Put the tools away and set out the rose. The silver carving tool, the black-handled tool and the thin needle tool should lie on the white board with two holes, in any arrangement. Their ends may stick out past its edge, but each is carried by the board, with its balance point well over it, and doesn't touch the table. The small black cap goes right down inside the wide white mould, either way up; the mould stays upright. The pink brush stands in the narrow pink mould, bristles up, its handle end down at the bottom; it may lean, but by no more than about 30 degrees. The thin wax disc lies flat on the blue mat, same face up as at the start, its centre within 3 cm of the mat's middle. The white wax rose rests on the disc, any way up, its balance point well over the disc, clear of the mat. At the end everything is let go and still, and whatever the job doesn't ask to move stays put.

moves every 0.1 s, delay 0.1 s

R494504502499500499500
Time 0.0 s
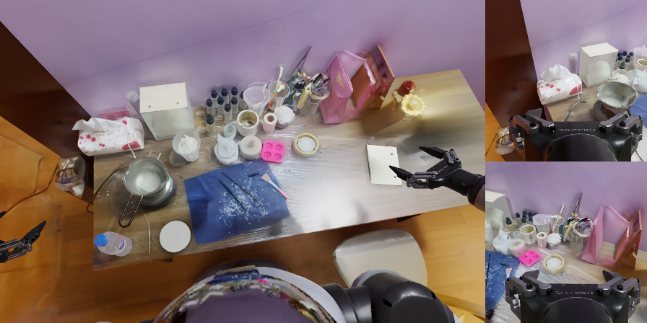C567 R600669325458559569586502552102e620631186 L373665287518556581598500479102e401635148

R487509504498499499500
R469519508497497498485e512481511
R458527512496497496485e519475519
R446535509493495495475
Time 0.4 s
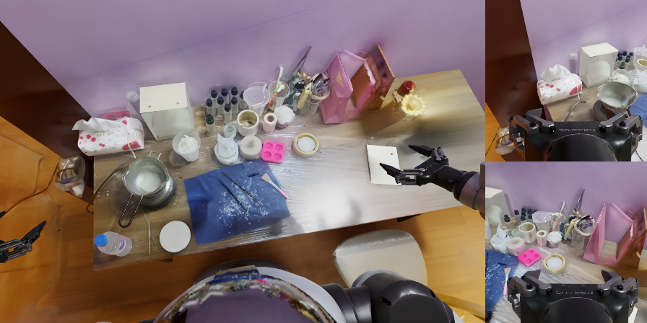C567 R592675329460563567586500552091e624628191 L373665287518556581598500479102e401635148

R443536509493494495483
R441535508493494495476e528483549
R441534507493495495483e529479559
R441537502492494495480
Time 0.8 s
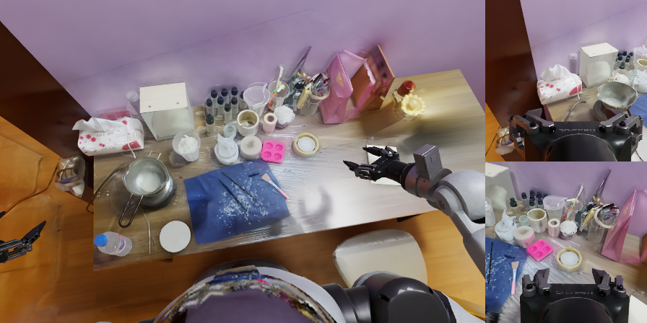C567 R571689334462572559583498556063e634622209 L373665287518556581598500479102e401635148

R441536500492494495487
R441535498493494495482
R441534496493494494487
R442534493492494494481
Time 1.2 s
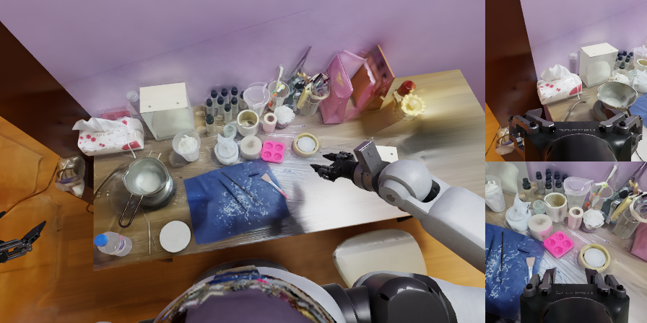C567 R549704334465580549580498560042e639618241 L373665287518556581598500479102e401635148

R442533491492494494487
R444535489492494493483
R444535488492493492489
R445535488489492490493
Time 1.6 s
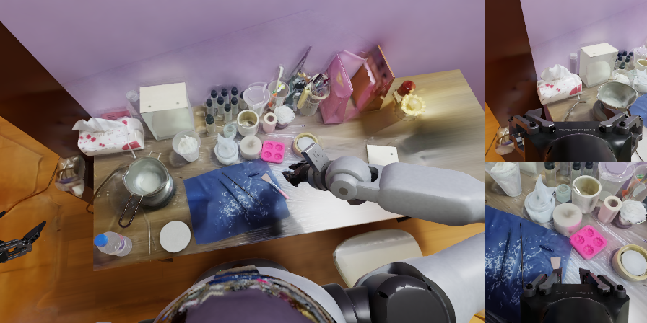C567 R529715331470587538576498565025e631614276 L373665287518556581598500479102e401635148

R445533488487491489500e422486597
R448530491488491489500e414482583
R455528494489491487500
R467520496492494491500
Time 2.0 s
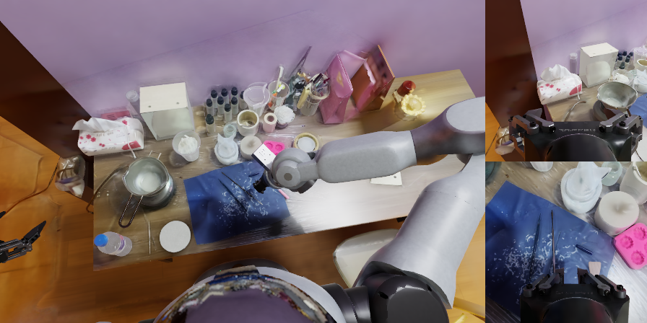C567 R506730324483597515567500574021e601611312 L373665287518556581598500479102e401635148

R476513499496497495500e452489524
R491507499498499497500e473487512
R497501502
R501500501
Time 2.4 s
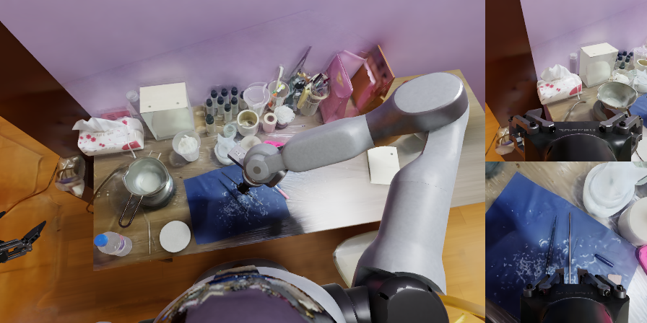C567 R500733323487599511565500576021e586609320 L373665287518556581598500479102e401635148

hold
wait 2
R500502501
R499503502
R498505502e487487504
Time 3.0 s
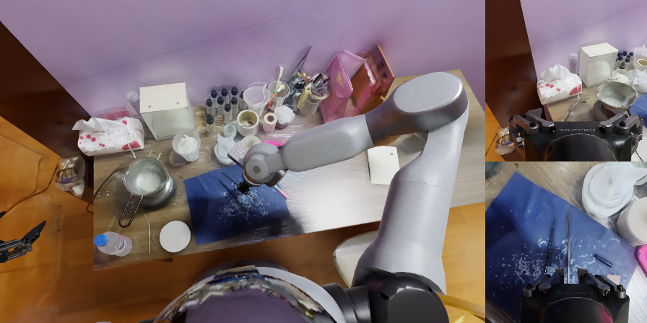C567 R500733324487599511565500576021e585608320 L373665287518556581598500479102e401635148

R497505501e483484505
R499503503
R499504503
R498504502500499501500
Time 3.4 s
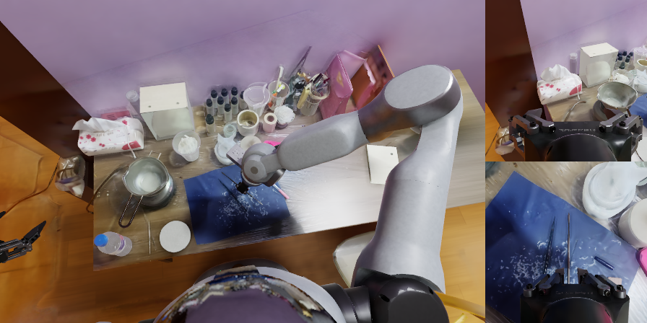C567 R499735324487599511565500576021e580604322 L373665287518556581598500479102e401635148

R497505501e487489503
R498505500e483487503
R500504503
R500505502
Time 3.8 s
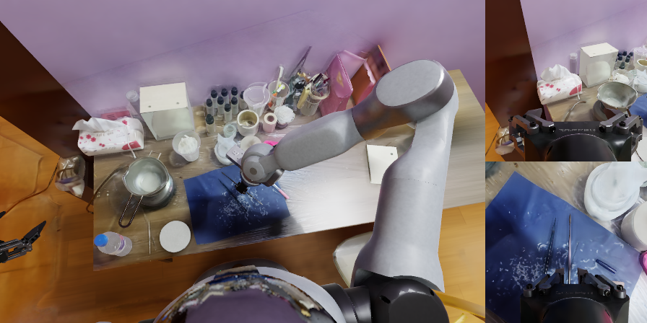C567 R498737325487598511564500577021e576602323 L373665287518556581598500479102e401635148

R499503500
R499504499e490494502
R499505500e488493502
R500504501
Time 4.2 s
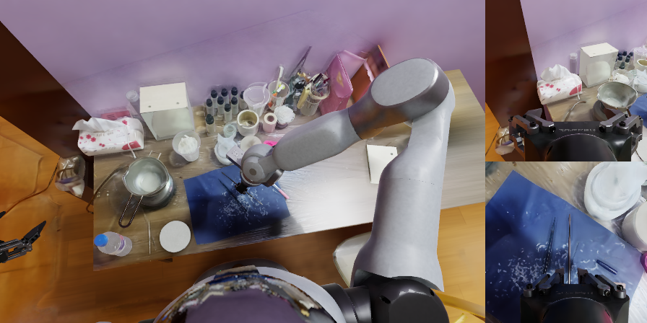C567 R498739325486598511564500577021e574602323 L373665287518556581598500479102e401635148

R499504501
R499505500
R499505499
R499505499
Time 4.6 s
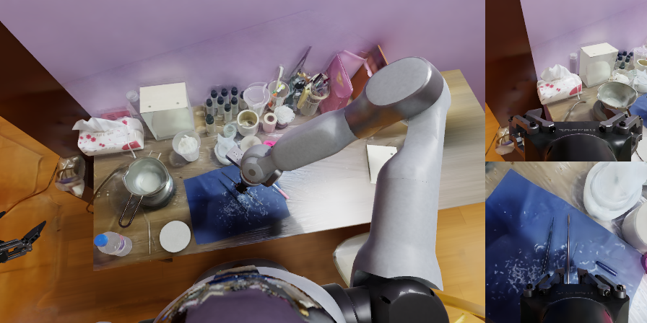C567 R498740325487598511564500577021e573601323 L373665287518556581598500479102e401635148

R499506499e493500502
R499506499e493499502
R500505500
R500500500
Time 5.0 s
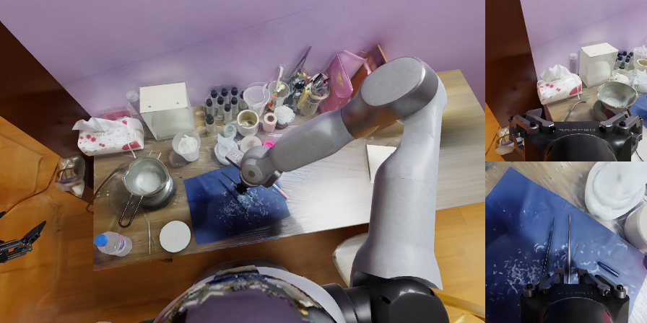C567 R498741325486598511564500577021e571601324 L373665287518556581598500479102e401635148

hold
R500499500
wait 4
R500502499500500500487
R500503499500500500487
R500503499500500500483
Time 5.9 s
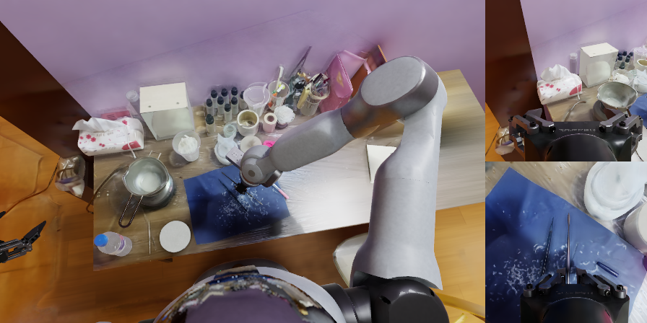C567 R498741325486598511564500577009e571601324 L373665287518556581598500479102e401635148

R500503500500500500491
R500498500
R500494500
R501480500
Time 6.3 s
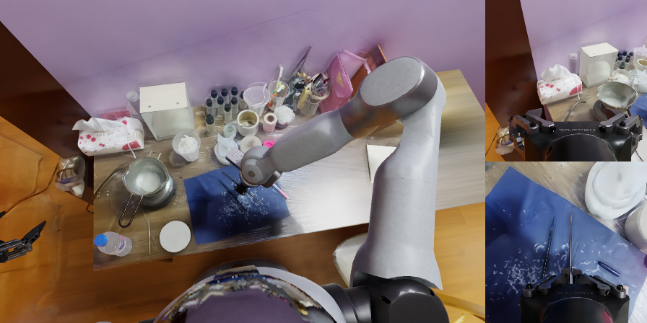C567 R498741325487599511564500577004e571600323 L373665287518556581598500479102e401635148

R501469501
R499472502
R499480501
R500490500e498487497
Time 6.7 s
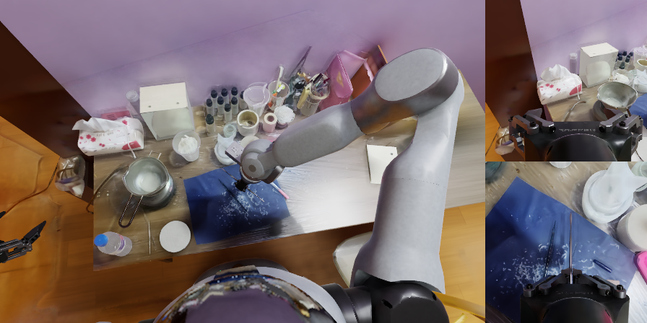C567 R498731325487599511564500577004e573594322 L373665287518556581598500479102e401635148

R500496501e496492499
hold
hold
hold
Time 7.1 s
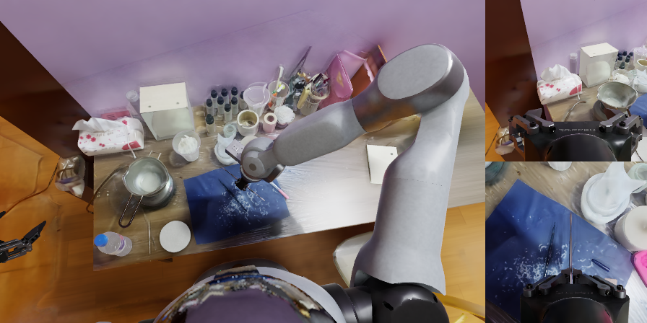C567 R498730325487598511564500577004e574591321 L373665287518556581598500479102e401635148

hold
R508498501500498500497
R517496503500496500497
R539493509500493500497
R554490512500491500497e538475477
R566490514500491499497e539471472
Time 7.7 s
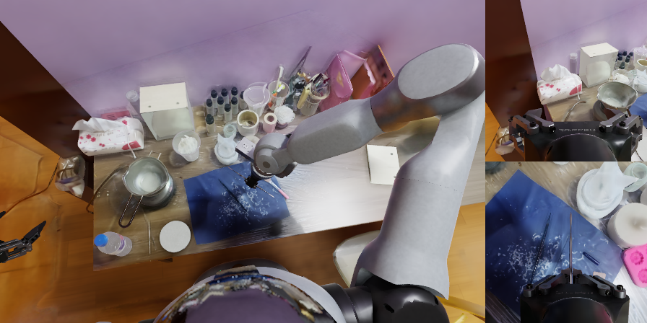C567 R508728327485598509556501583004e582588317 L373665287518556581598500479102e401635148

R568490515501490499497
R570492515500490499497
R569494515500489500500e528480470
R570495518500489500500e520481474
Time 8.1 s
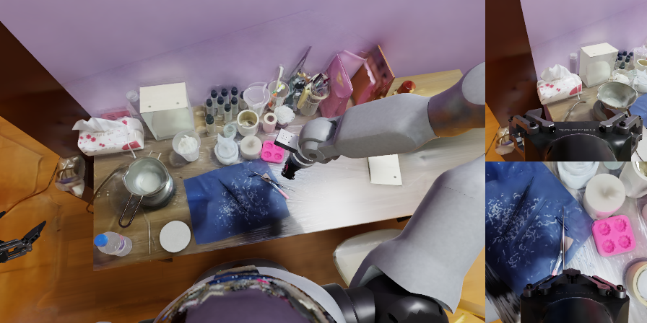C567 R537724333483598506538501592000e598579305 L373665287518556581598500479102e401635148

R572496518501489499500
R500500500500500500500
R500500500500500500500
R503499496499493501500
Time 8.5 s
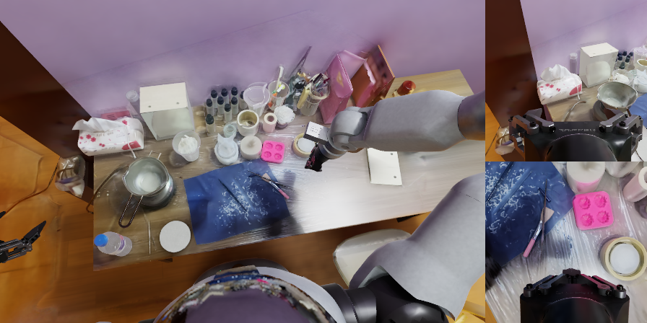C567 R548723336483598505532501595000e602575299 L373665287518556581598500479102e401635148

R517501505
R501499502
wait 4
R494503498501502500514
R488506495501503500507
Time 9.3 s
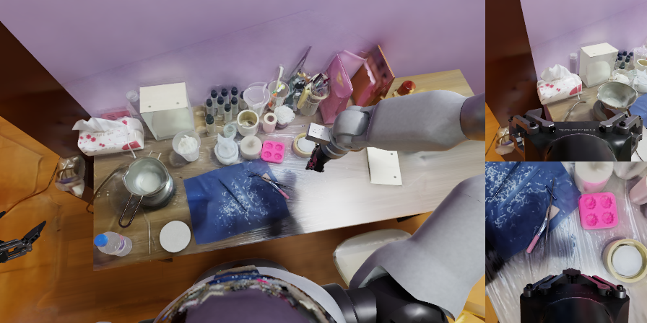C567 R551723336483598505529500596001e602575299 L373665287518556581598500479102e401635148

R475512486499506500510
R467517482499509500505
R465520480500506500505e477513524
R469521480e473511525
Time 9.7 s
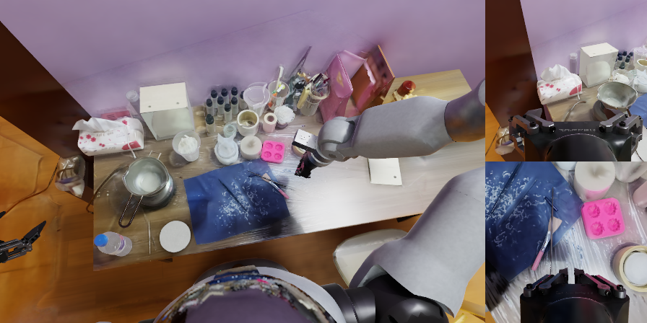C567 R539729332483598508541499591012e599580304 L373665287518556581598500479102e401635148

R479516486499500499500
R487511490
R494505496
R498502498
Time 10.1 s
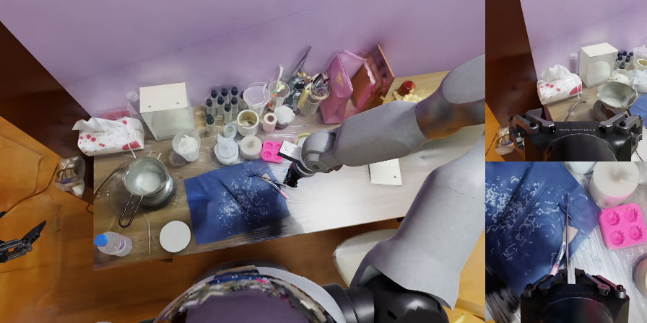C567 R533734328484598508541500591012e593583310 L373665287518556581598500479102e401635148

hold
hold
R498502500
R497504500
R494508501
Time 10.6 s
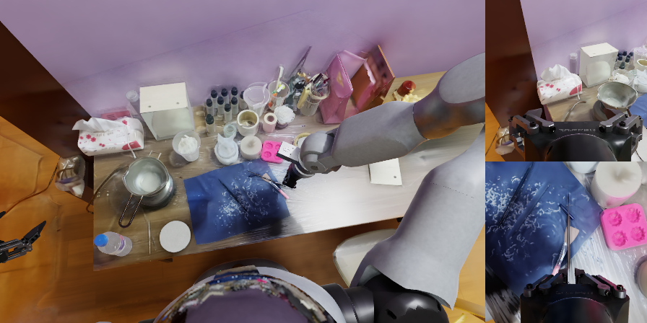C567 R533735328484598508541500591012e592584311 L373665287518556581598500479102e401635148

R493512501
R495514501e487508510
R497514501e488507509
R500510501
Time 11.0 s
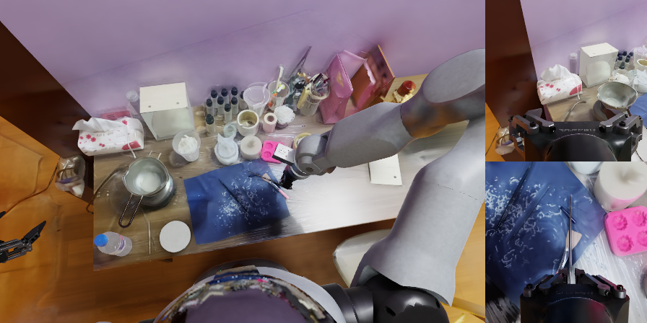C567 R530739328484598508541500591012e589587314 L373665287518556581598500479102e401635148

R501507500
R500503500500500500488
R500502500500500500488
R500501500500500500494
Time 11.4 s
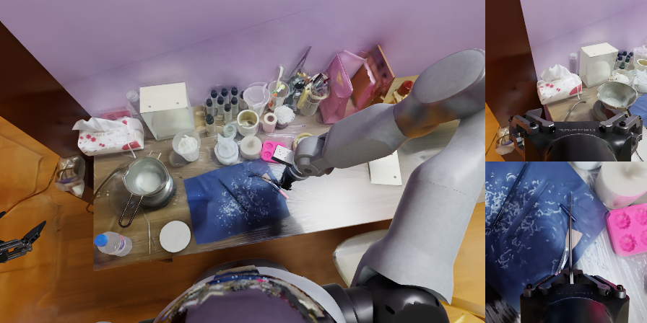C567 R530741328484598507541500591004e587588315 L373665287518556581598500479102e401635148

hold
R500494500
R500487500
R501477500
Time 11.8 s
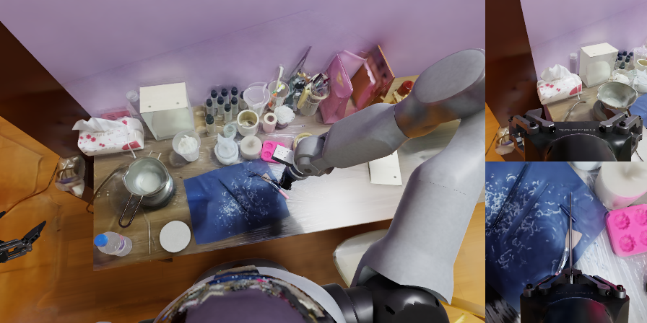C567 R530739329484598508541499591004e588586314 L373665287518556581598500479102e401635148

R502472499
R501477499
R500485499e497483493
R501493498e495490497
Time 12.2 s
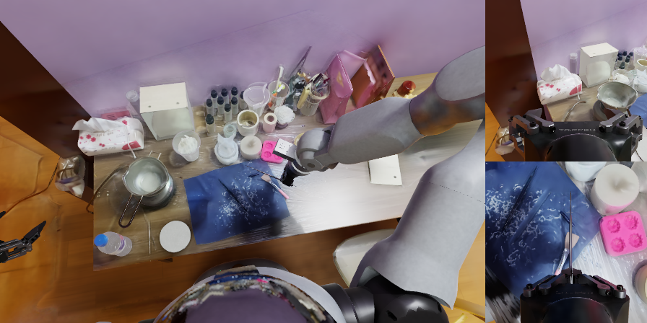C567 R531731328484598508541500591004e589580311 L373665287518556581598500479102e401635148

R501497500
hold
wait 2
R510497501500499500497
R518495503500497500497
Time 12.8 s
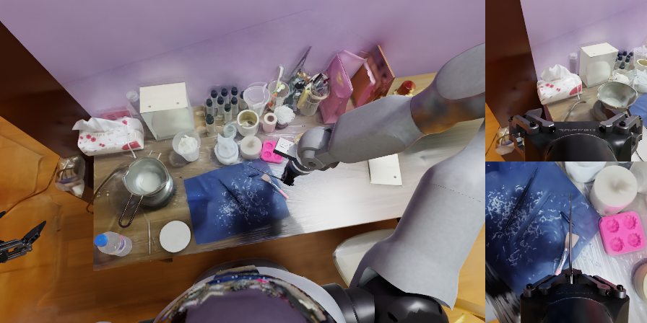C567 R531730328484598507540500592004e589578309 L373665287518556581598500479102e401635148

R539491509500495499497
R555488514500493499497
R566488519501493498497
R568490520501492498497
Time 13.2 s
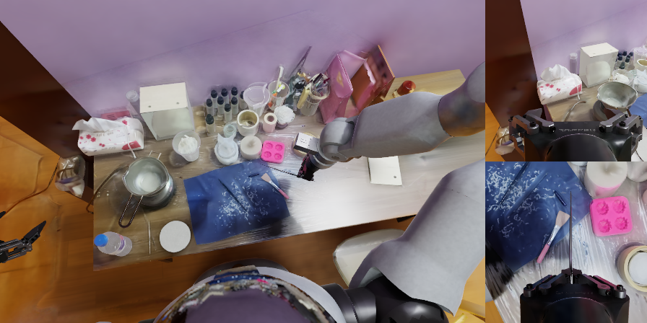C567 R551726332484599505529500596004e597573302 L373665287518556581598500479102e401635148

R570492520500491498497
R571494520500491498497e526502479
R571497520501491498497e527508481
R570499520501492499497
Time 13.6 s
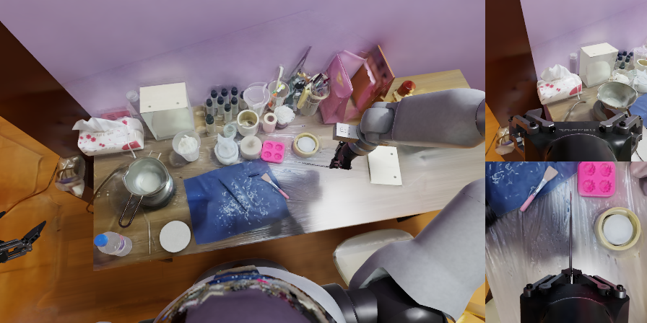C567 R578723339486599502513500599004e604572295 L373665287518556581598500479102e401635148

R571500519501490498497
R572501520501490498497
R572504518500492498497e518521496
R573505518500493498497e520527497
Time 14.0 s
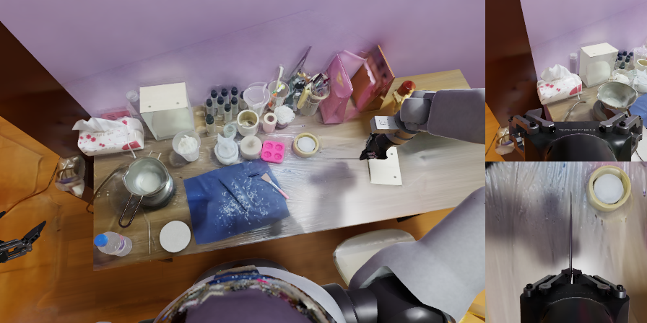C567 R605724346488599500497500600004e611577293 L373665287518556581598500479102e401635148

R570508518501494499497
R570511519501495498497
R556522513500496498497
R540530510
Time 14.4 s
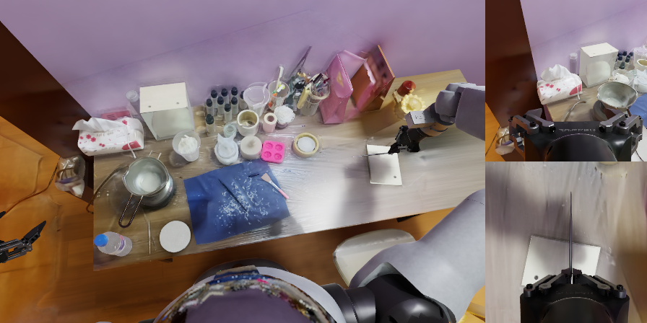C567 R630728353488599499488499599004e615589294 L373665287518556581598500479102e401635148

R520529503e504531507
R509523501e504522503
R501515500500500500514
R501509500500500500505
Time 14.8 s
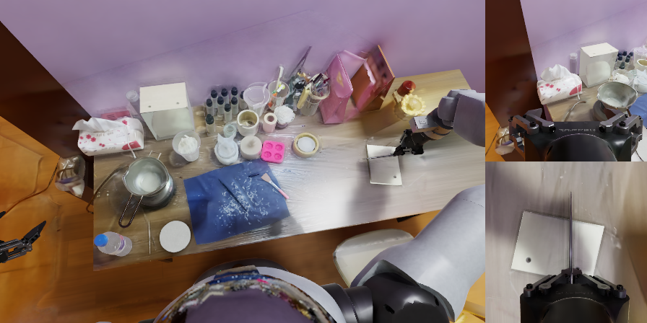C567 R635737353489599499488500599004e616598297 L373665287518556581598500479102e401635148

R501504500500500500515
R500501501500500500510
R499500501500500500509
hold
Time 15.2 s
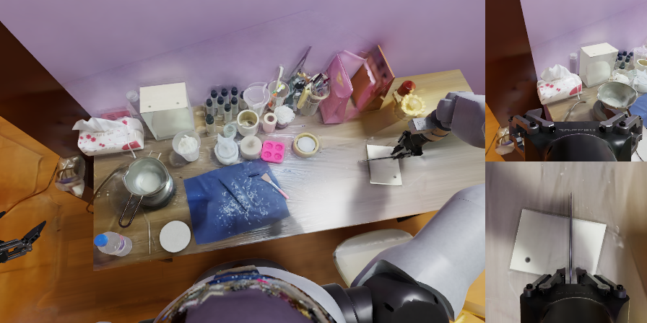C567 R635739353489599499488500599018e616599298 L373665287518556581598500479102e401635148

hold
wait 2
R501491500
R501482500
R485471497501504500500
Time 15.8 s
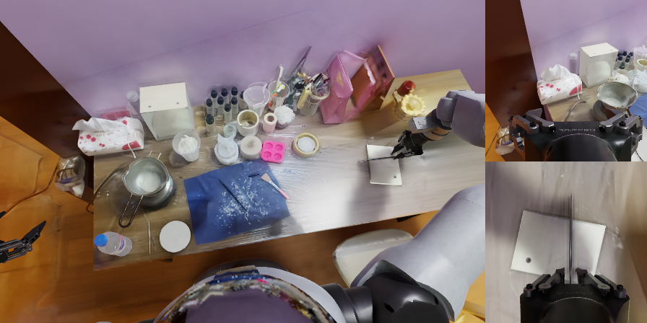C567 R635735354489599499488500599020e616596296 L373665287518556581598500479102e401635148

R467466490501508501500
R445471486501510502500
R435479483500511502500e509473473
R429486480500510503500e508481477
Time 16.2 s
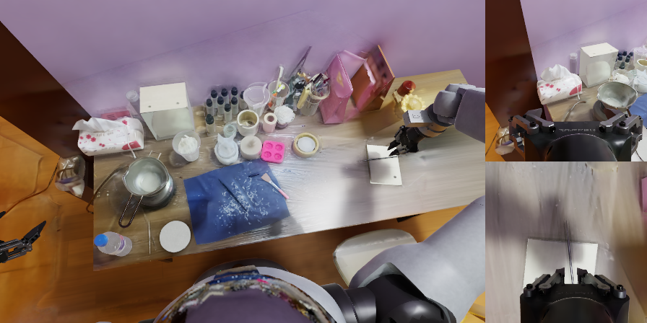C567 R619724349490600501503499600020e618584288 L373665287518556581598500479102e401635148

R427488482501510503500
R429491480500511502500
R429493480500511502500
R429495481500512502500e505502494
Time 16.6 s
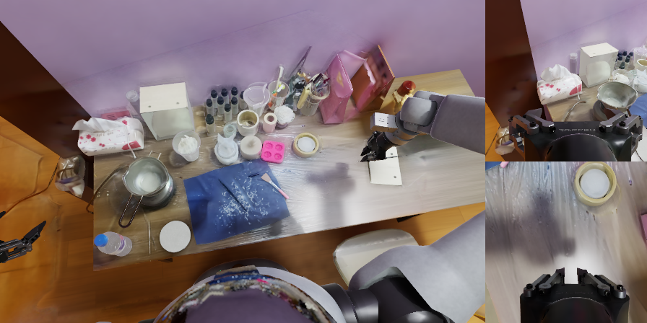C567 R591721343489599504522498598020e619579284 L373665287518556581598500479102e401635148

R430496481500513502500e504506500
R428498481501513503500
R430500479500512502500
R430501478499512502500e485505524
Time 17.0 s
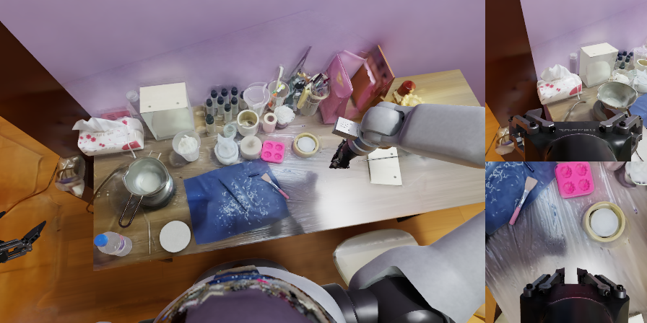C567 R564719336488599508543498590020e618581286 L373665287518556581598500479102e401635148

R431502479500512502500e476502532
R433503479500511501500
R433505478500511501500
R432507480500510501500
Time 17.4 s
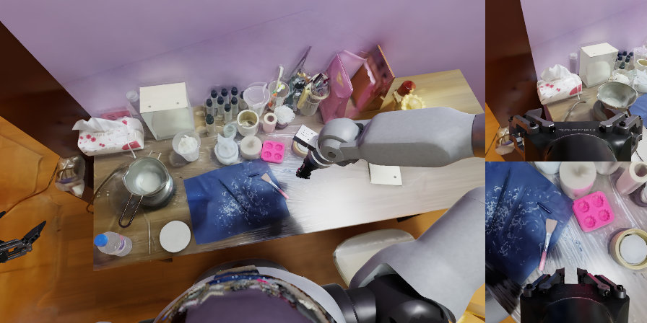C567 R537720329488599511561499580020e606583299 L373665287518556581598500479102e401635148

R433508479500509501500e437498545
R433509480500508500500e431500542
R436510482500506499500
R436512483500506501500
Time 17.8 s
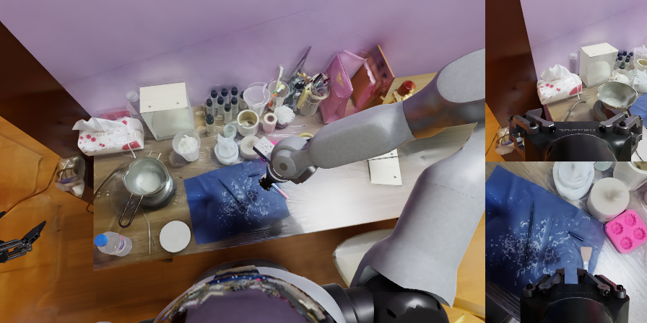C567 R510724321489599512571499570020e584586315 L373665287518556581598500479102e401635148

R439513485501507501500
R455511489500505500500
R470507493500503500500e483526511
R487503500e499519505
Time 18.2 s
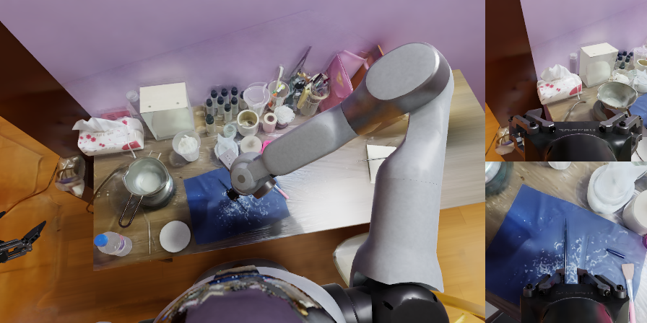C567 R492728317490598514576499564020e568593322 L373665287518556581598500479102e401635148

R495501498
hold
R501500502
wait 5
R498506503
R497512505500499500500
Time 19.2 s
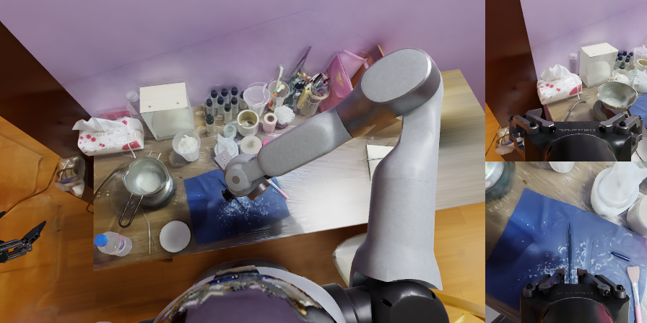C567 R490729317489598514577499563020e567598324 L373665287518556581598500479102e401635148

R494523507e499526505
R494531508500498500500e498534506
R495527505
R498519502
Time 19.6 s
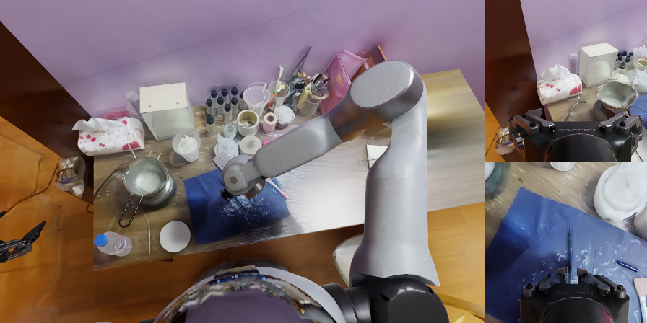C567 R488739320489598514576499565020e566606325 L373665287518556581598500479102e401635148

R498511500500499500489
R499507499500499500489
R499503499500500500483
R500502500500500500490
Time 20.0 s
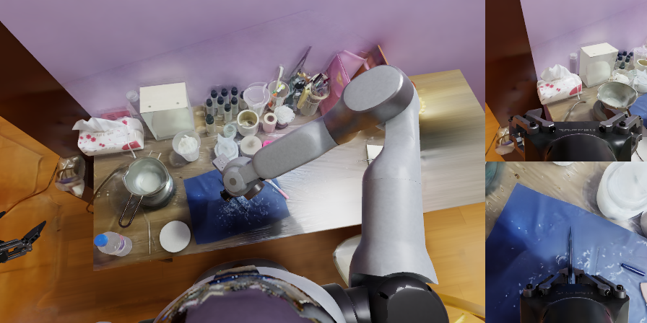C567 R488741320488598514576500565007e565609326 L373665287518556581598500479102e401635148

R501499500500500500494
R501496500500500500494
R501482499500500500494
R500469499e514486496
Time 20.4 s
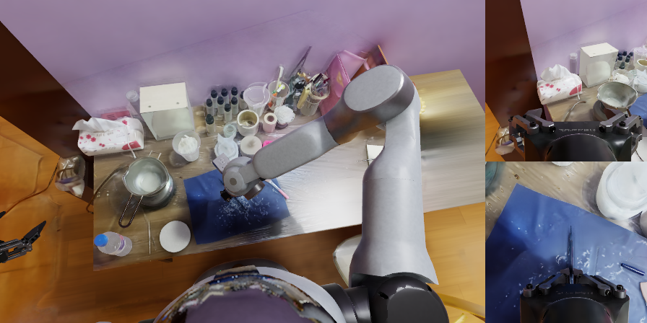C567 R489739320489598514576500565006e567608325 L373665287518556581598500479102e401635148

R498470500e515490496
R499479499
R500489498
R500496499
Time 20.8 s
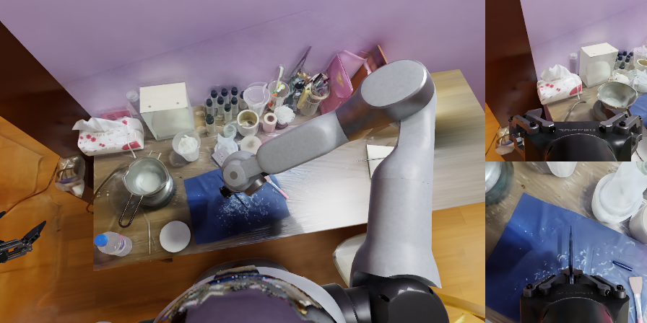C567 R488730320488598514576500565006e570604324 L373665287518556581598500479102e401635148

R500499499
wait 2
R508498501500497500494 L505502498500504502500
R516496502500496500494 L511504497500509504500
R537493505500493499494 L522510492500519507500e492476500
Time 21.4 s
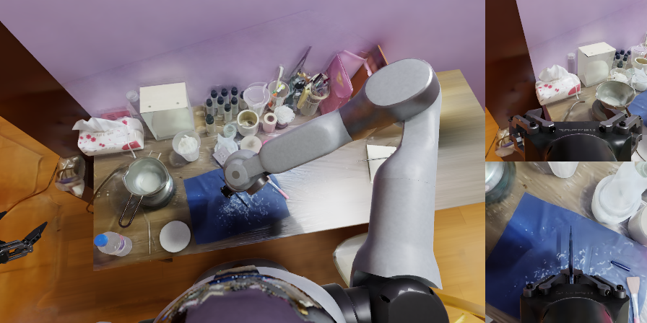C567 R491729320488598514574500567006e576602322 L375666287521557580596503472102e400633148

R552491507500489499495 L531514489501526510500e488475503
R563490509500488500494 L534518486500530511500
R565491508499488500494 L537517486500531512500
R567492507499489500494e549472462 L536517487500531512500
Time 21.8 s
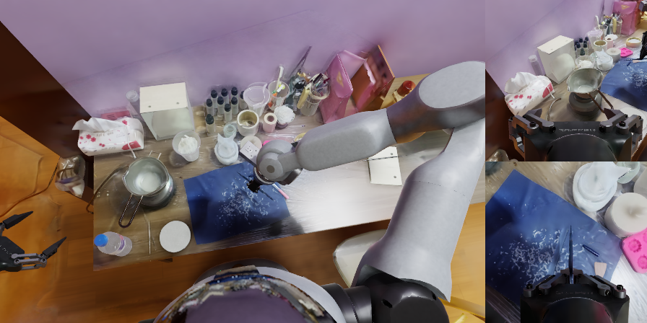C567 R514726324486598511560500580006e595595312 L389672282543561567574518436102e394627151

R567493509500489500495e541470460 L539516486500532512500
R569495510500487499494 L540516486501533513500
R569497509500487499494 L540516486501533513500e477485519
R569498511500488499494 L540516486500533512500e474483523
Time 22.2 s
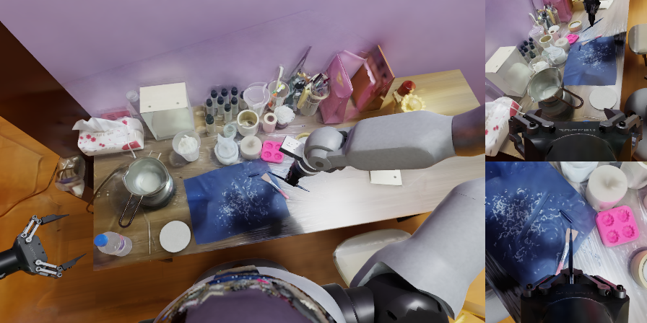C567 R537724327484598508544500590006e610587299 L402677277555569547539529412102e387624156

R568498511500489499495e514476469 L539516486500533512500
R568499512500488500495e505475477 L536517488501533513500
R571499513500487499495 L535518488501533513500
R572501513501487498495 L532521488501533513494
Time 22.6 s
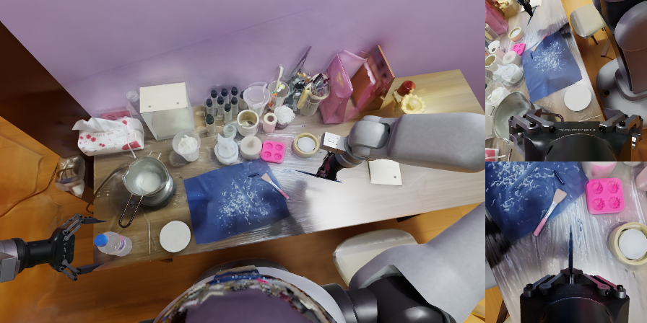C567 R566723331482598504522501598006e618581286 L418685272556581518483532407102e375620170

R571501513501486499495 L529523489501533513494
R570502511500488499495 L525525491502532515475
R571503513500491499495e513510487 L522526492504531516479
R570504512500492499494e514515488 L520527493505531516465
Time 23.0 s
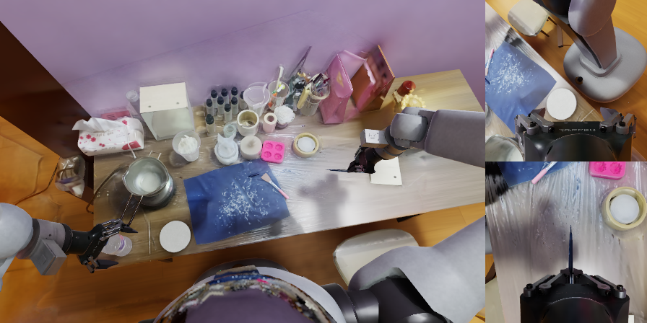C567 R593724335481598500502500600006e622581280 L426696270539592499437526427079e364618188

R570506513501493499494 L517529494505531516476
R569509511501493499494 L513531495504531515465
R568511509500492499494 L510531495504531515477
R550521506500495498494 L506530495504531516465
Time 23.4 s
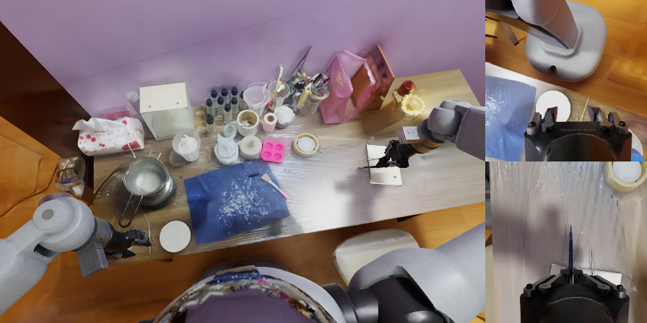C567 R618727339481598498489499599006e625588280 L430708270513599495408510463040e359616209

R532529506500498498495 L504530495504530516476
R513527500e501522511 L497534497511516510484
R507521499e501516506 L492539497518503504500e500497479
R501510500500500500514 L496524489509499500500e500495481
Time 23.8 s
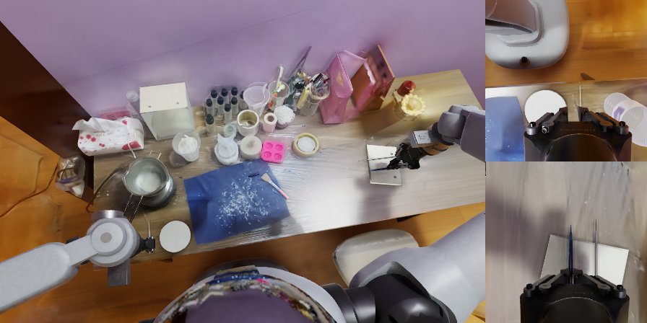C567 R626737340482598498488499599006e626595283 L427722272496599513401497487016e357617222

R501503500 L503508489
R501500501
R501500499500500500493
R501500499500500500490
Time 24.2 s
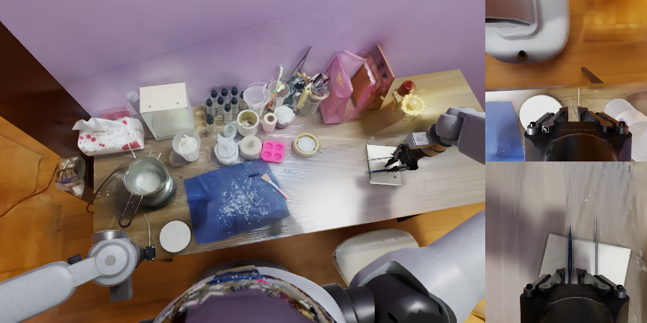C567 R626738340482598498488499599016e626596284 L428724269497599513401498487016e357616219

R501500499500500500493
hold
hold
hold
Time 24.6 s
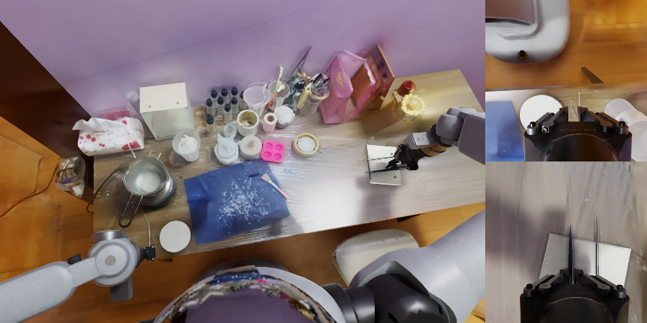C567 R626738340482598498488499599008e626596284 L428724269497599513401499487016e357616219

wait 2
R500499500500500500512 L499502502
R500498500500500500512 L497504504500500501500
R502487500500500500509 L493511509499499503500
R504477500 L490517513499498504500e502495537
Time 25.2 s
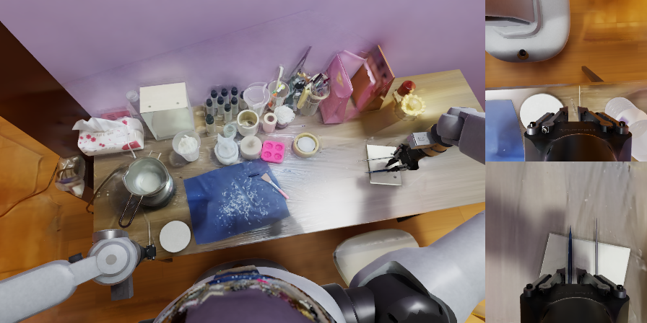C567 R627736340482598498487500599019e626595282 L428726271496599513401498487016e358616223

R504476503 L487521513499498504500e503493539
R504480502 L486520512499498505500
R502489500 L489515508499498504500
R500496500 L493511504
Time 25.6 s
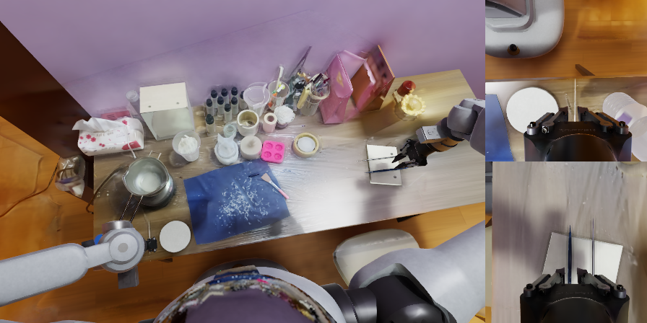C567 R628728341482598499488499599020e627592279 L424733276490599512402492484016e359614235

L496506501
L498503500e502496508
Le502496508
hold
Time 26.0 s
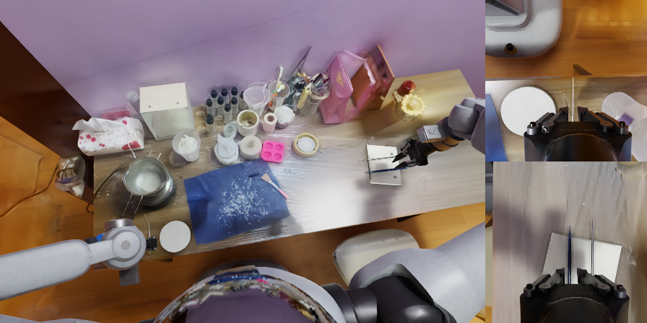C567 R628728340482598499488499599020e627592279 L423734276490599512402492484016e359614238

hold
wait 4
L500502500
L499504499
L499505499
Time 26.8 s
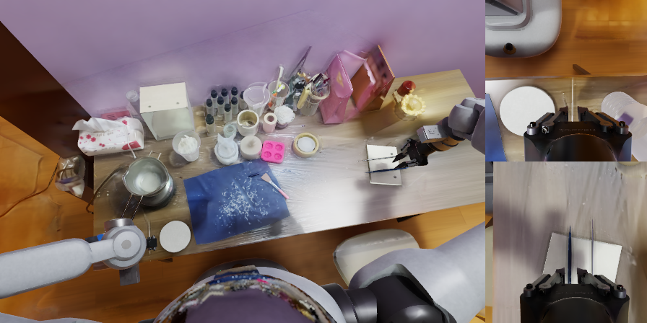C567 R628728340482598499488499599020e627592278 L423735276490599512402492484016e359613240

L499505498e503496510
L499505499e503495512
L498505500
L499505500
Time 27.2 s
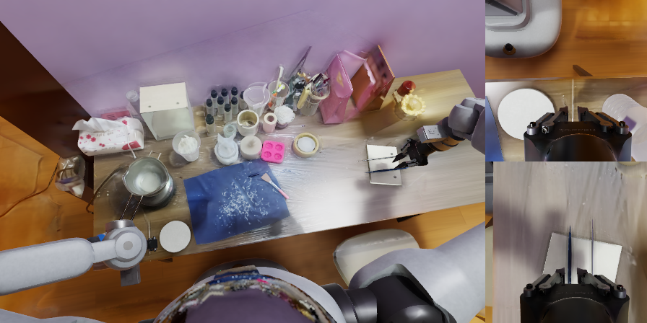C567 R628728340482598499488499599020e627592278 L423737276490599512402492484016e360612242

L499505499
L499505499
L499506499e503498510
L500506499e503497511
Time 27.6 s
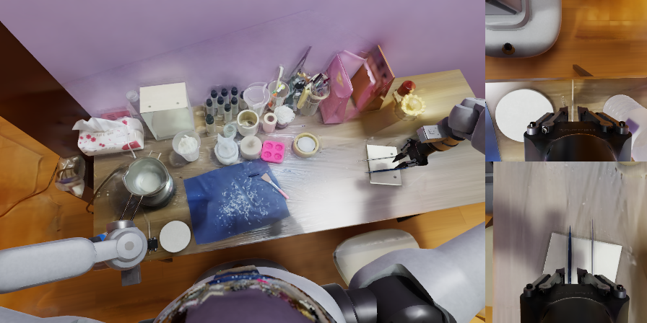C567 R628728340482598499488499599020e627592278 L423739276490599511402492484016e361612244

L499504500
L499504500
L499505499
L499505499
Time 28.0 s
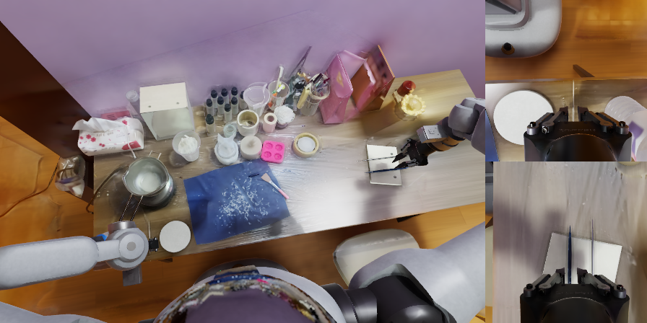C567 R628728340482598499488499599020e627592278 L423740276490599512402492484016e361612247

L499505499e504497511
L499505499e504497512
L500500500
L500500500
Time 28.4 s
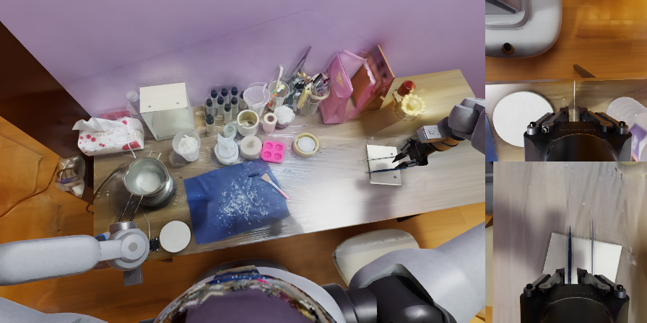C567 R628728340482598499488499599020e627592278 L423741276490599512402492484014e362611249

hold
hold
hold
hold
L500501500500500500493
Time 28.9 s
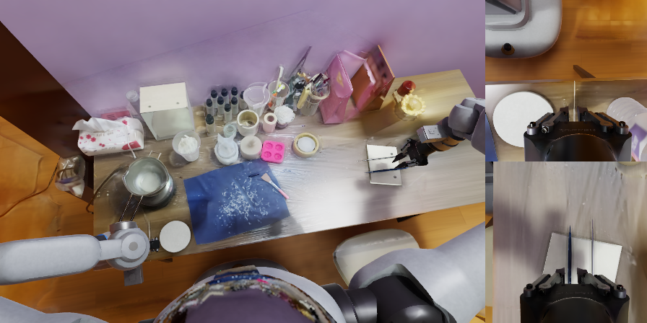C567 R628728340482598499488499599020e627592278 L423741276490599511402492484014e362611250

L500503500500500500493
L500503500500500500488
L499503500500500500494
L498501500
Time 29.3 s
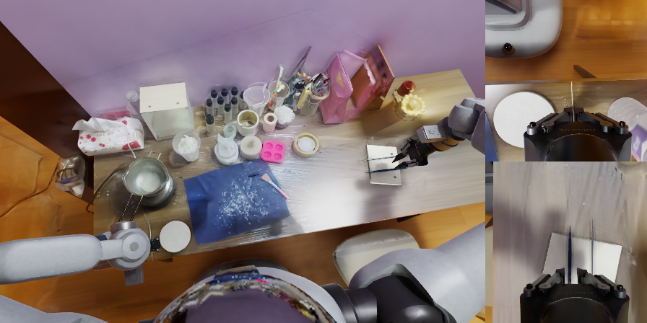C567 R628728340482598499488499599020e627592278 L423742276490599512402492484003e363611250

hold
L498493500e499493497
L499485500e497490491
L502484499
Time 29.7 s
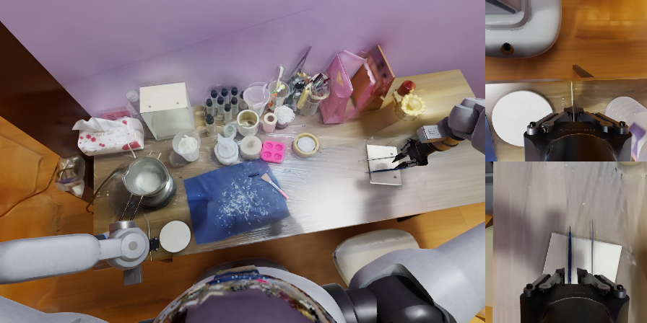C567 R628728340482598499488499599020e627592278 L422739277489599512402491484003e362610249

L502487498
L501493498
L501497499
L501499498
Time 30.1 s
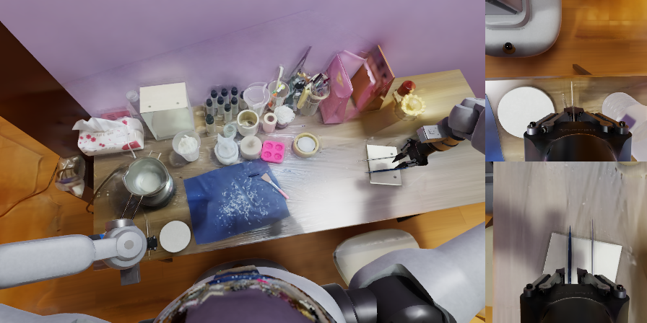C567 R628728340482598499488499599020e627592278 L423736276490599512402492484003e361608246

L501499498
L501500498
hold
hold
hold
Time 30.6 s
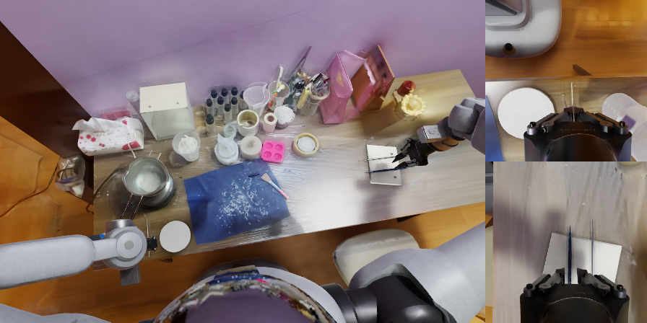C567 R628728340482598499488499599020e627591278 L423736276490599511402492484003e361608246

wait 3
R493497499499499500500
R485493499499497500500
R465484498499494502500
R451478496499491503500
R440477495499490503500
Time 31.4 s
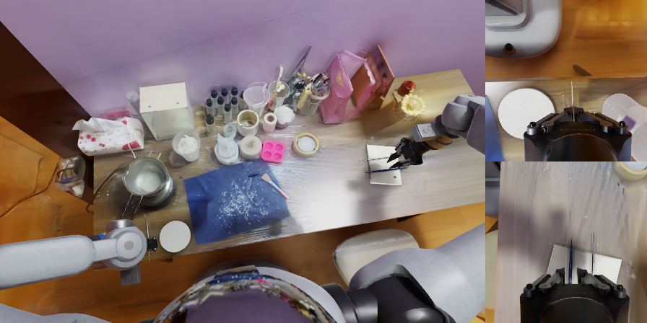C567 R616723339480598495481501598020e626587278 L423736276490599511402492484003e361608246

R437478494498489503500
R433481493498488504500e494490503
R433483495499489504500e494494506
R432487494498488504500 L505496502499500498498
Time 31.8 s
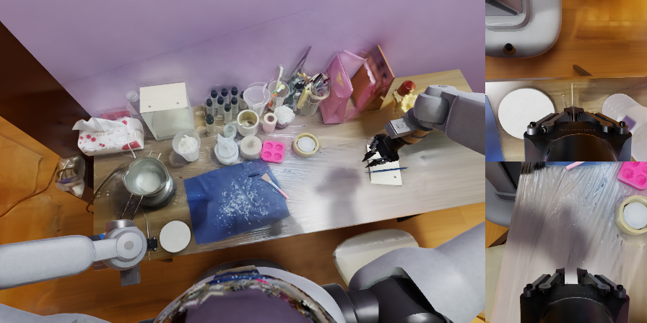C567 R595716337478597491468502595020e623582280 L423736276490599511402492484003e361608246

R432489492498487504500 L511493504498501496498
R433493492498487504500 L525487511498504494498
R433496492497488504500 L536483515497507493498
R433499492497488503500e477503530 L550483522500515496498
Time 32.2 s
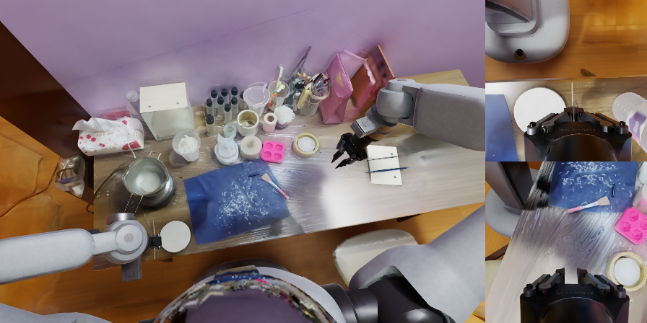C567 R564712333474595483451502587020e615580289 L433731278499600507401499489003e365606253

R433501492498488503500e476506531 L557486526503520499498
R432501491498487504500 L561488526503523500498
R432501492498487504500 L559489529502522500498
R435502492498488503500 L554489538502525500498
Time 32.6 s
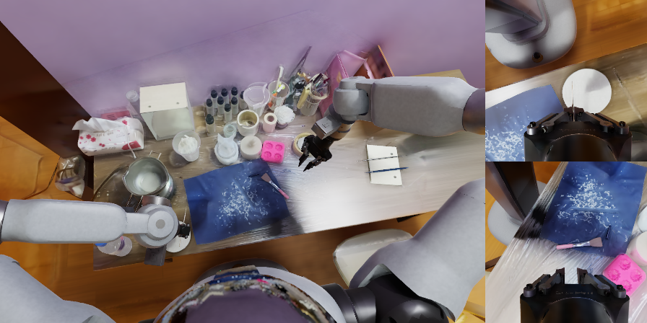C567 R538712330473593476437502578020e604581301 L456726288502600510402500520003e378602275

R438503493498489503500 L551489545502528499498
R443503495498491503500e469513526 L544488552503526499498e532491526
R446503495499493502500e472514522 L539488555503525499498
R447503495499494502500 L527492542502518500498
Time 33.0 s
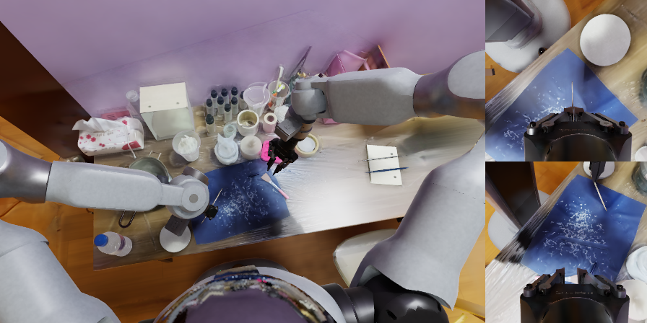C567 R515713328473592470428502569020e589584312 L475722305508599509418501557003e392598289

R446502494499494502500 L516494530502510500498
R449503496499494502500 L508497514500505500498e515486506
R451504496499494502500 L503498507e513483504
R464503497499496502500 L499500504
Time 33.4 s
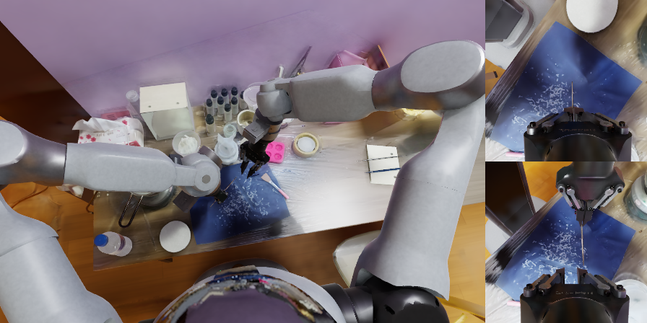C567 R497714326474591467423501564020e578587318 L480720312509599509424501565003e398595292

R476502498500497501500e486511507
R489501499 Le506492501
R494501499 Le506492501
hold
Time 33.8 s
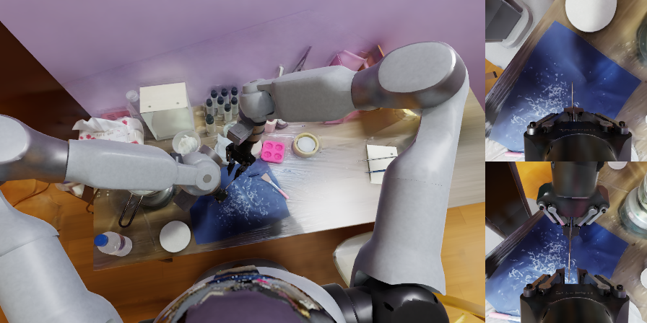C567 R489714325474590466421500561020e572590321 L480720313509599509424500565003e400592292

hold
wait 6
R499503498
R498507496
R496514493
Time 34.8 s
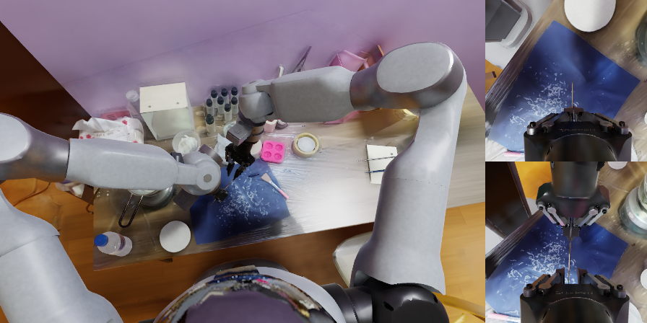C567 R488715324474590466421500561020e571591321 L479720313509599509424500565003e401591293

R495519491
R497517491
R498512494e502512503
R500506498500501500487e504509501
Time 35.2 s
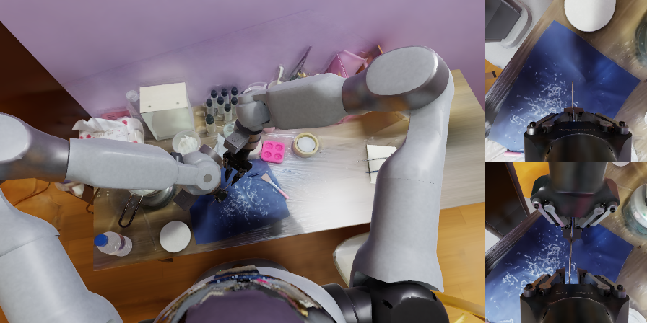C567 R487722322474590466421500561020e570594323 L479720313509599509424500565003e401591293

R500501499499501501487
R500500500499501500485
R500500500500501500493
hold
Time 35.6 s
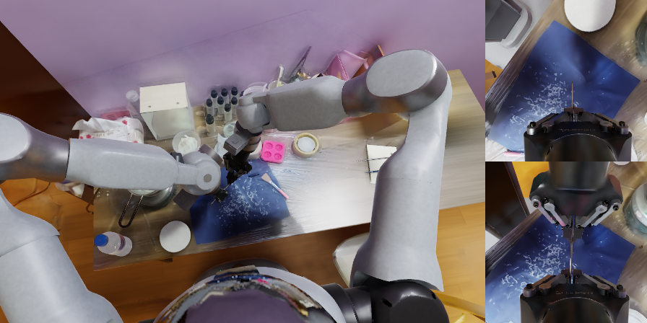C567 R487722321473590466421500562004e570596323 L479720313508599509424500565003e401591293

hold
hold
hold
L500499499501500500518
L500499499501500500518
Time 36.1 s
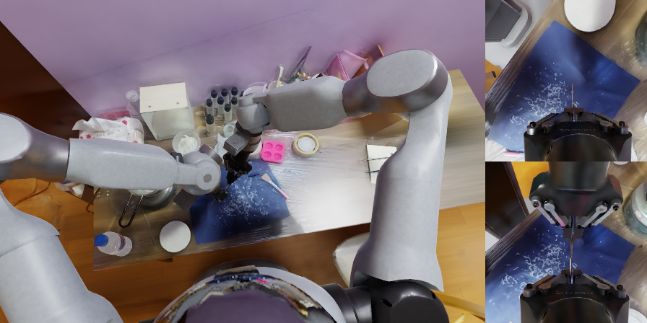C567 R487722321473590466421500562004e570596323 L479720313509599510424500565005e401590292

L499490498500500500517
L498481498500500500506e504475493
R509500501500501500497 L495481497501500499511e500472489
R518501503500503500497 L490487492501501499509
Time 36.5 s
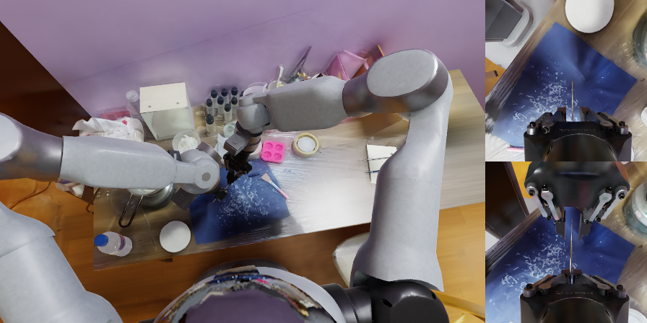C567 R488722321473590466422500562004e574596322 L479714313509599510424500565024e399586290

R539502507500506500497 L485499486502502498527
R554501509500509500497 L483506485503503498522
R565501510499511500497e559502476 L481512480501503497535e482501486
R566501509499510500497e559504472 L482514479501503497524e482501486
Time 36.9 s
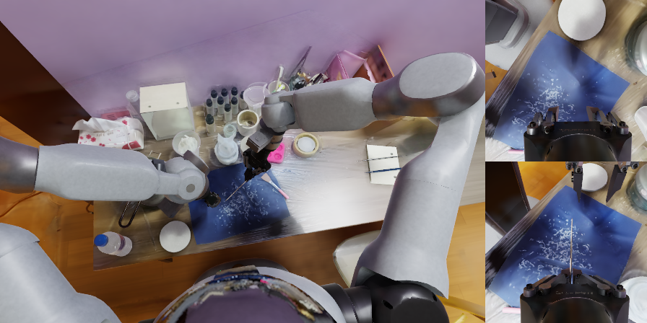C567 R507722325469590469429500570004e588595316 L473716308513598514426501568056e393584284

R567501510499511500497 L478514480502503498535
R566501510500511500497 L479514478502503497524
R567501511500512500497 L477517475502503496526
R567500510500512500497 L476518474502504496515
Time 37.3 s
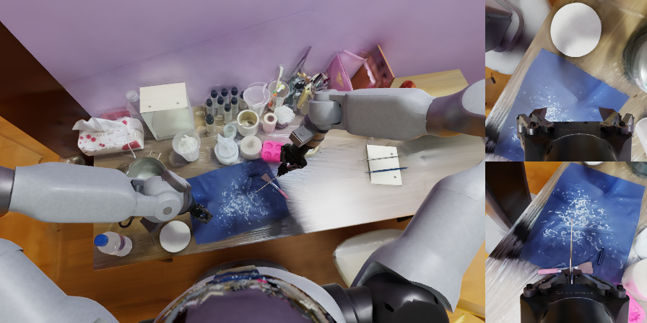C567 R534723329465590474441500580004e609596303 L464721303518597519430499572093e382587275

R568500513500512499497 L469522468502505495509
R568500513500512499497e536512461 L464525465504505494500
R569501514500512500497e533515461 L470521469502502496500
R568501514501513501497 L481514477500501497500
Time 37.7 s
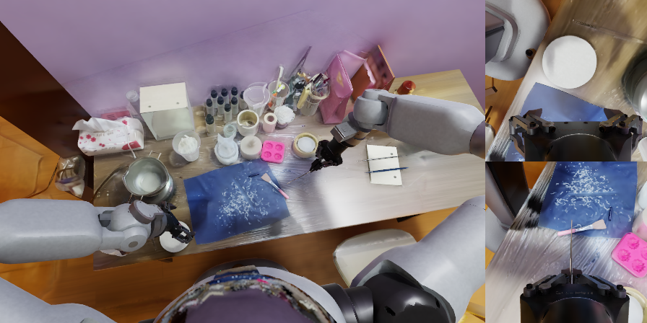C567 R557723333462590478452501588004e622598291 L452729293525594522435499576101e371592262

R569501514501514499497 L492505492
R569501513500514499497 L496502496
R569502514500512500497
R570504514500510500497
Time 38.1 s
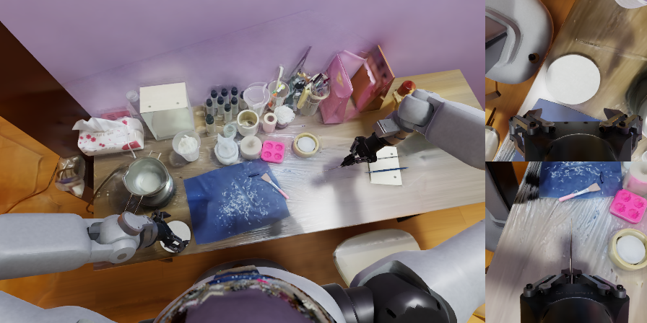C567 R584723338458590486468500595004e630603279 L449731289527594522436501577101e368594256

R571506512500509499497
R572507512500508498497e501512502
R571509511500509498497
R569511512500510499497
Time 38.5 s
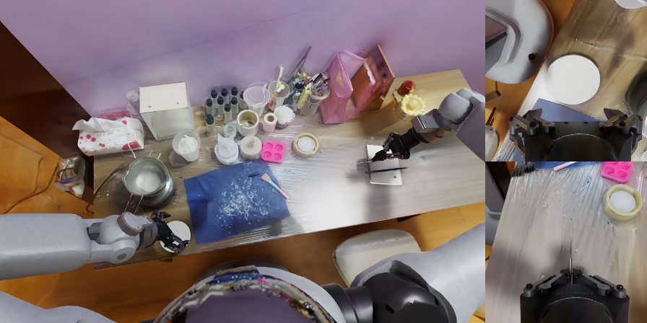C567 R614725344456590492481500598004e630608279 L449731289527594522436501577101e368594256

R554521508499506499497
R538531506500503498497
R519529501e490522517
R509523499
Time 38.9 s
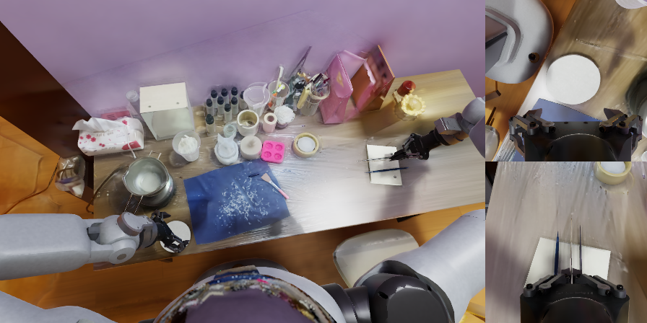C567 R628733347456590495487499599004e627614286 L449731289527594522436501577101e368594256

R501514501499500499514
R499509501499500499505
R500503501500500500511
R500501500500500500506
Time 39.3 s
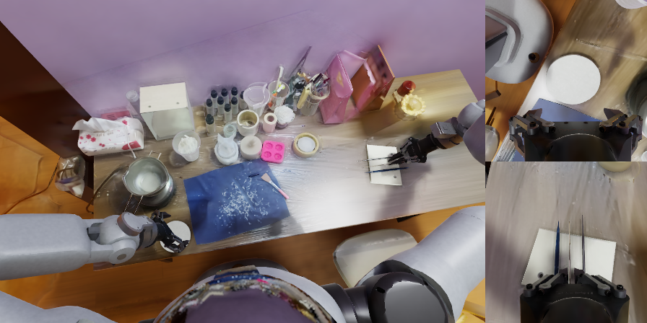C567 R629739347457590494487500599010e625618288 L449731289527594522436501577101e368594256

R500500500500500500506
hold
hold
hold
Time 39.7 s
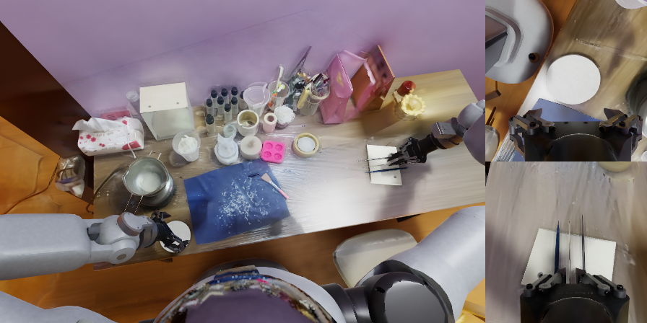C567 R629739347457590494487500599016e626617288 L449731289527594522436501577101e368594256

R504492501
R507484501
R492471502501499498500
R474463501501498497500
R445466502502497499500
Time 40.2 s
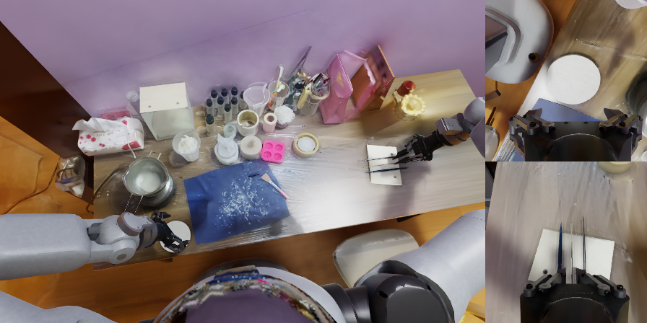C567 R628729346461592494487501599016e629612282 L449731289527594522436501577101e368594256

R433474499502496498500
R425482496502496498500e511494475
R425485496502496498500e506498485
R425490495502495497500
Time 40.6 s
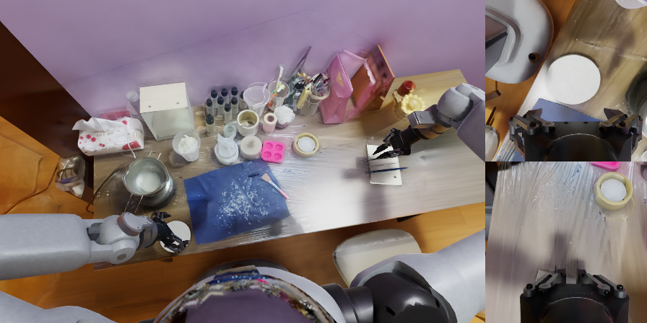C567 R602722345466594494484500599016e633606274 L449731289527594522436501577101e368594256

R427492495502494496500
R427495494501494495505
R428497494501495495505
R428500493500494495500
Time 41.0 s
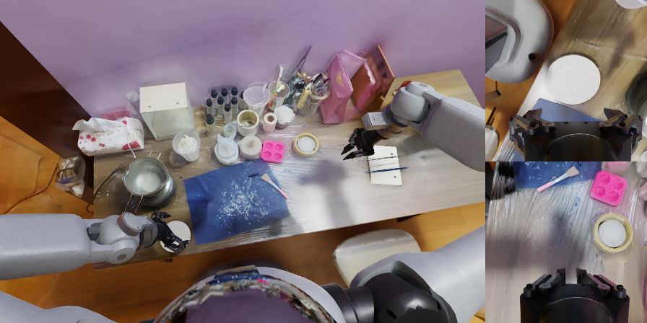C567 R575719345473596496480499598020e629603280 L449731289527594522436501577101e368594256

R430503492500494495500
R430505493501495495500e471495542
R431507491500495495500e466499543
R430510491500495496500
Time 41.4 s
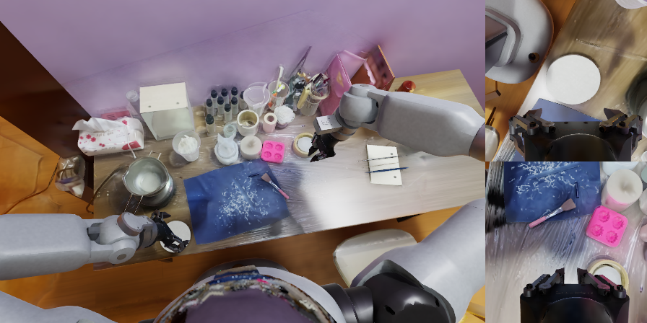C567 R547721343481598495475500597020e618600295 L449731289527594522436501577101e368594256

R431512493500496497500
R435515492500497497500
R439516494500497497500
R455513496500497498500e457501528
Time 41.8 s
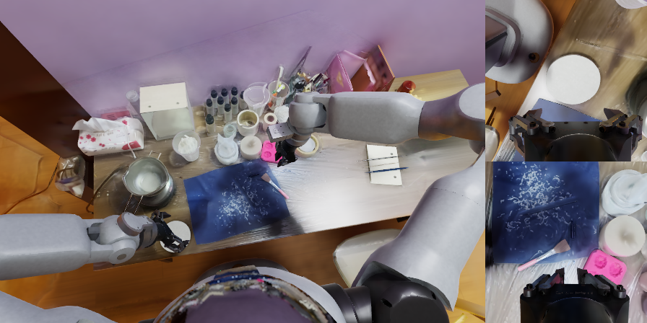C567 R521726340486599495471500596020e602601310 L449731289527594522436501577101e368594256

R471509498500498498500e466495519
R490505500
R497501501
hold
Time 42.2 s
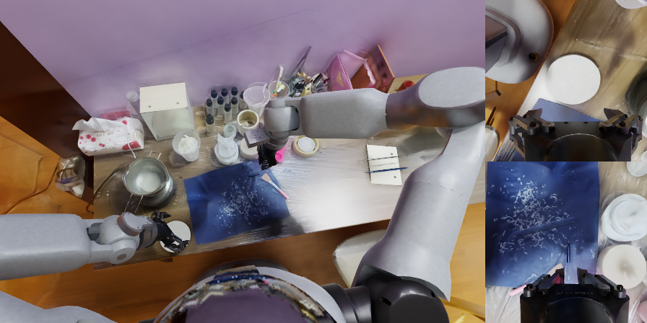C567 R514728340487599495469501595020e591601317 L449731289527594522436501577101e368594256

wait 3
R496506498
R492511496
R486522492
R482529491e475509512
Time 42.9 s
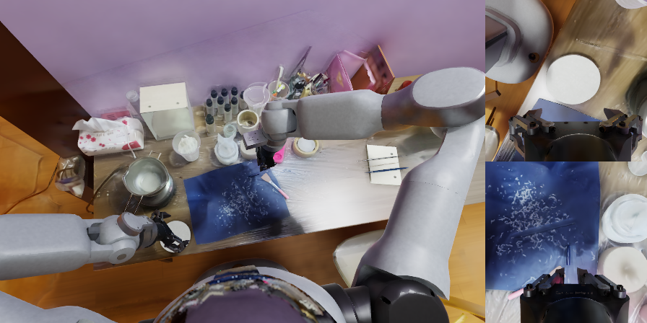C567 R511732339487599496470500595020e588603318 L449731289527594522436501577101e368594256

R488527492e475504511
R497521497
R500514500500500500490
R499509498500500500490
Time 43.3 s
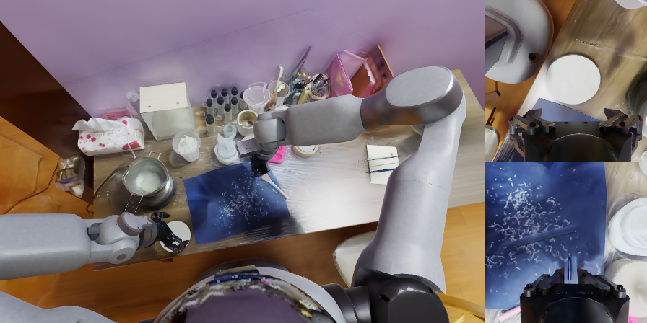C567 R508741337487599495469501595018e581605321 L449731289527594522436501577101e368594256

R499504499500500500482e487490503
R500502499500500500487e485486503
R502500501501499499494
R502497501501500500494
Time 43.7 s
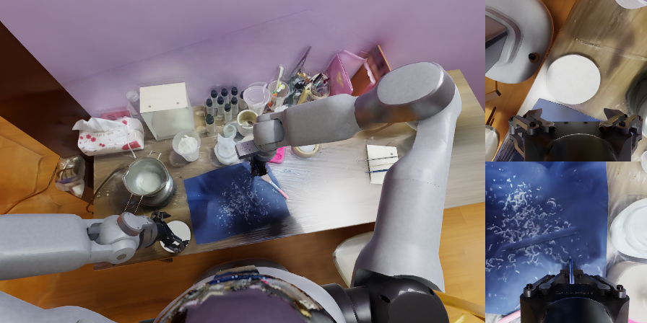C567 R507741337487599496470500595007e578602322 L449731289527594522436501577101e368594256

R502483500500500500494
R501469500e498468494
R500470501e494467494
R501479501
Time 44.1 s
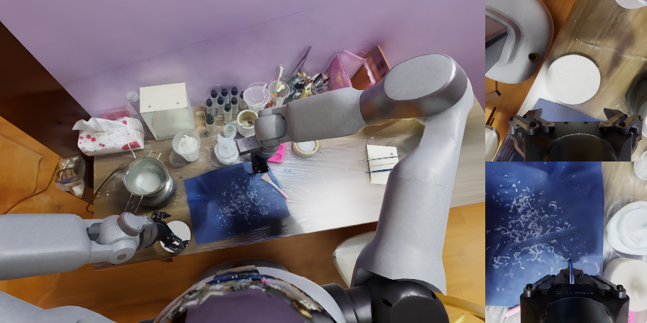C567 R508732337487599496470500595007e578596321 L449731289527594522436501577101e368594256

R501491499
R500497499
hold
hold
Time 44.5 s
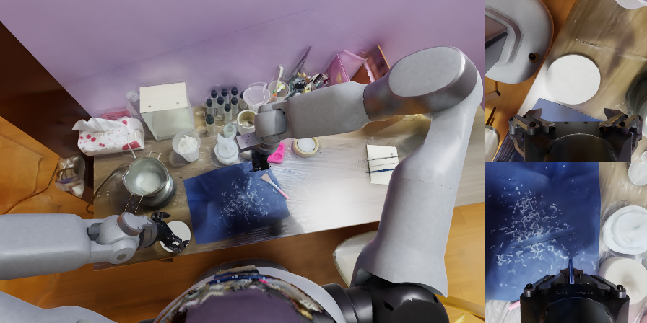C567 R508730337487599496470500595007e577591320 L449731289527594522436501577101e368594256

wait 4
R499494506500496499494
R498488512501493498494
R496477534504486497494
R495470547504480496494e470478500
R494473560505481496494
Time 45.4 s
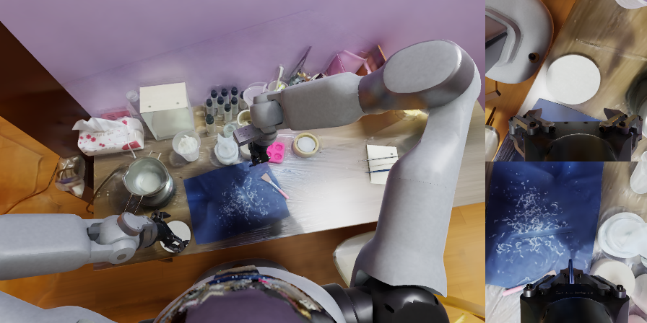C567 R507722346492600494451501587007e571587320 L449731289527594522436501577101e368594256

R494481561505484496494
R495489559504487496494
R494493558503488497494e480524511
R494498555503490497494e484532512
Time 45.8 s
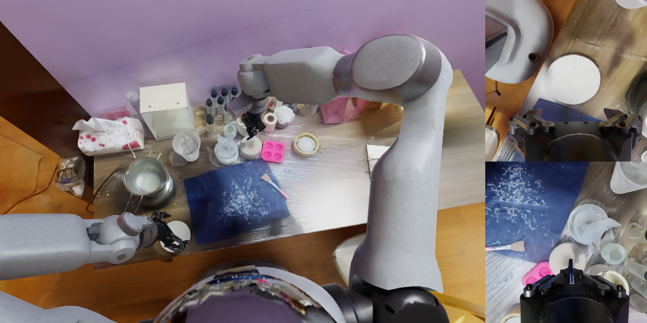C567 R505716368499600498433501574007e560588322 L449731289527594522436501577101e368594256

R491500552502492499494
R492501538501494499494
R496500528502497499494
R498501513e498513503
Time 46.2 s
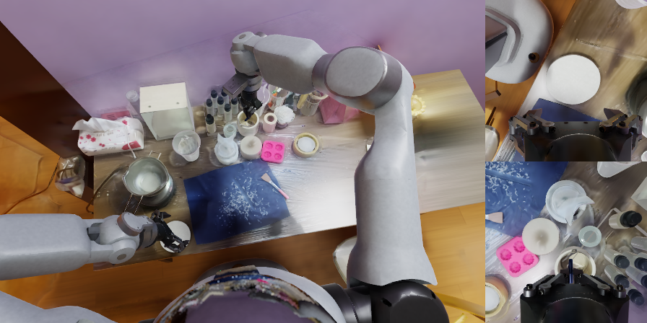C567 R503716384500600499427501568007e554597325 L449731289527594522436501577101e368594256

R499501505e503508502
R498501500
hold
hold
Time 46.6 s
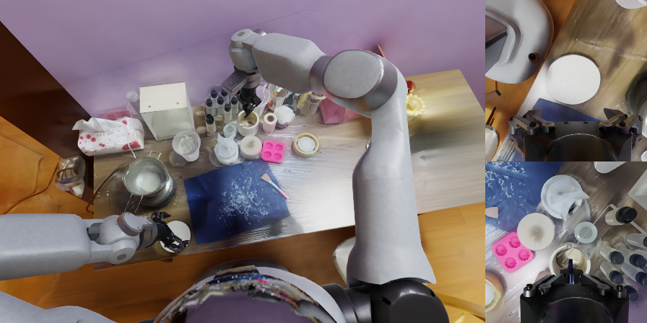C567 R503716385500600500426500568007e554599325 L449731289527594522436501577101e368594256

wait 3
R500505500
R500509499
R499520498
R499527499e502524504
R500534498e501530504
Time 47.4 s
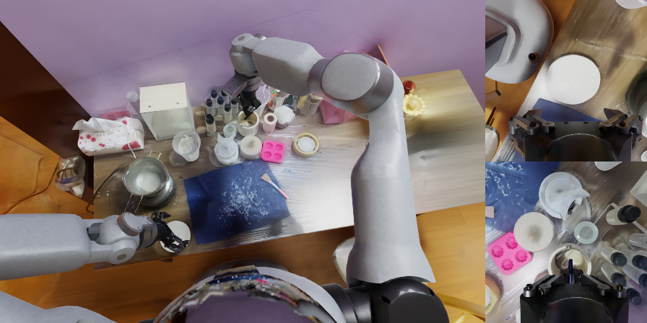C567 R503723385501600501426500567007e553603326 L449731289527594522436501577101e368594256

R498535497
R499529499
R498522499
R498513500500499500509
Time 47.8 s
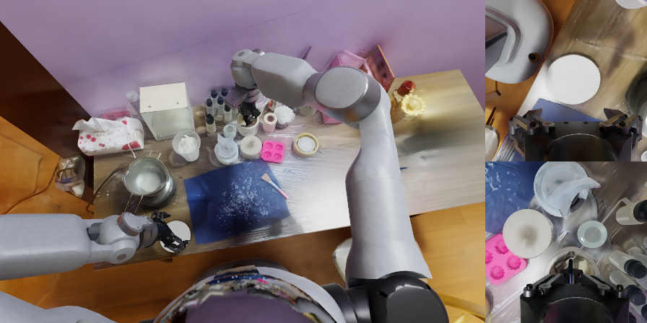C567 R503735384500600500426500568007e553612327 L449731289527594522436501577101e368594256

R499508500
R499503501500500500514e503508500
R499502500500500500507e504507500
R498501500
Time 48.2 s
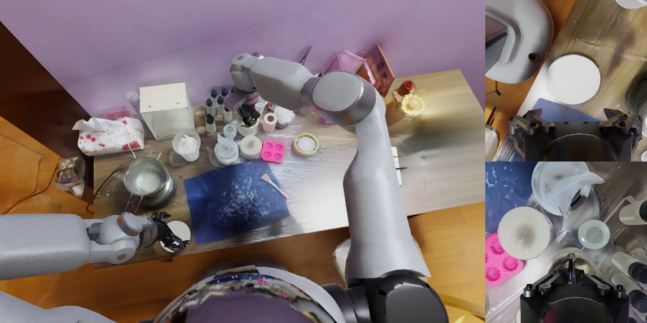C567 R503737384501600500426501567016e552615327 L449731289527594522436501577101e368594256

hold
hold
hold
hold
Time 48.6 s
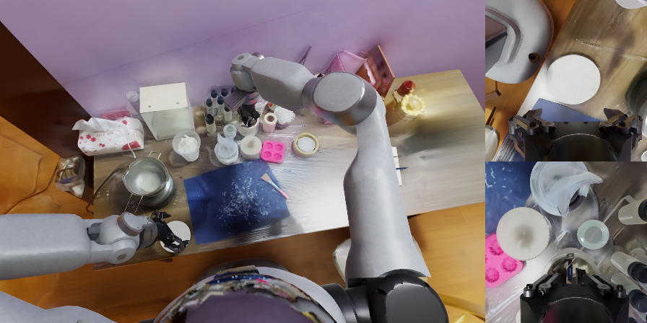C567 R503737385500600500426500568015e553615327 L449731289527594522436501577101e368595257

R499494499 L500507501
R499488499 L501514501
R500474501 L499523501
R500463501 L499528502
R500458502 L496524500
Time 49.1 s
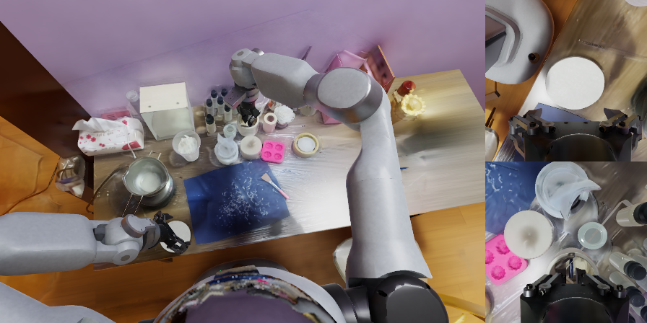C567 R503728384501600499426501567015e555610327 L450739288528594522436501577101e369598261

R500459501 L494517499
R507472502501498502512e521487497 L492510497
R511482503502496503512e526494497 L489506494
R518491502502495504528 L492502495500500500485
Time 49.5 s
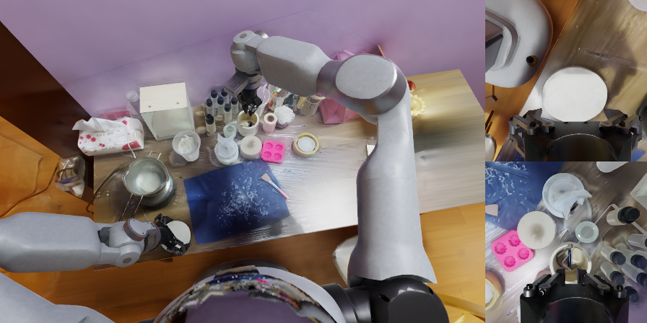C567 R506717385499600501424499565024e562603325 L447743287527594522436501577101e369602263

R519493503503493504522 L496500498500500500485
R524494504503494504533 L499500500500500500482
R524495504502494504523 L499500500500500500483
R526497505502493505533 L499491500500500500483
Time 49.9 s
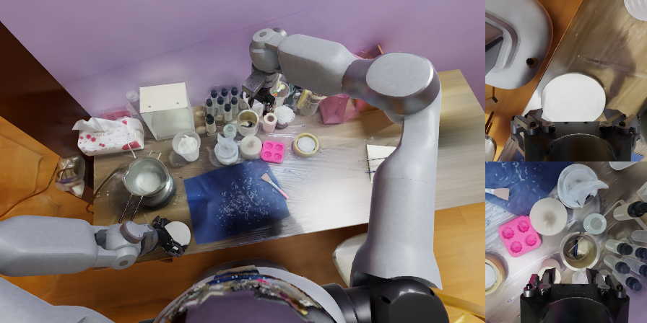C567 R513714387494600504419492558056e572601323 L446743286527594522436501577098e368601261

R527498505503493505523 L500483500
R532502505503493505523 L502482500
R533504505503492505512 L502485499
R542510507504490507507 L500492499
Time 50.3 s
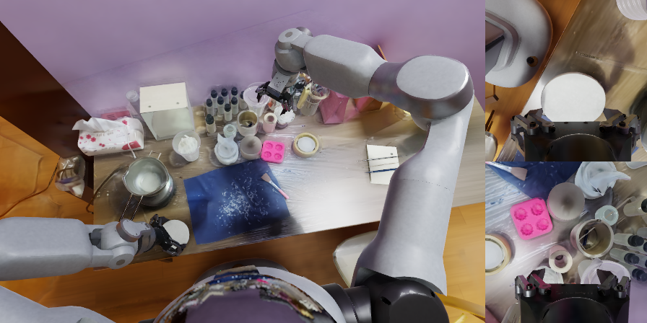C567 R525715389485599507413483546090e585601319 L446737287527594522436500577098e367597257

R547514508505489508500 L501497499
R540515505503493505500
R526511503501496503500
R510504502501498502500
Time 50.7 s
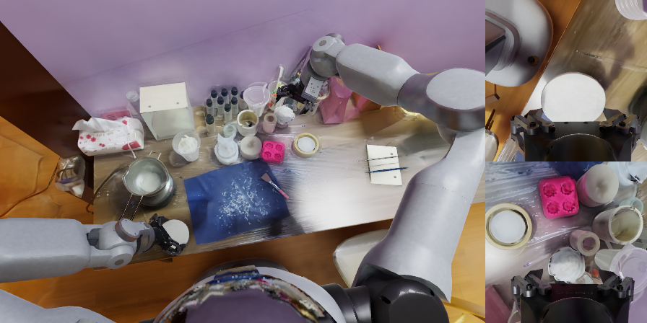C567 R539719392475596510409474533092e595604315 L446736287527594522436501577098e367596256

R506501501e506505498
hold
hold
hold
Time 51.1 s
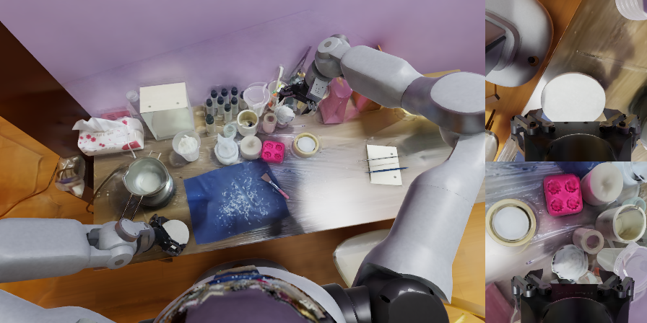C567 R540719392475596510410473533092e597605314 L446736286527594522436501577098e367596257

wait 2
L506497505
L513493509
L531487520
L544484528500499500490
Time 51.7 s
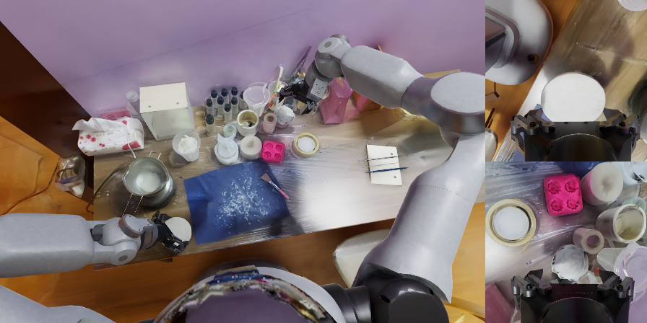C567 R541720392475596510410473533092e597605314 L451734290527594522435501576098e371596263

L554486537
L555493539
L554499541501500500490
L553502542501499500490
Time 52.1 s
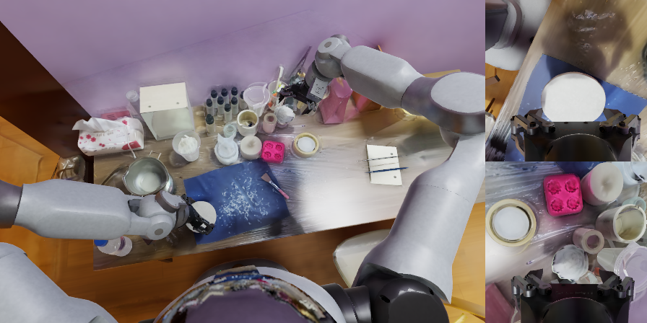C567 R541720392475596510410473533092e597605314 L471730302527594521435501576098e383598280

L549508540
L546513539
L532521528501498500490
L521524522
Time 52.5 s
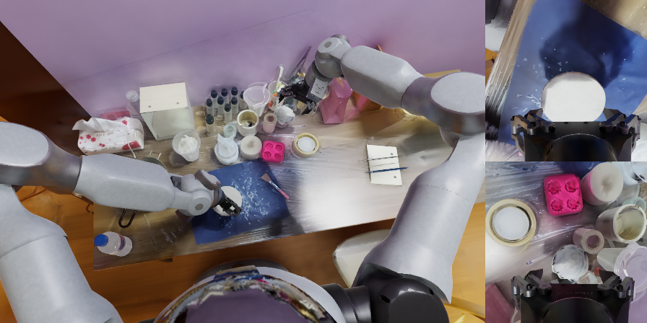C567 R541720392475596510410473533092e597605314 L492735317527594523434501575098e400605295

L508522510
L503515506
L499510503
L499508501e509497504
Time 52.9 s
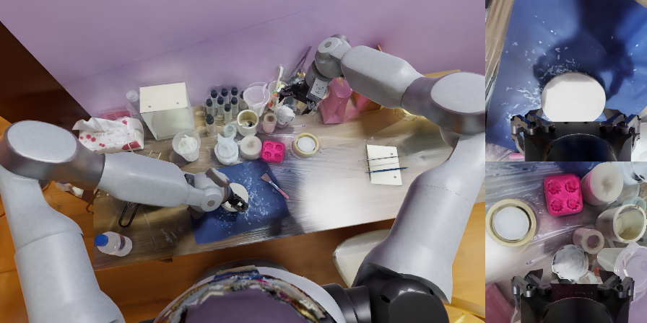C567 R541720392475596510410473533092e597605314 L494742319526594523433501575098e406610299

L499504501500500500514e509494504
L498501502501500501505
L498501503
hold
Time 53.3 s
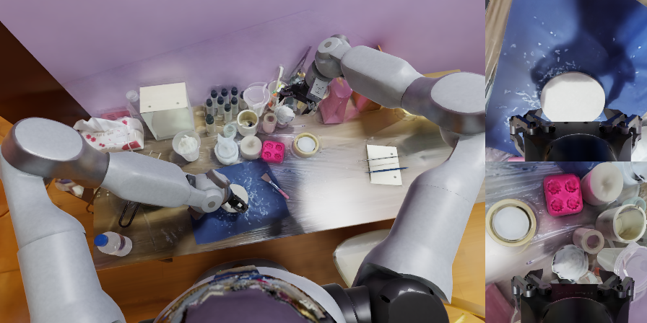C567 R541720392475596510410473533092e597605314 L494743319526594523433500574101e408609300

hold
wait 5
R498506501 L500492500
R497512502 L500484500
R493524503 L492468494
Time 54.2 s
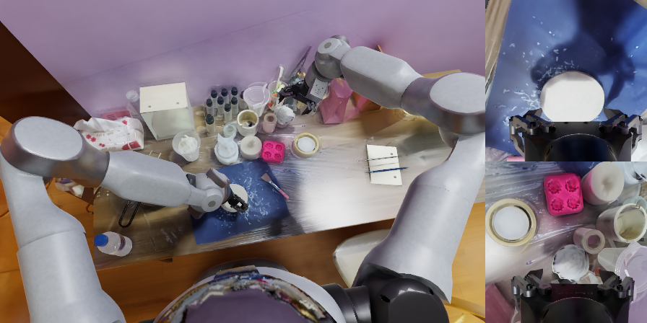C567 R540722392475596510410473534092e596607315 L493740320526594523433500574101e405606298

R490533504 L484456487
R491531502 L472456476
R494524502 L464463468
R496517504 L455477460
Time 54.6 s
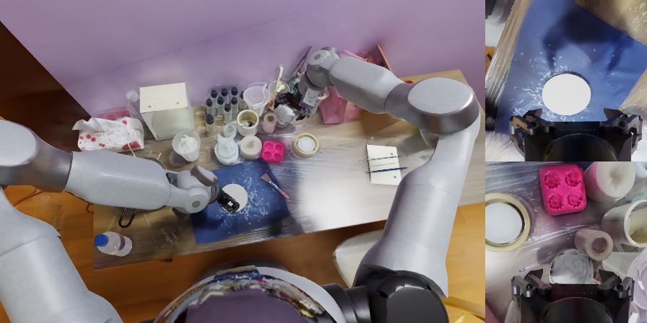C567 R537733393475596510410473534092e591613318 L482724314525594524433499574101e394595288

R495514503 L454484459
R497507502500500500479e489498505 L452489457
R498502501500500500479e491494504 L452490458
R501499502500499500469 L455489459
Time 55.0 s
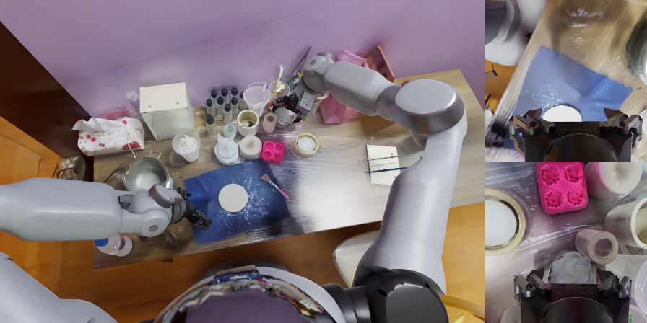C567 R536737394475596510410473534075e588614319 L462719299526594524433499574101e376589265

R499498502500500500480 L459486462
R499496501500500500488 L473488474
R499494500500500500489 L485491483
R503482499500500500489 L493495492
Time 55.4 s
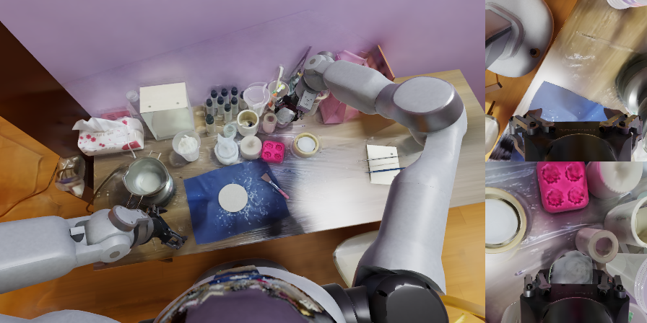C567 R536736394475596510410473533067e589612319 L449714288526594524433500574101e365587242

R508470498500500501489e510477494 L499498496e506485503
R509462499e514473491 L501499498e509482512
R510462498 L500500498
R507471497 L502500498
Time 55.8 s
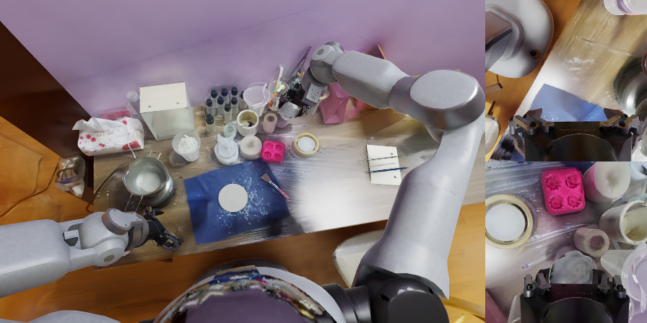C567 R540724393475596509410473534067e592605317 L448714288526594524433500574101e365584240

R504480499 L502500499
R501491499
R500497500 Le504493504
Le504493504
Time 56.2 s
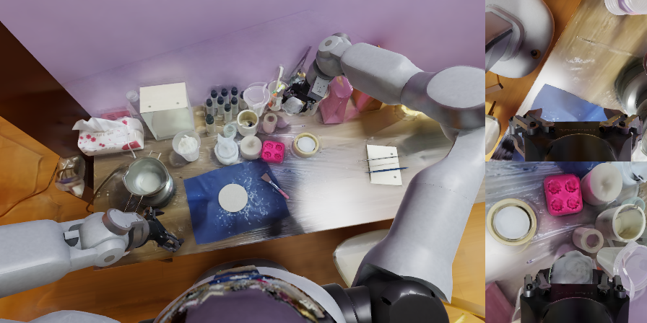C567 R541719392474596510410473533067e595602315 L449714288526594524433500574101e366584240

hold
hold
hold
R500494498
R500488496
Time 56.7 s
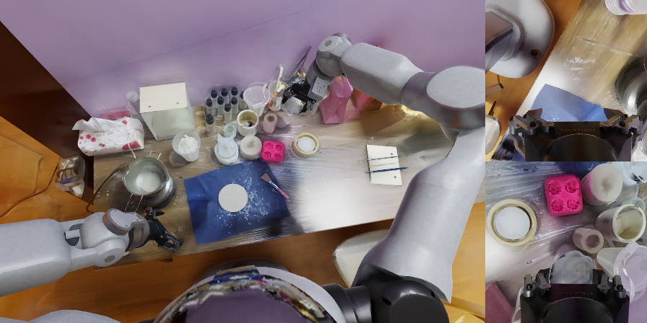C567 R541718392474596509410473534067e595601314 L448714287526594523433500574101e366583241

R489488482
R478491468
R465498451
R461503446
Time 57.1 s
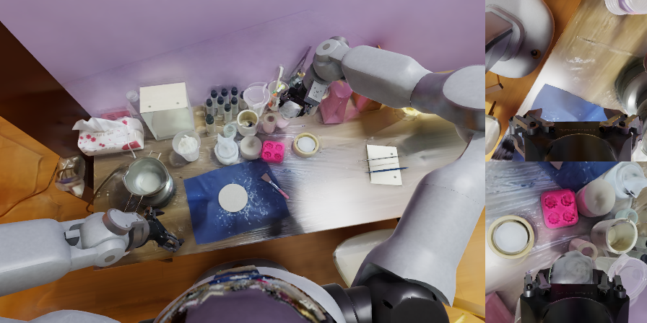C567 R534715382475596511410472535067e598597312 L448714288526594523433500574101e366582241

R458504441
R459503442
R459501443
R459500443e497501502
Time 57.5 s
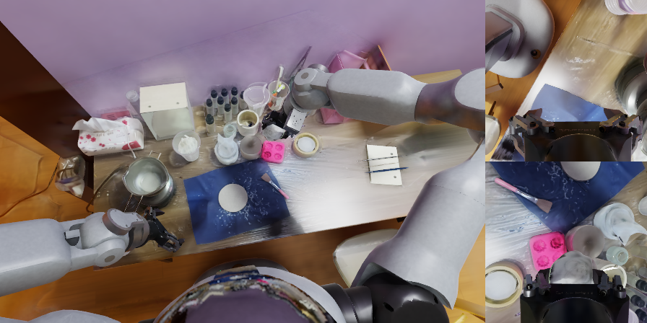C567 R519717360475596510410472535067e599595311 L448714288526594523433500574101e366582241

R458500442e492503506
R457502441
R460506443
R461508446
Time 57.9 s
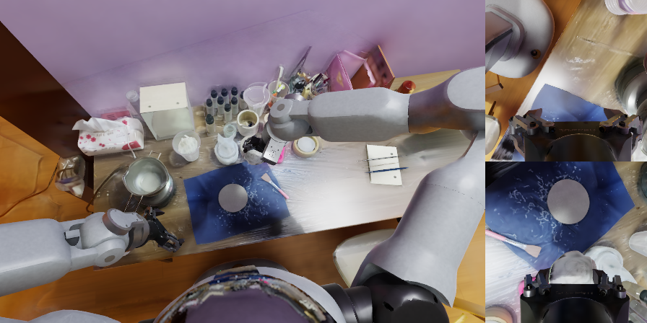C567 R503717339475596511410472535067e594596314 L448714288526594523433500574101e366582241

R464513449
R465516451
R473521460
R479523469
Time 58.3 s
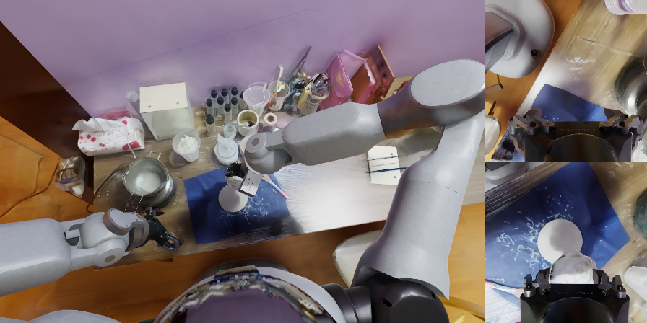C567 R491723321474596510410472534067e585600319 L448714288526594523433500574101e366582241

R489524484
R495523493
R500519500
R500513500
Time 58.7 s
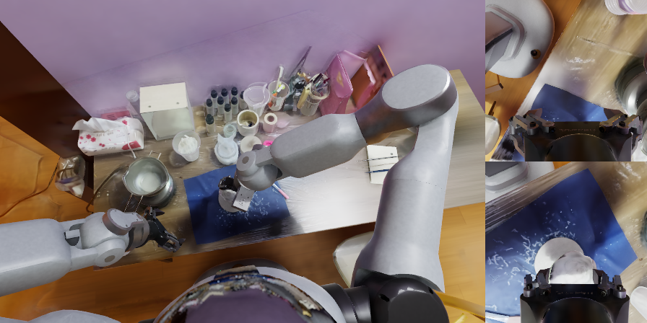C567 R488732317474596509410473534067e579606322 L448714288526594523433500574101e366582241

R499507501501500499514
R499503501501500500507
R499501500500499500524
R500501500500500500518
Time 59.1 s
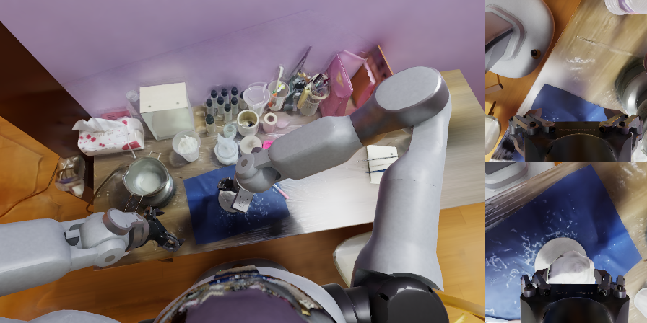C567 R488734317474596510410472533078e578607323 L448714288526594523433500574101e366582241

R500500501500500500514
hold
hold
hold
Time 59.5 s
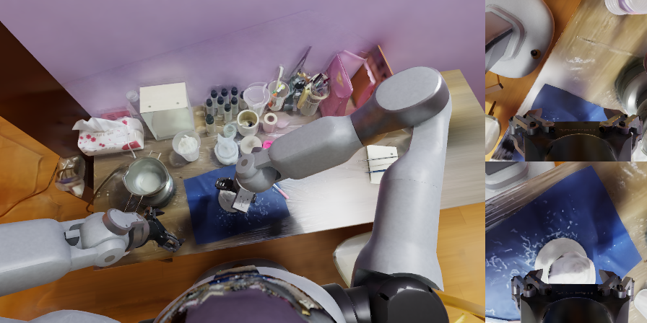C567 R488734317474596510410473533092e578607323 L448714288526594523433500574101e366582241

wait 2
R502493499
R504486499
R507475498
R509467497
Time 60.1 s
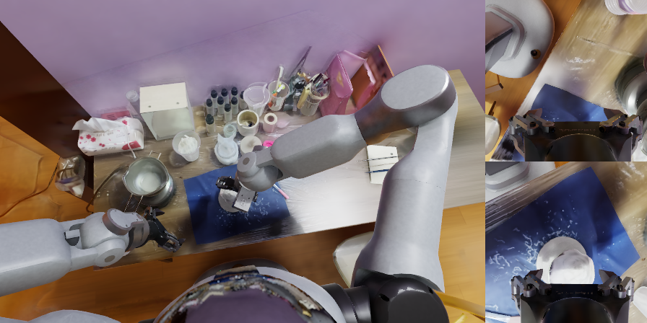C567 R490729317475596510410473533092e581603321 L448714288526594523433500574101e366582241

R512472500500494498489
R513482503500487497488
R517491509500482495473
R521495513500479494479
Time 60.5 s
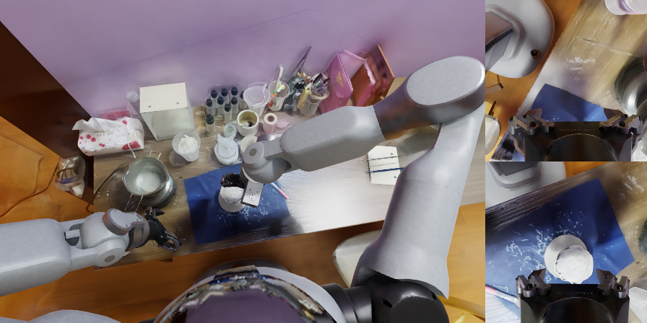C567 R495721317477597504404477517076e584595318 L448714288526594523433500574101e366582241

R522498516501478493467
R523499515500478493477
R524502515500478493468
R525505517500478493479
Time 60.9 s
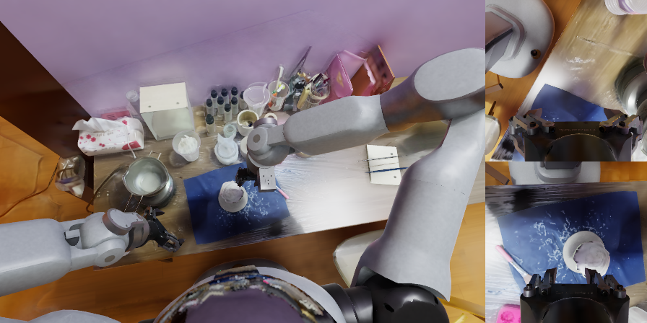C567 R504721322486599498402486484039e584590317 L448714288526594523433500574101e366582241

R526508517500474493487
R527510518500471492500
R528512517499472492500
R527514516499473492500
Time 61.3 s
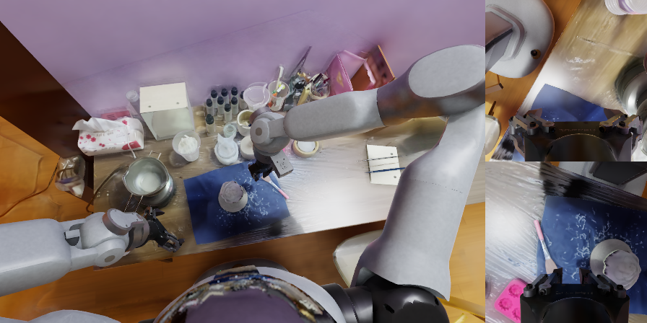C567 R514724328497600495413495450027e582589317 L448714288526594523433500574101e366582241

R521512511500482494500
R512508506499489496500e485493503
R505504502499495498500e486490501
R503500503
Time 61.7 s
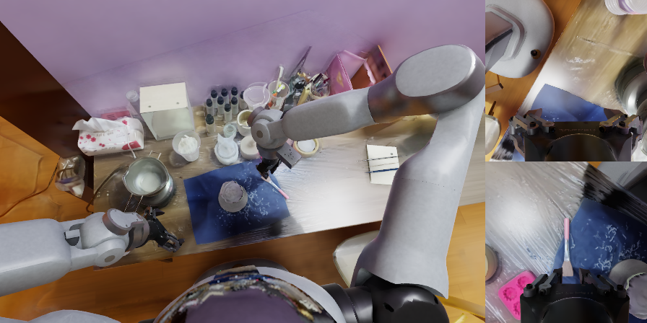C567 R521728332506600494428500430027e579590319 L448714288526594523433500574101e366582241

hold
hold
hold
R502506497
R504512495
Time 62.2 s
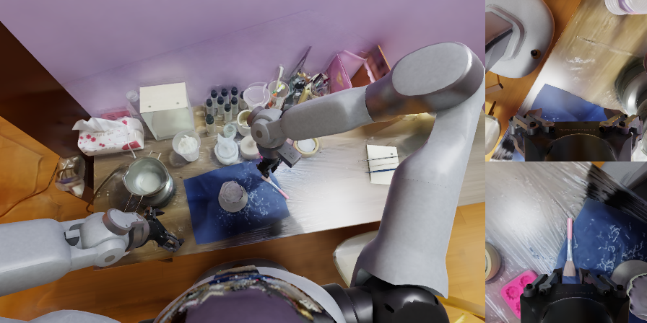C567 R521728332506600495428501431027e576589319 L448714288526594523433500574101e366582241

R508524491e489504504
R510532489e486507506
R509528492
R505520496
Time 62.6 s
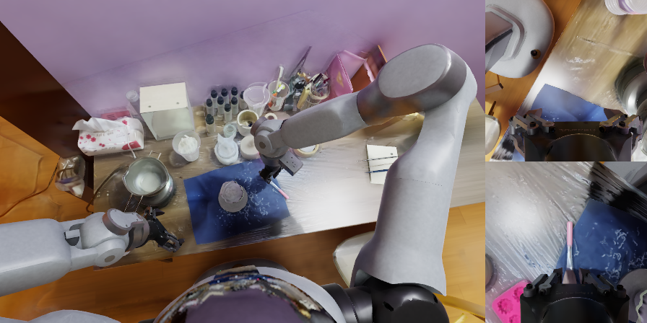C567 R525738329506600494428501431027e573591321 L448714288526594523433500574101e366582241

R500511500500500501484e488501503
R500507499500500500484e487496502
R502503501500499499478
R500502499500500500486
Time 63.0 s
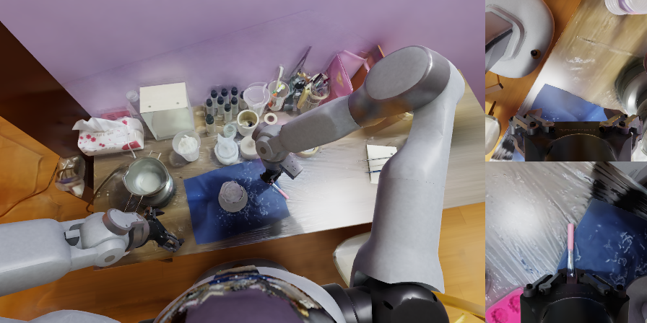C567 R525741329506600494428501430011e570592322 L448714288526594523433500574101e366582241

R500499499500500500490
R500497499500500500490e494492499
R500482499500500500490e496480495
R500469500
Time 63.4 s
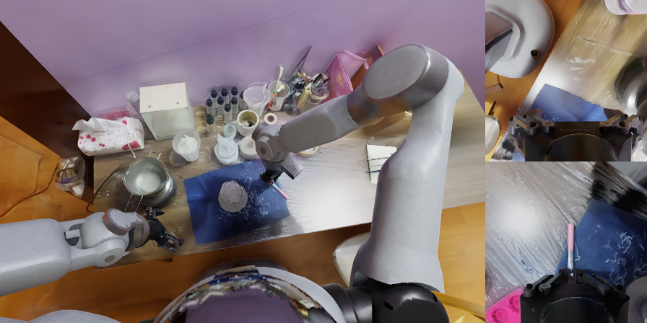C567 R525739329507600494428501431011e569589321 L448714288526594523433500574101e366582241

R499471501
R499479501
R499490500
R499496500e496493498
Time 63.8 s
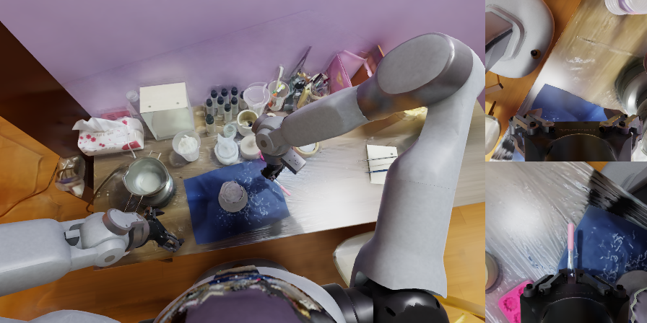C567 R524730329506600495428501430011e570582318 L448714288526594523433500574101e366582241

Re495496499
hold
hold
hold
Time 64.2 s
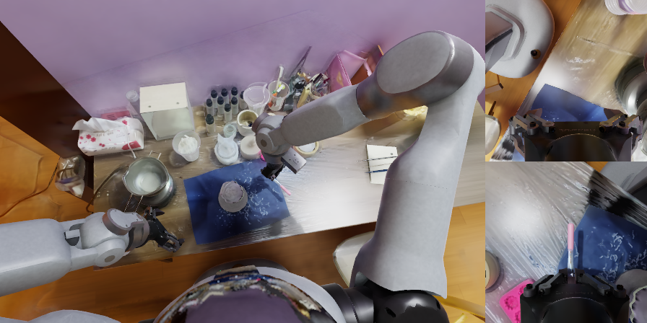C567 R525730329507600495428501430011e570581318 L448714288526594523433500574101e366582241

hold
R499494504502500503490
R499487509504499506490
R500472523510498513490
R499460533514497518490e554476467
R500459538517497522490e564485461
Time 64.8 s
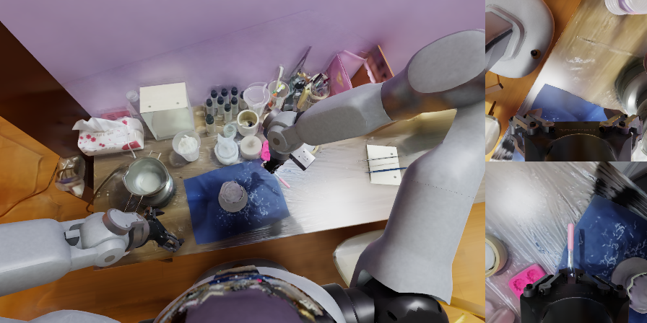C567 R523720338489599507431498428011e584577310 L448714288526594523433500574101e366582241

R500463541519496524490
R502473539519496525490
R501480540519496526490
R502488540518497526490
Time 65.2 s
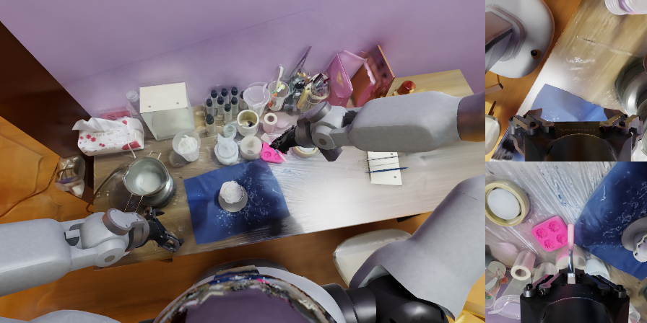C567 R520707356453582532439496421011e607581298 L448714288526594523433500574101e366582241

R505494543519497525490
R506497543519497524490
R506499543518497523490
R506501547516497520490
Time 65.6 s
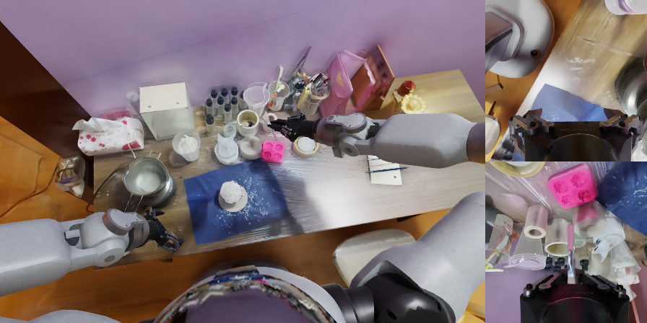C567 R519702371427552545446497416011e617595295 L448714288526594523433500574101e366582241

R506503550514498518490
R505503540511499512490e495547511
R505505526507499507490e500540503
R505502514503500504490
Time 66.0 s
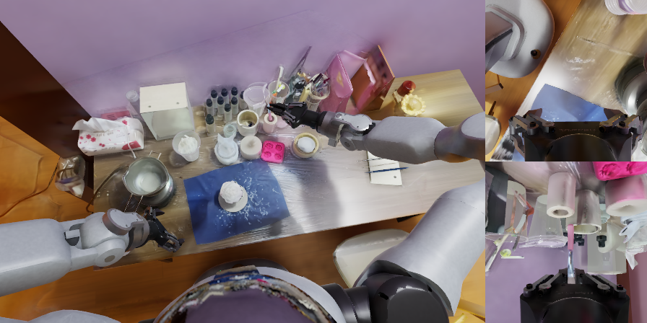C567 R519701387416524549450500413011e615612301 L448714288526594523433500574101e366582241

R504502507
hold
hold
hold
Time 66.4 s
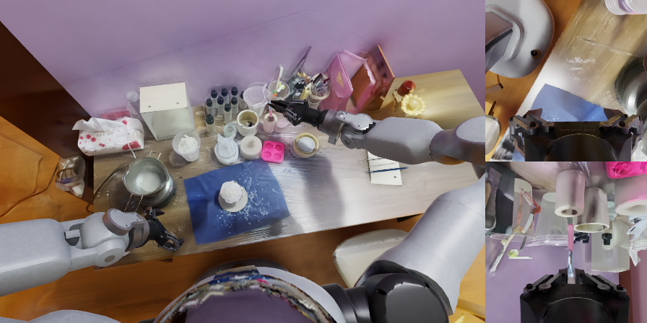C567 R520702389416523549450500414011e615616301 L448714288526594523433500574101e366582241

R500503500
R501504500
R502509501
R502512502e501514498
R502518500e500518499
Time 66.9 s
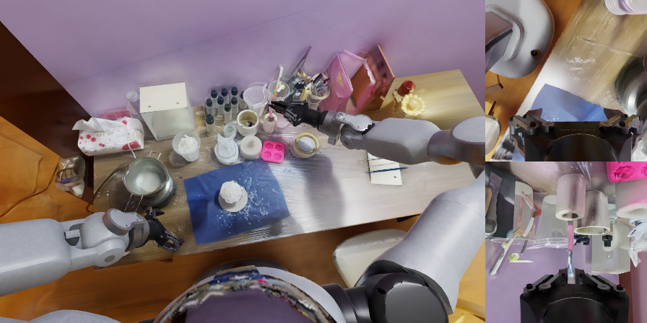C567 R520705389416523549450500413011e614619302 L448714288526594523433500574101e366582241

R504520500
R504523499
R502523500
R502521500
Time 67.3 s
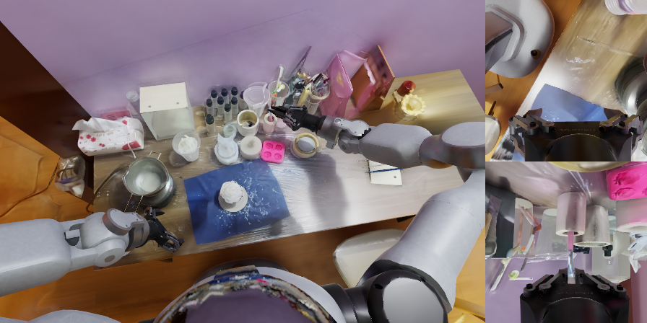C567 R521713389416522549450500414011e613625302 L448714288526594523433500574101e366582241

R502519500
R501514499
R501511499
R500505500501500500514
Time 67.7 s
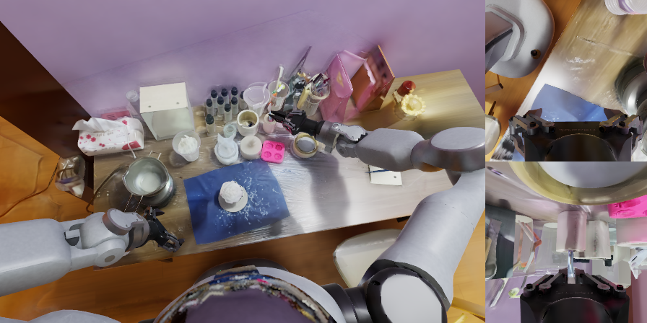C567 R522719389416523549449500414011e612630302 L448714288526594523433500574101e366582241

R500502500501500500511
R501500501500500500528
R501500500500500500521
R501500500500500500514
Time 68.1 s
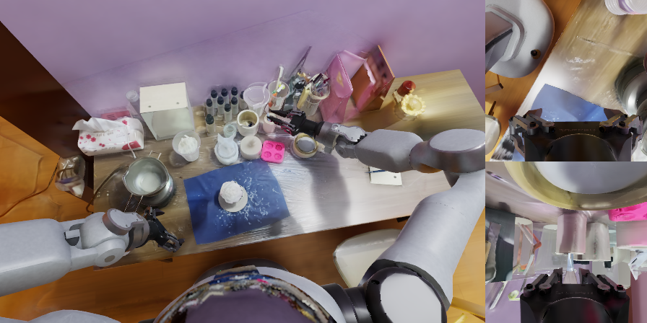C567 R522719389416522549450500414037e612631302 L448714288526594523433500574101e366582241

hold
hold
hold
R504499497
R508498495
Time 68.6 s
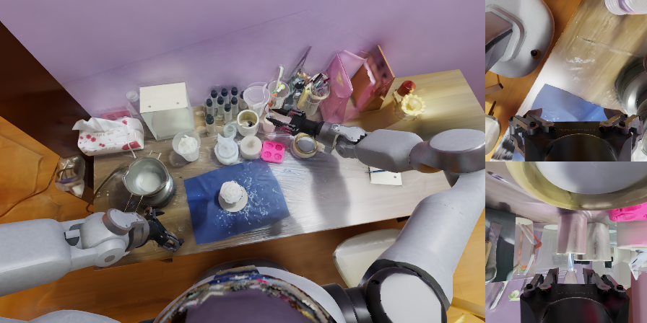C567 R522719389416522549450500414040e613631302 L448714288526594523433500574101e366582241

R518496490
R525493486
R532491484
R532488482
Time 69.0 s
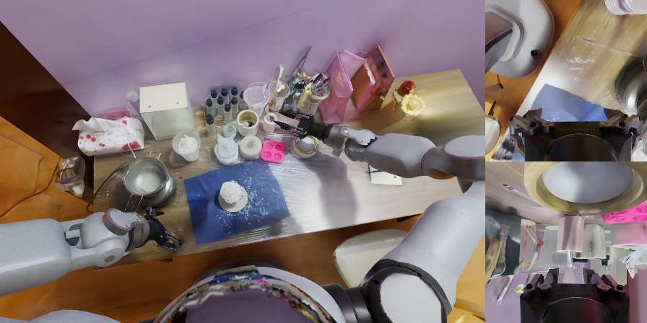C567 R531717383416523549450500413040e619628295 L448714288526594523433500574101e366582241

R528481485
R524475487
R516479491
R510486495
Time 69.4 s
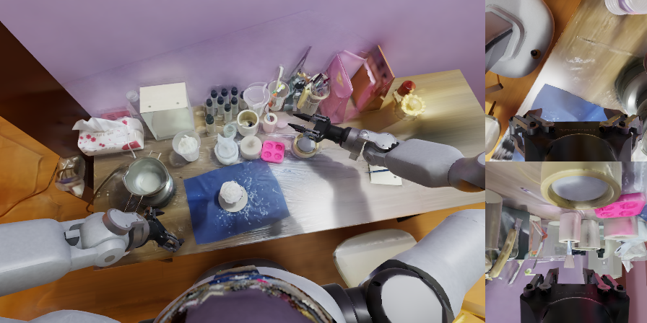C567 R541709378416522549449500414040e626624287 L448714288526594523433500574101e366582241

R503493497e501492499
R501497499e499494502
hold
hold
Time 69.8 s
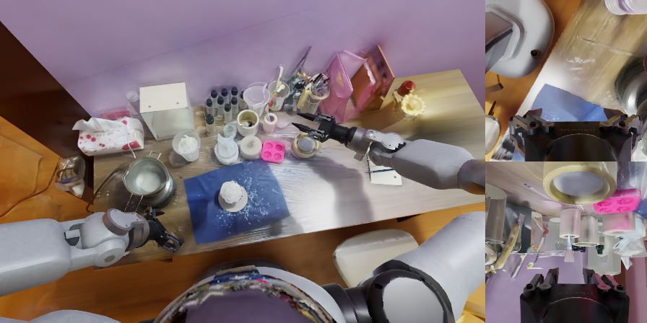C567 R542708377416523549450500414040e627621285 L448714288526594523433500574101e366582241

hold
hold
hold
hold
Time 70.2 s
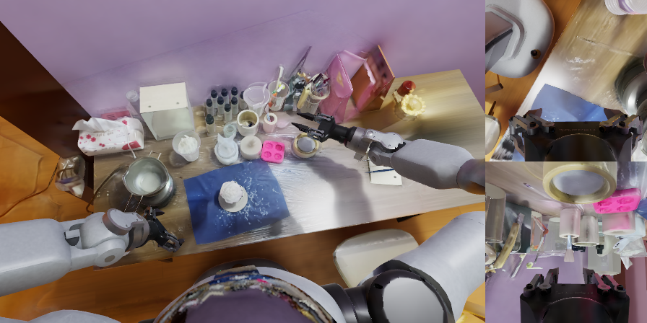C567 R542708377416523549450500414040e627621285 L448714288526594523433500574101e366582241

hold
hold
hold
hold
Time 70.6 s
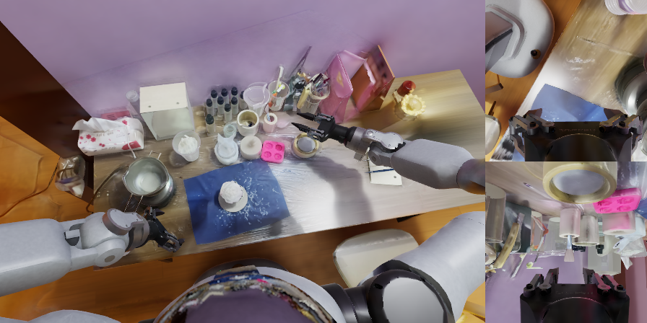C567 R542708377416522549450500414040e627621285 L448714288526594523433500574101e366582241

hold
hold
hold
hold
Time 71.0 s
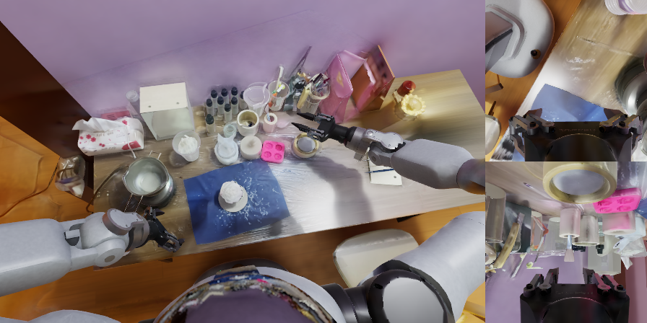C567 R542708377416522549450500414040e627621285 L448714288526594523433500574101e366582241

done
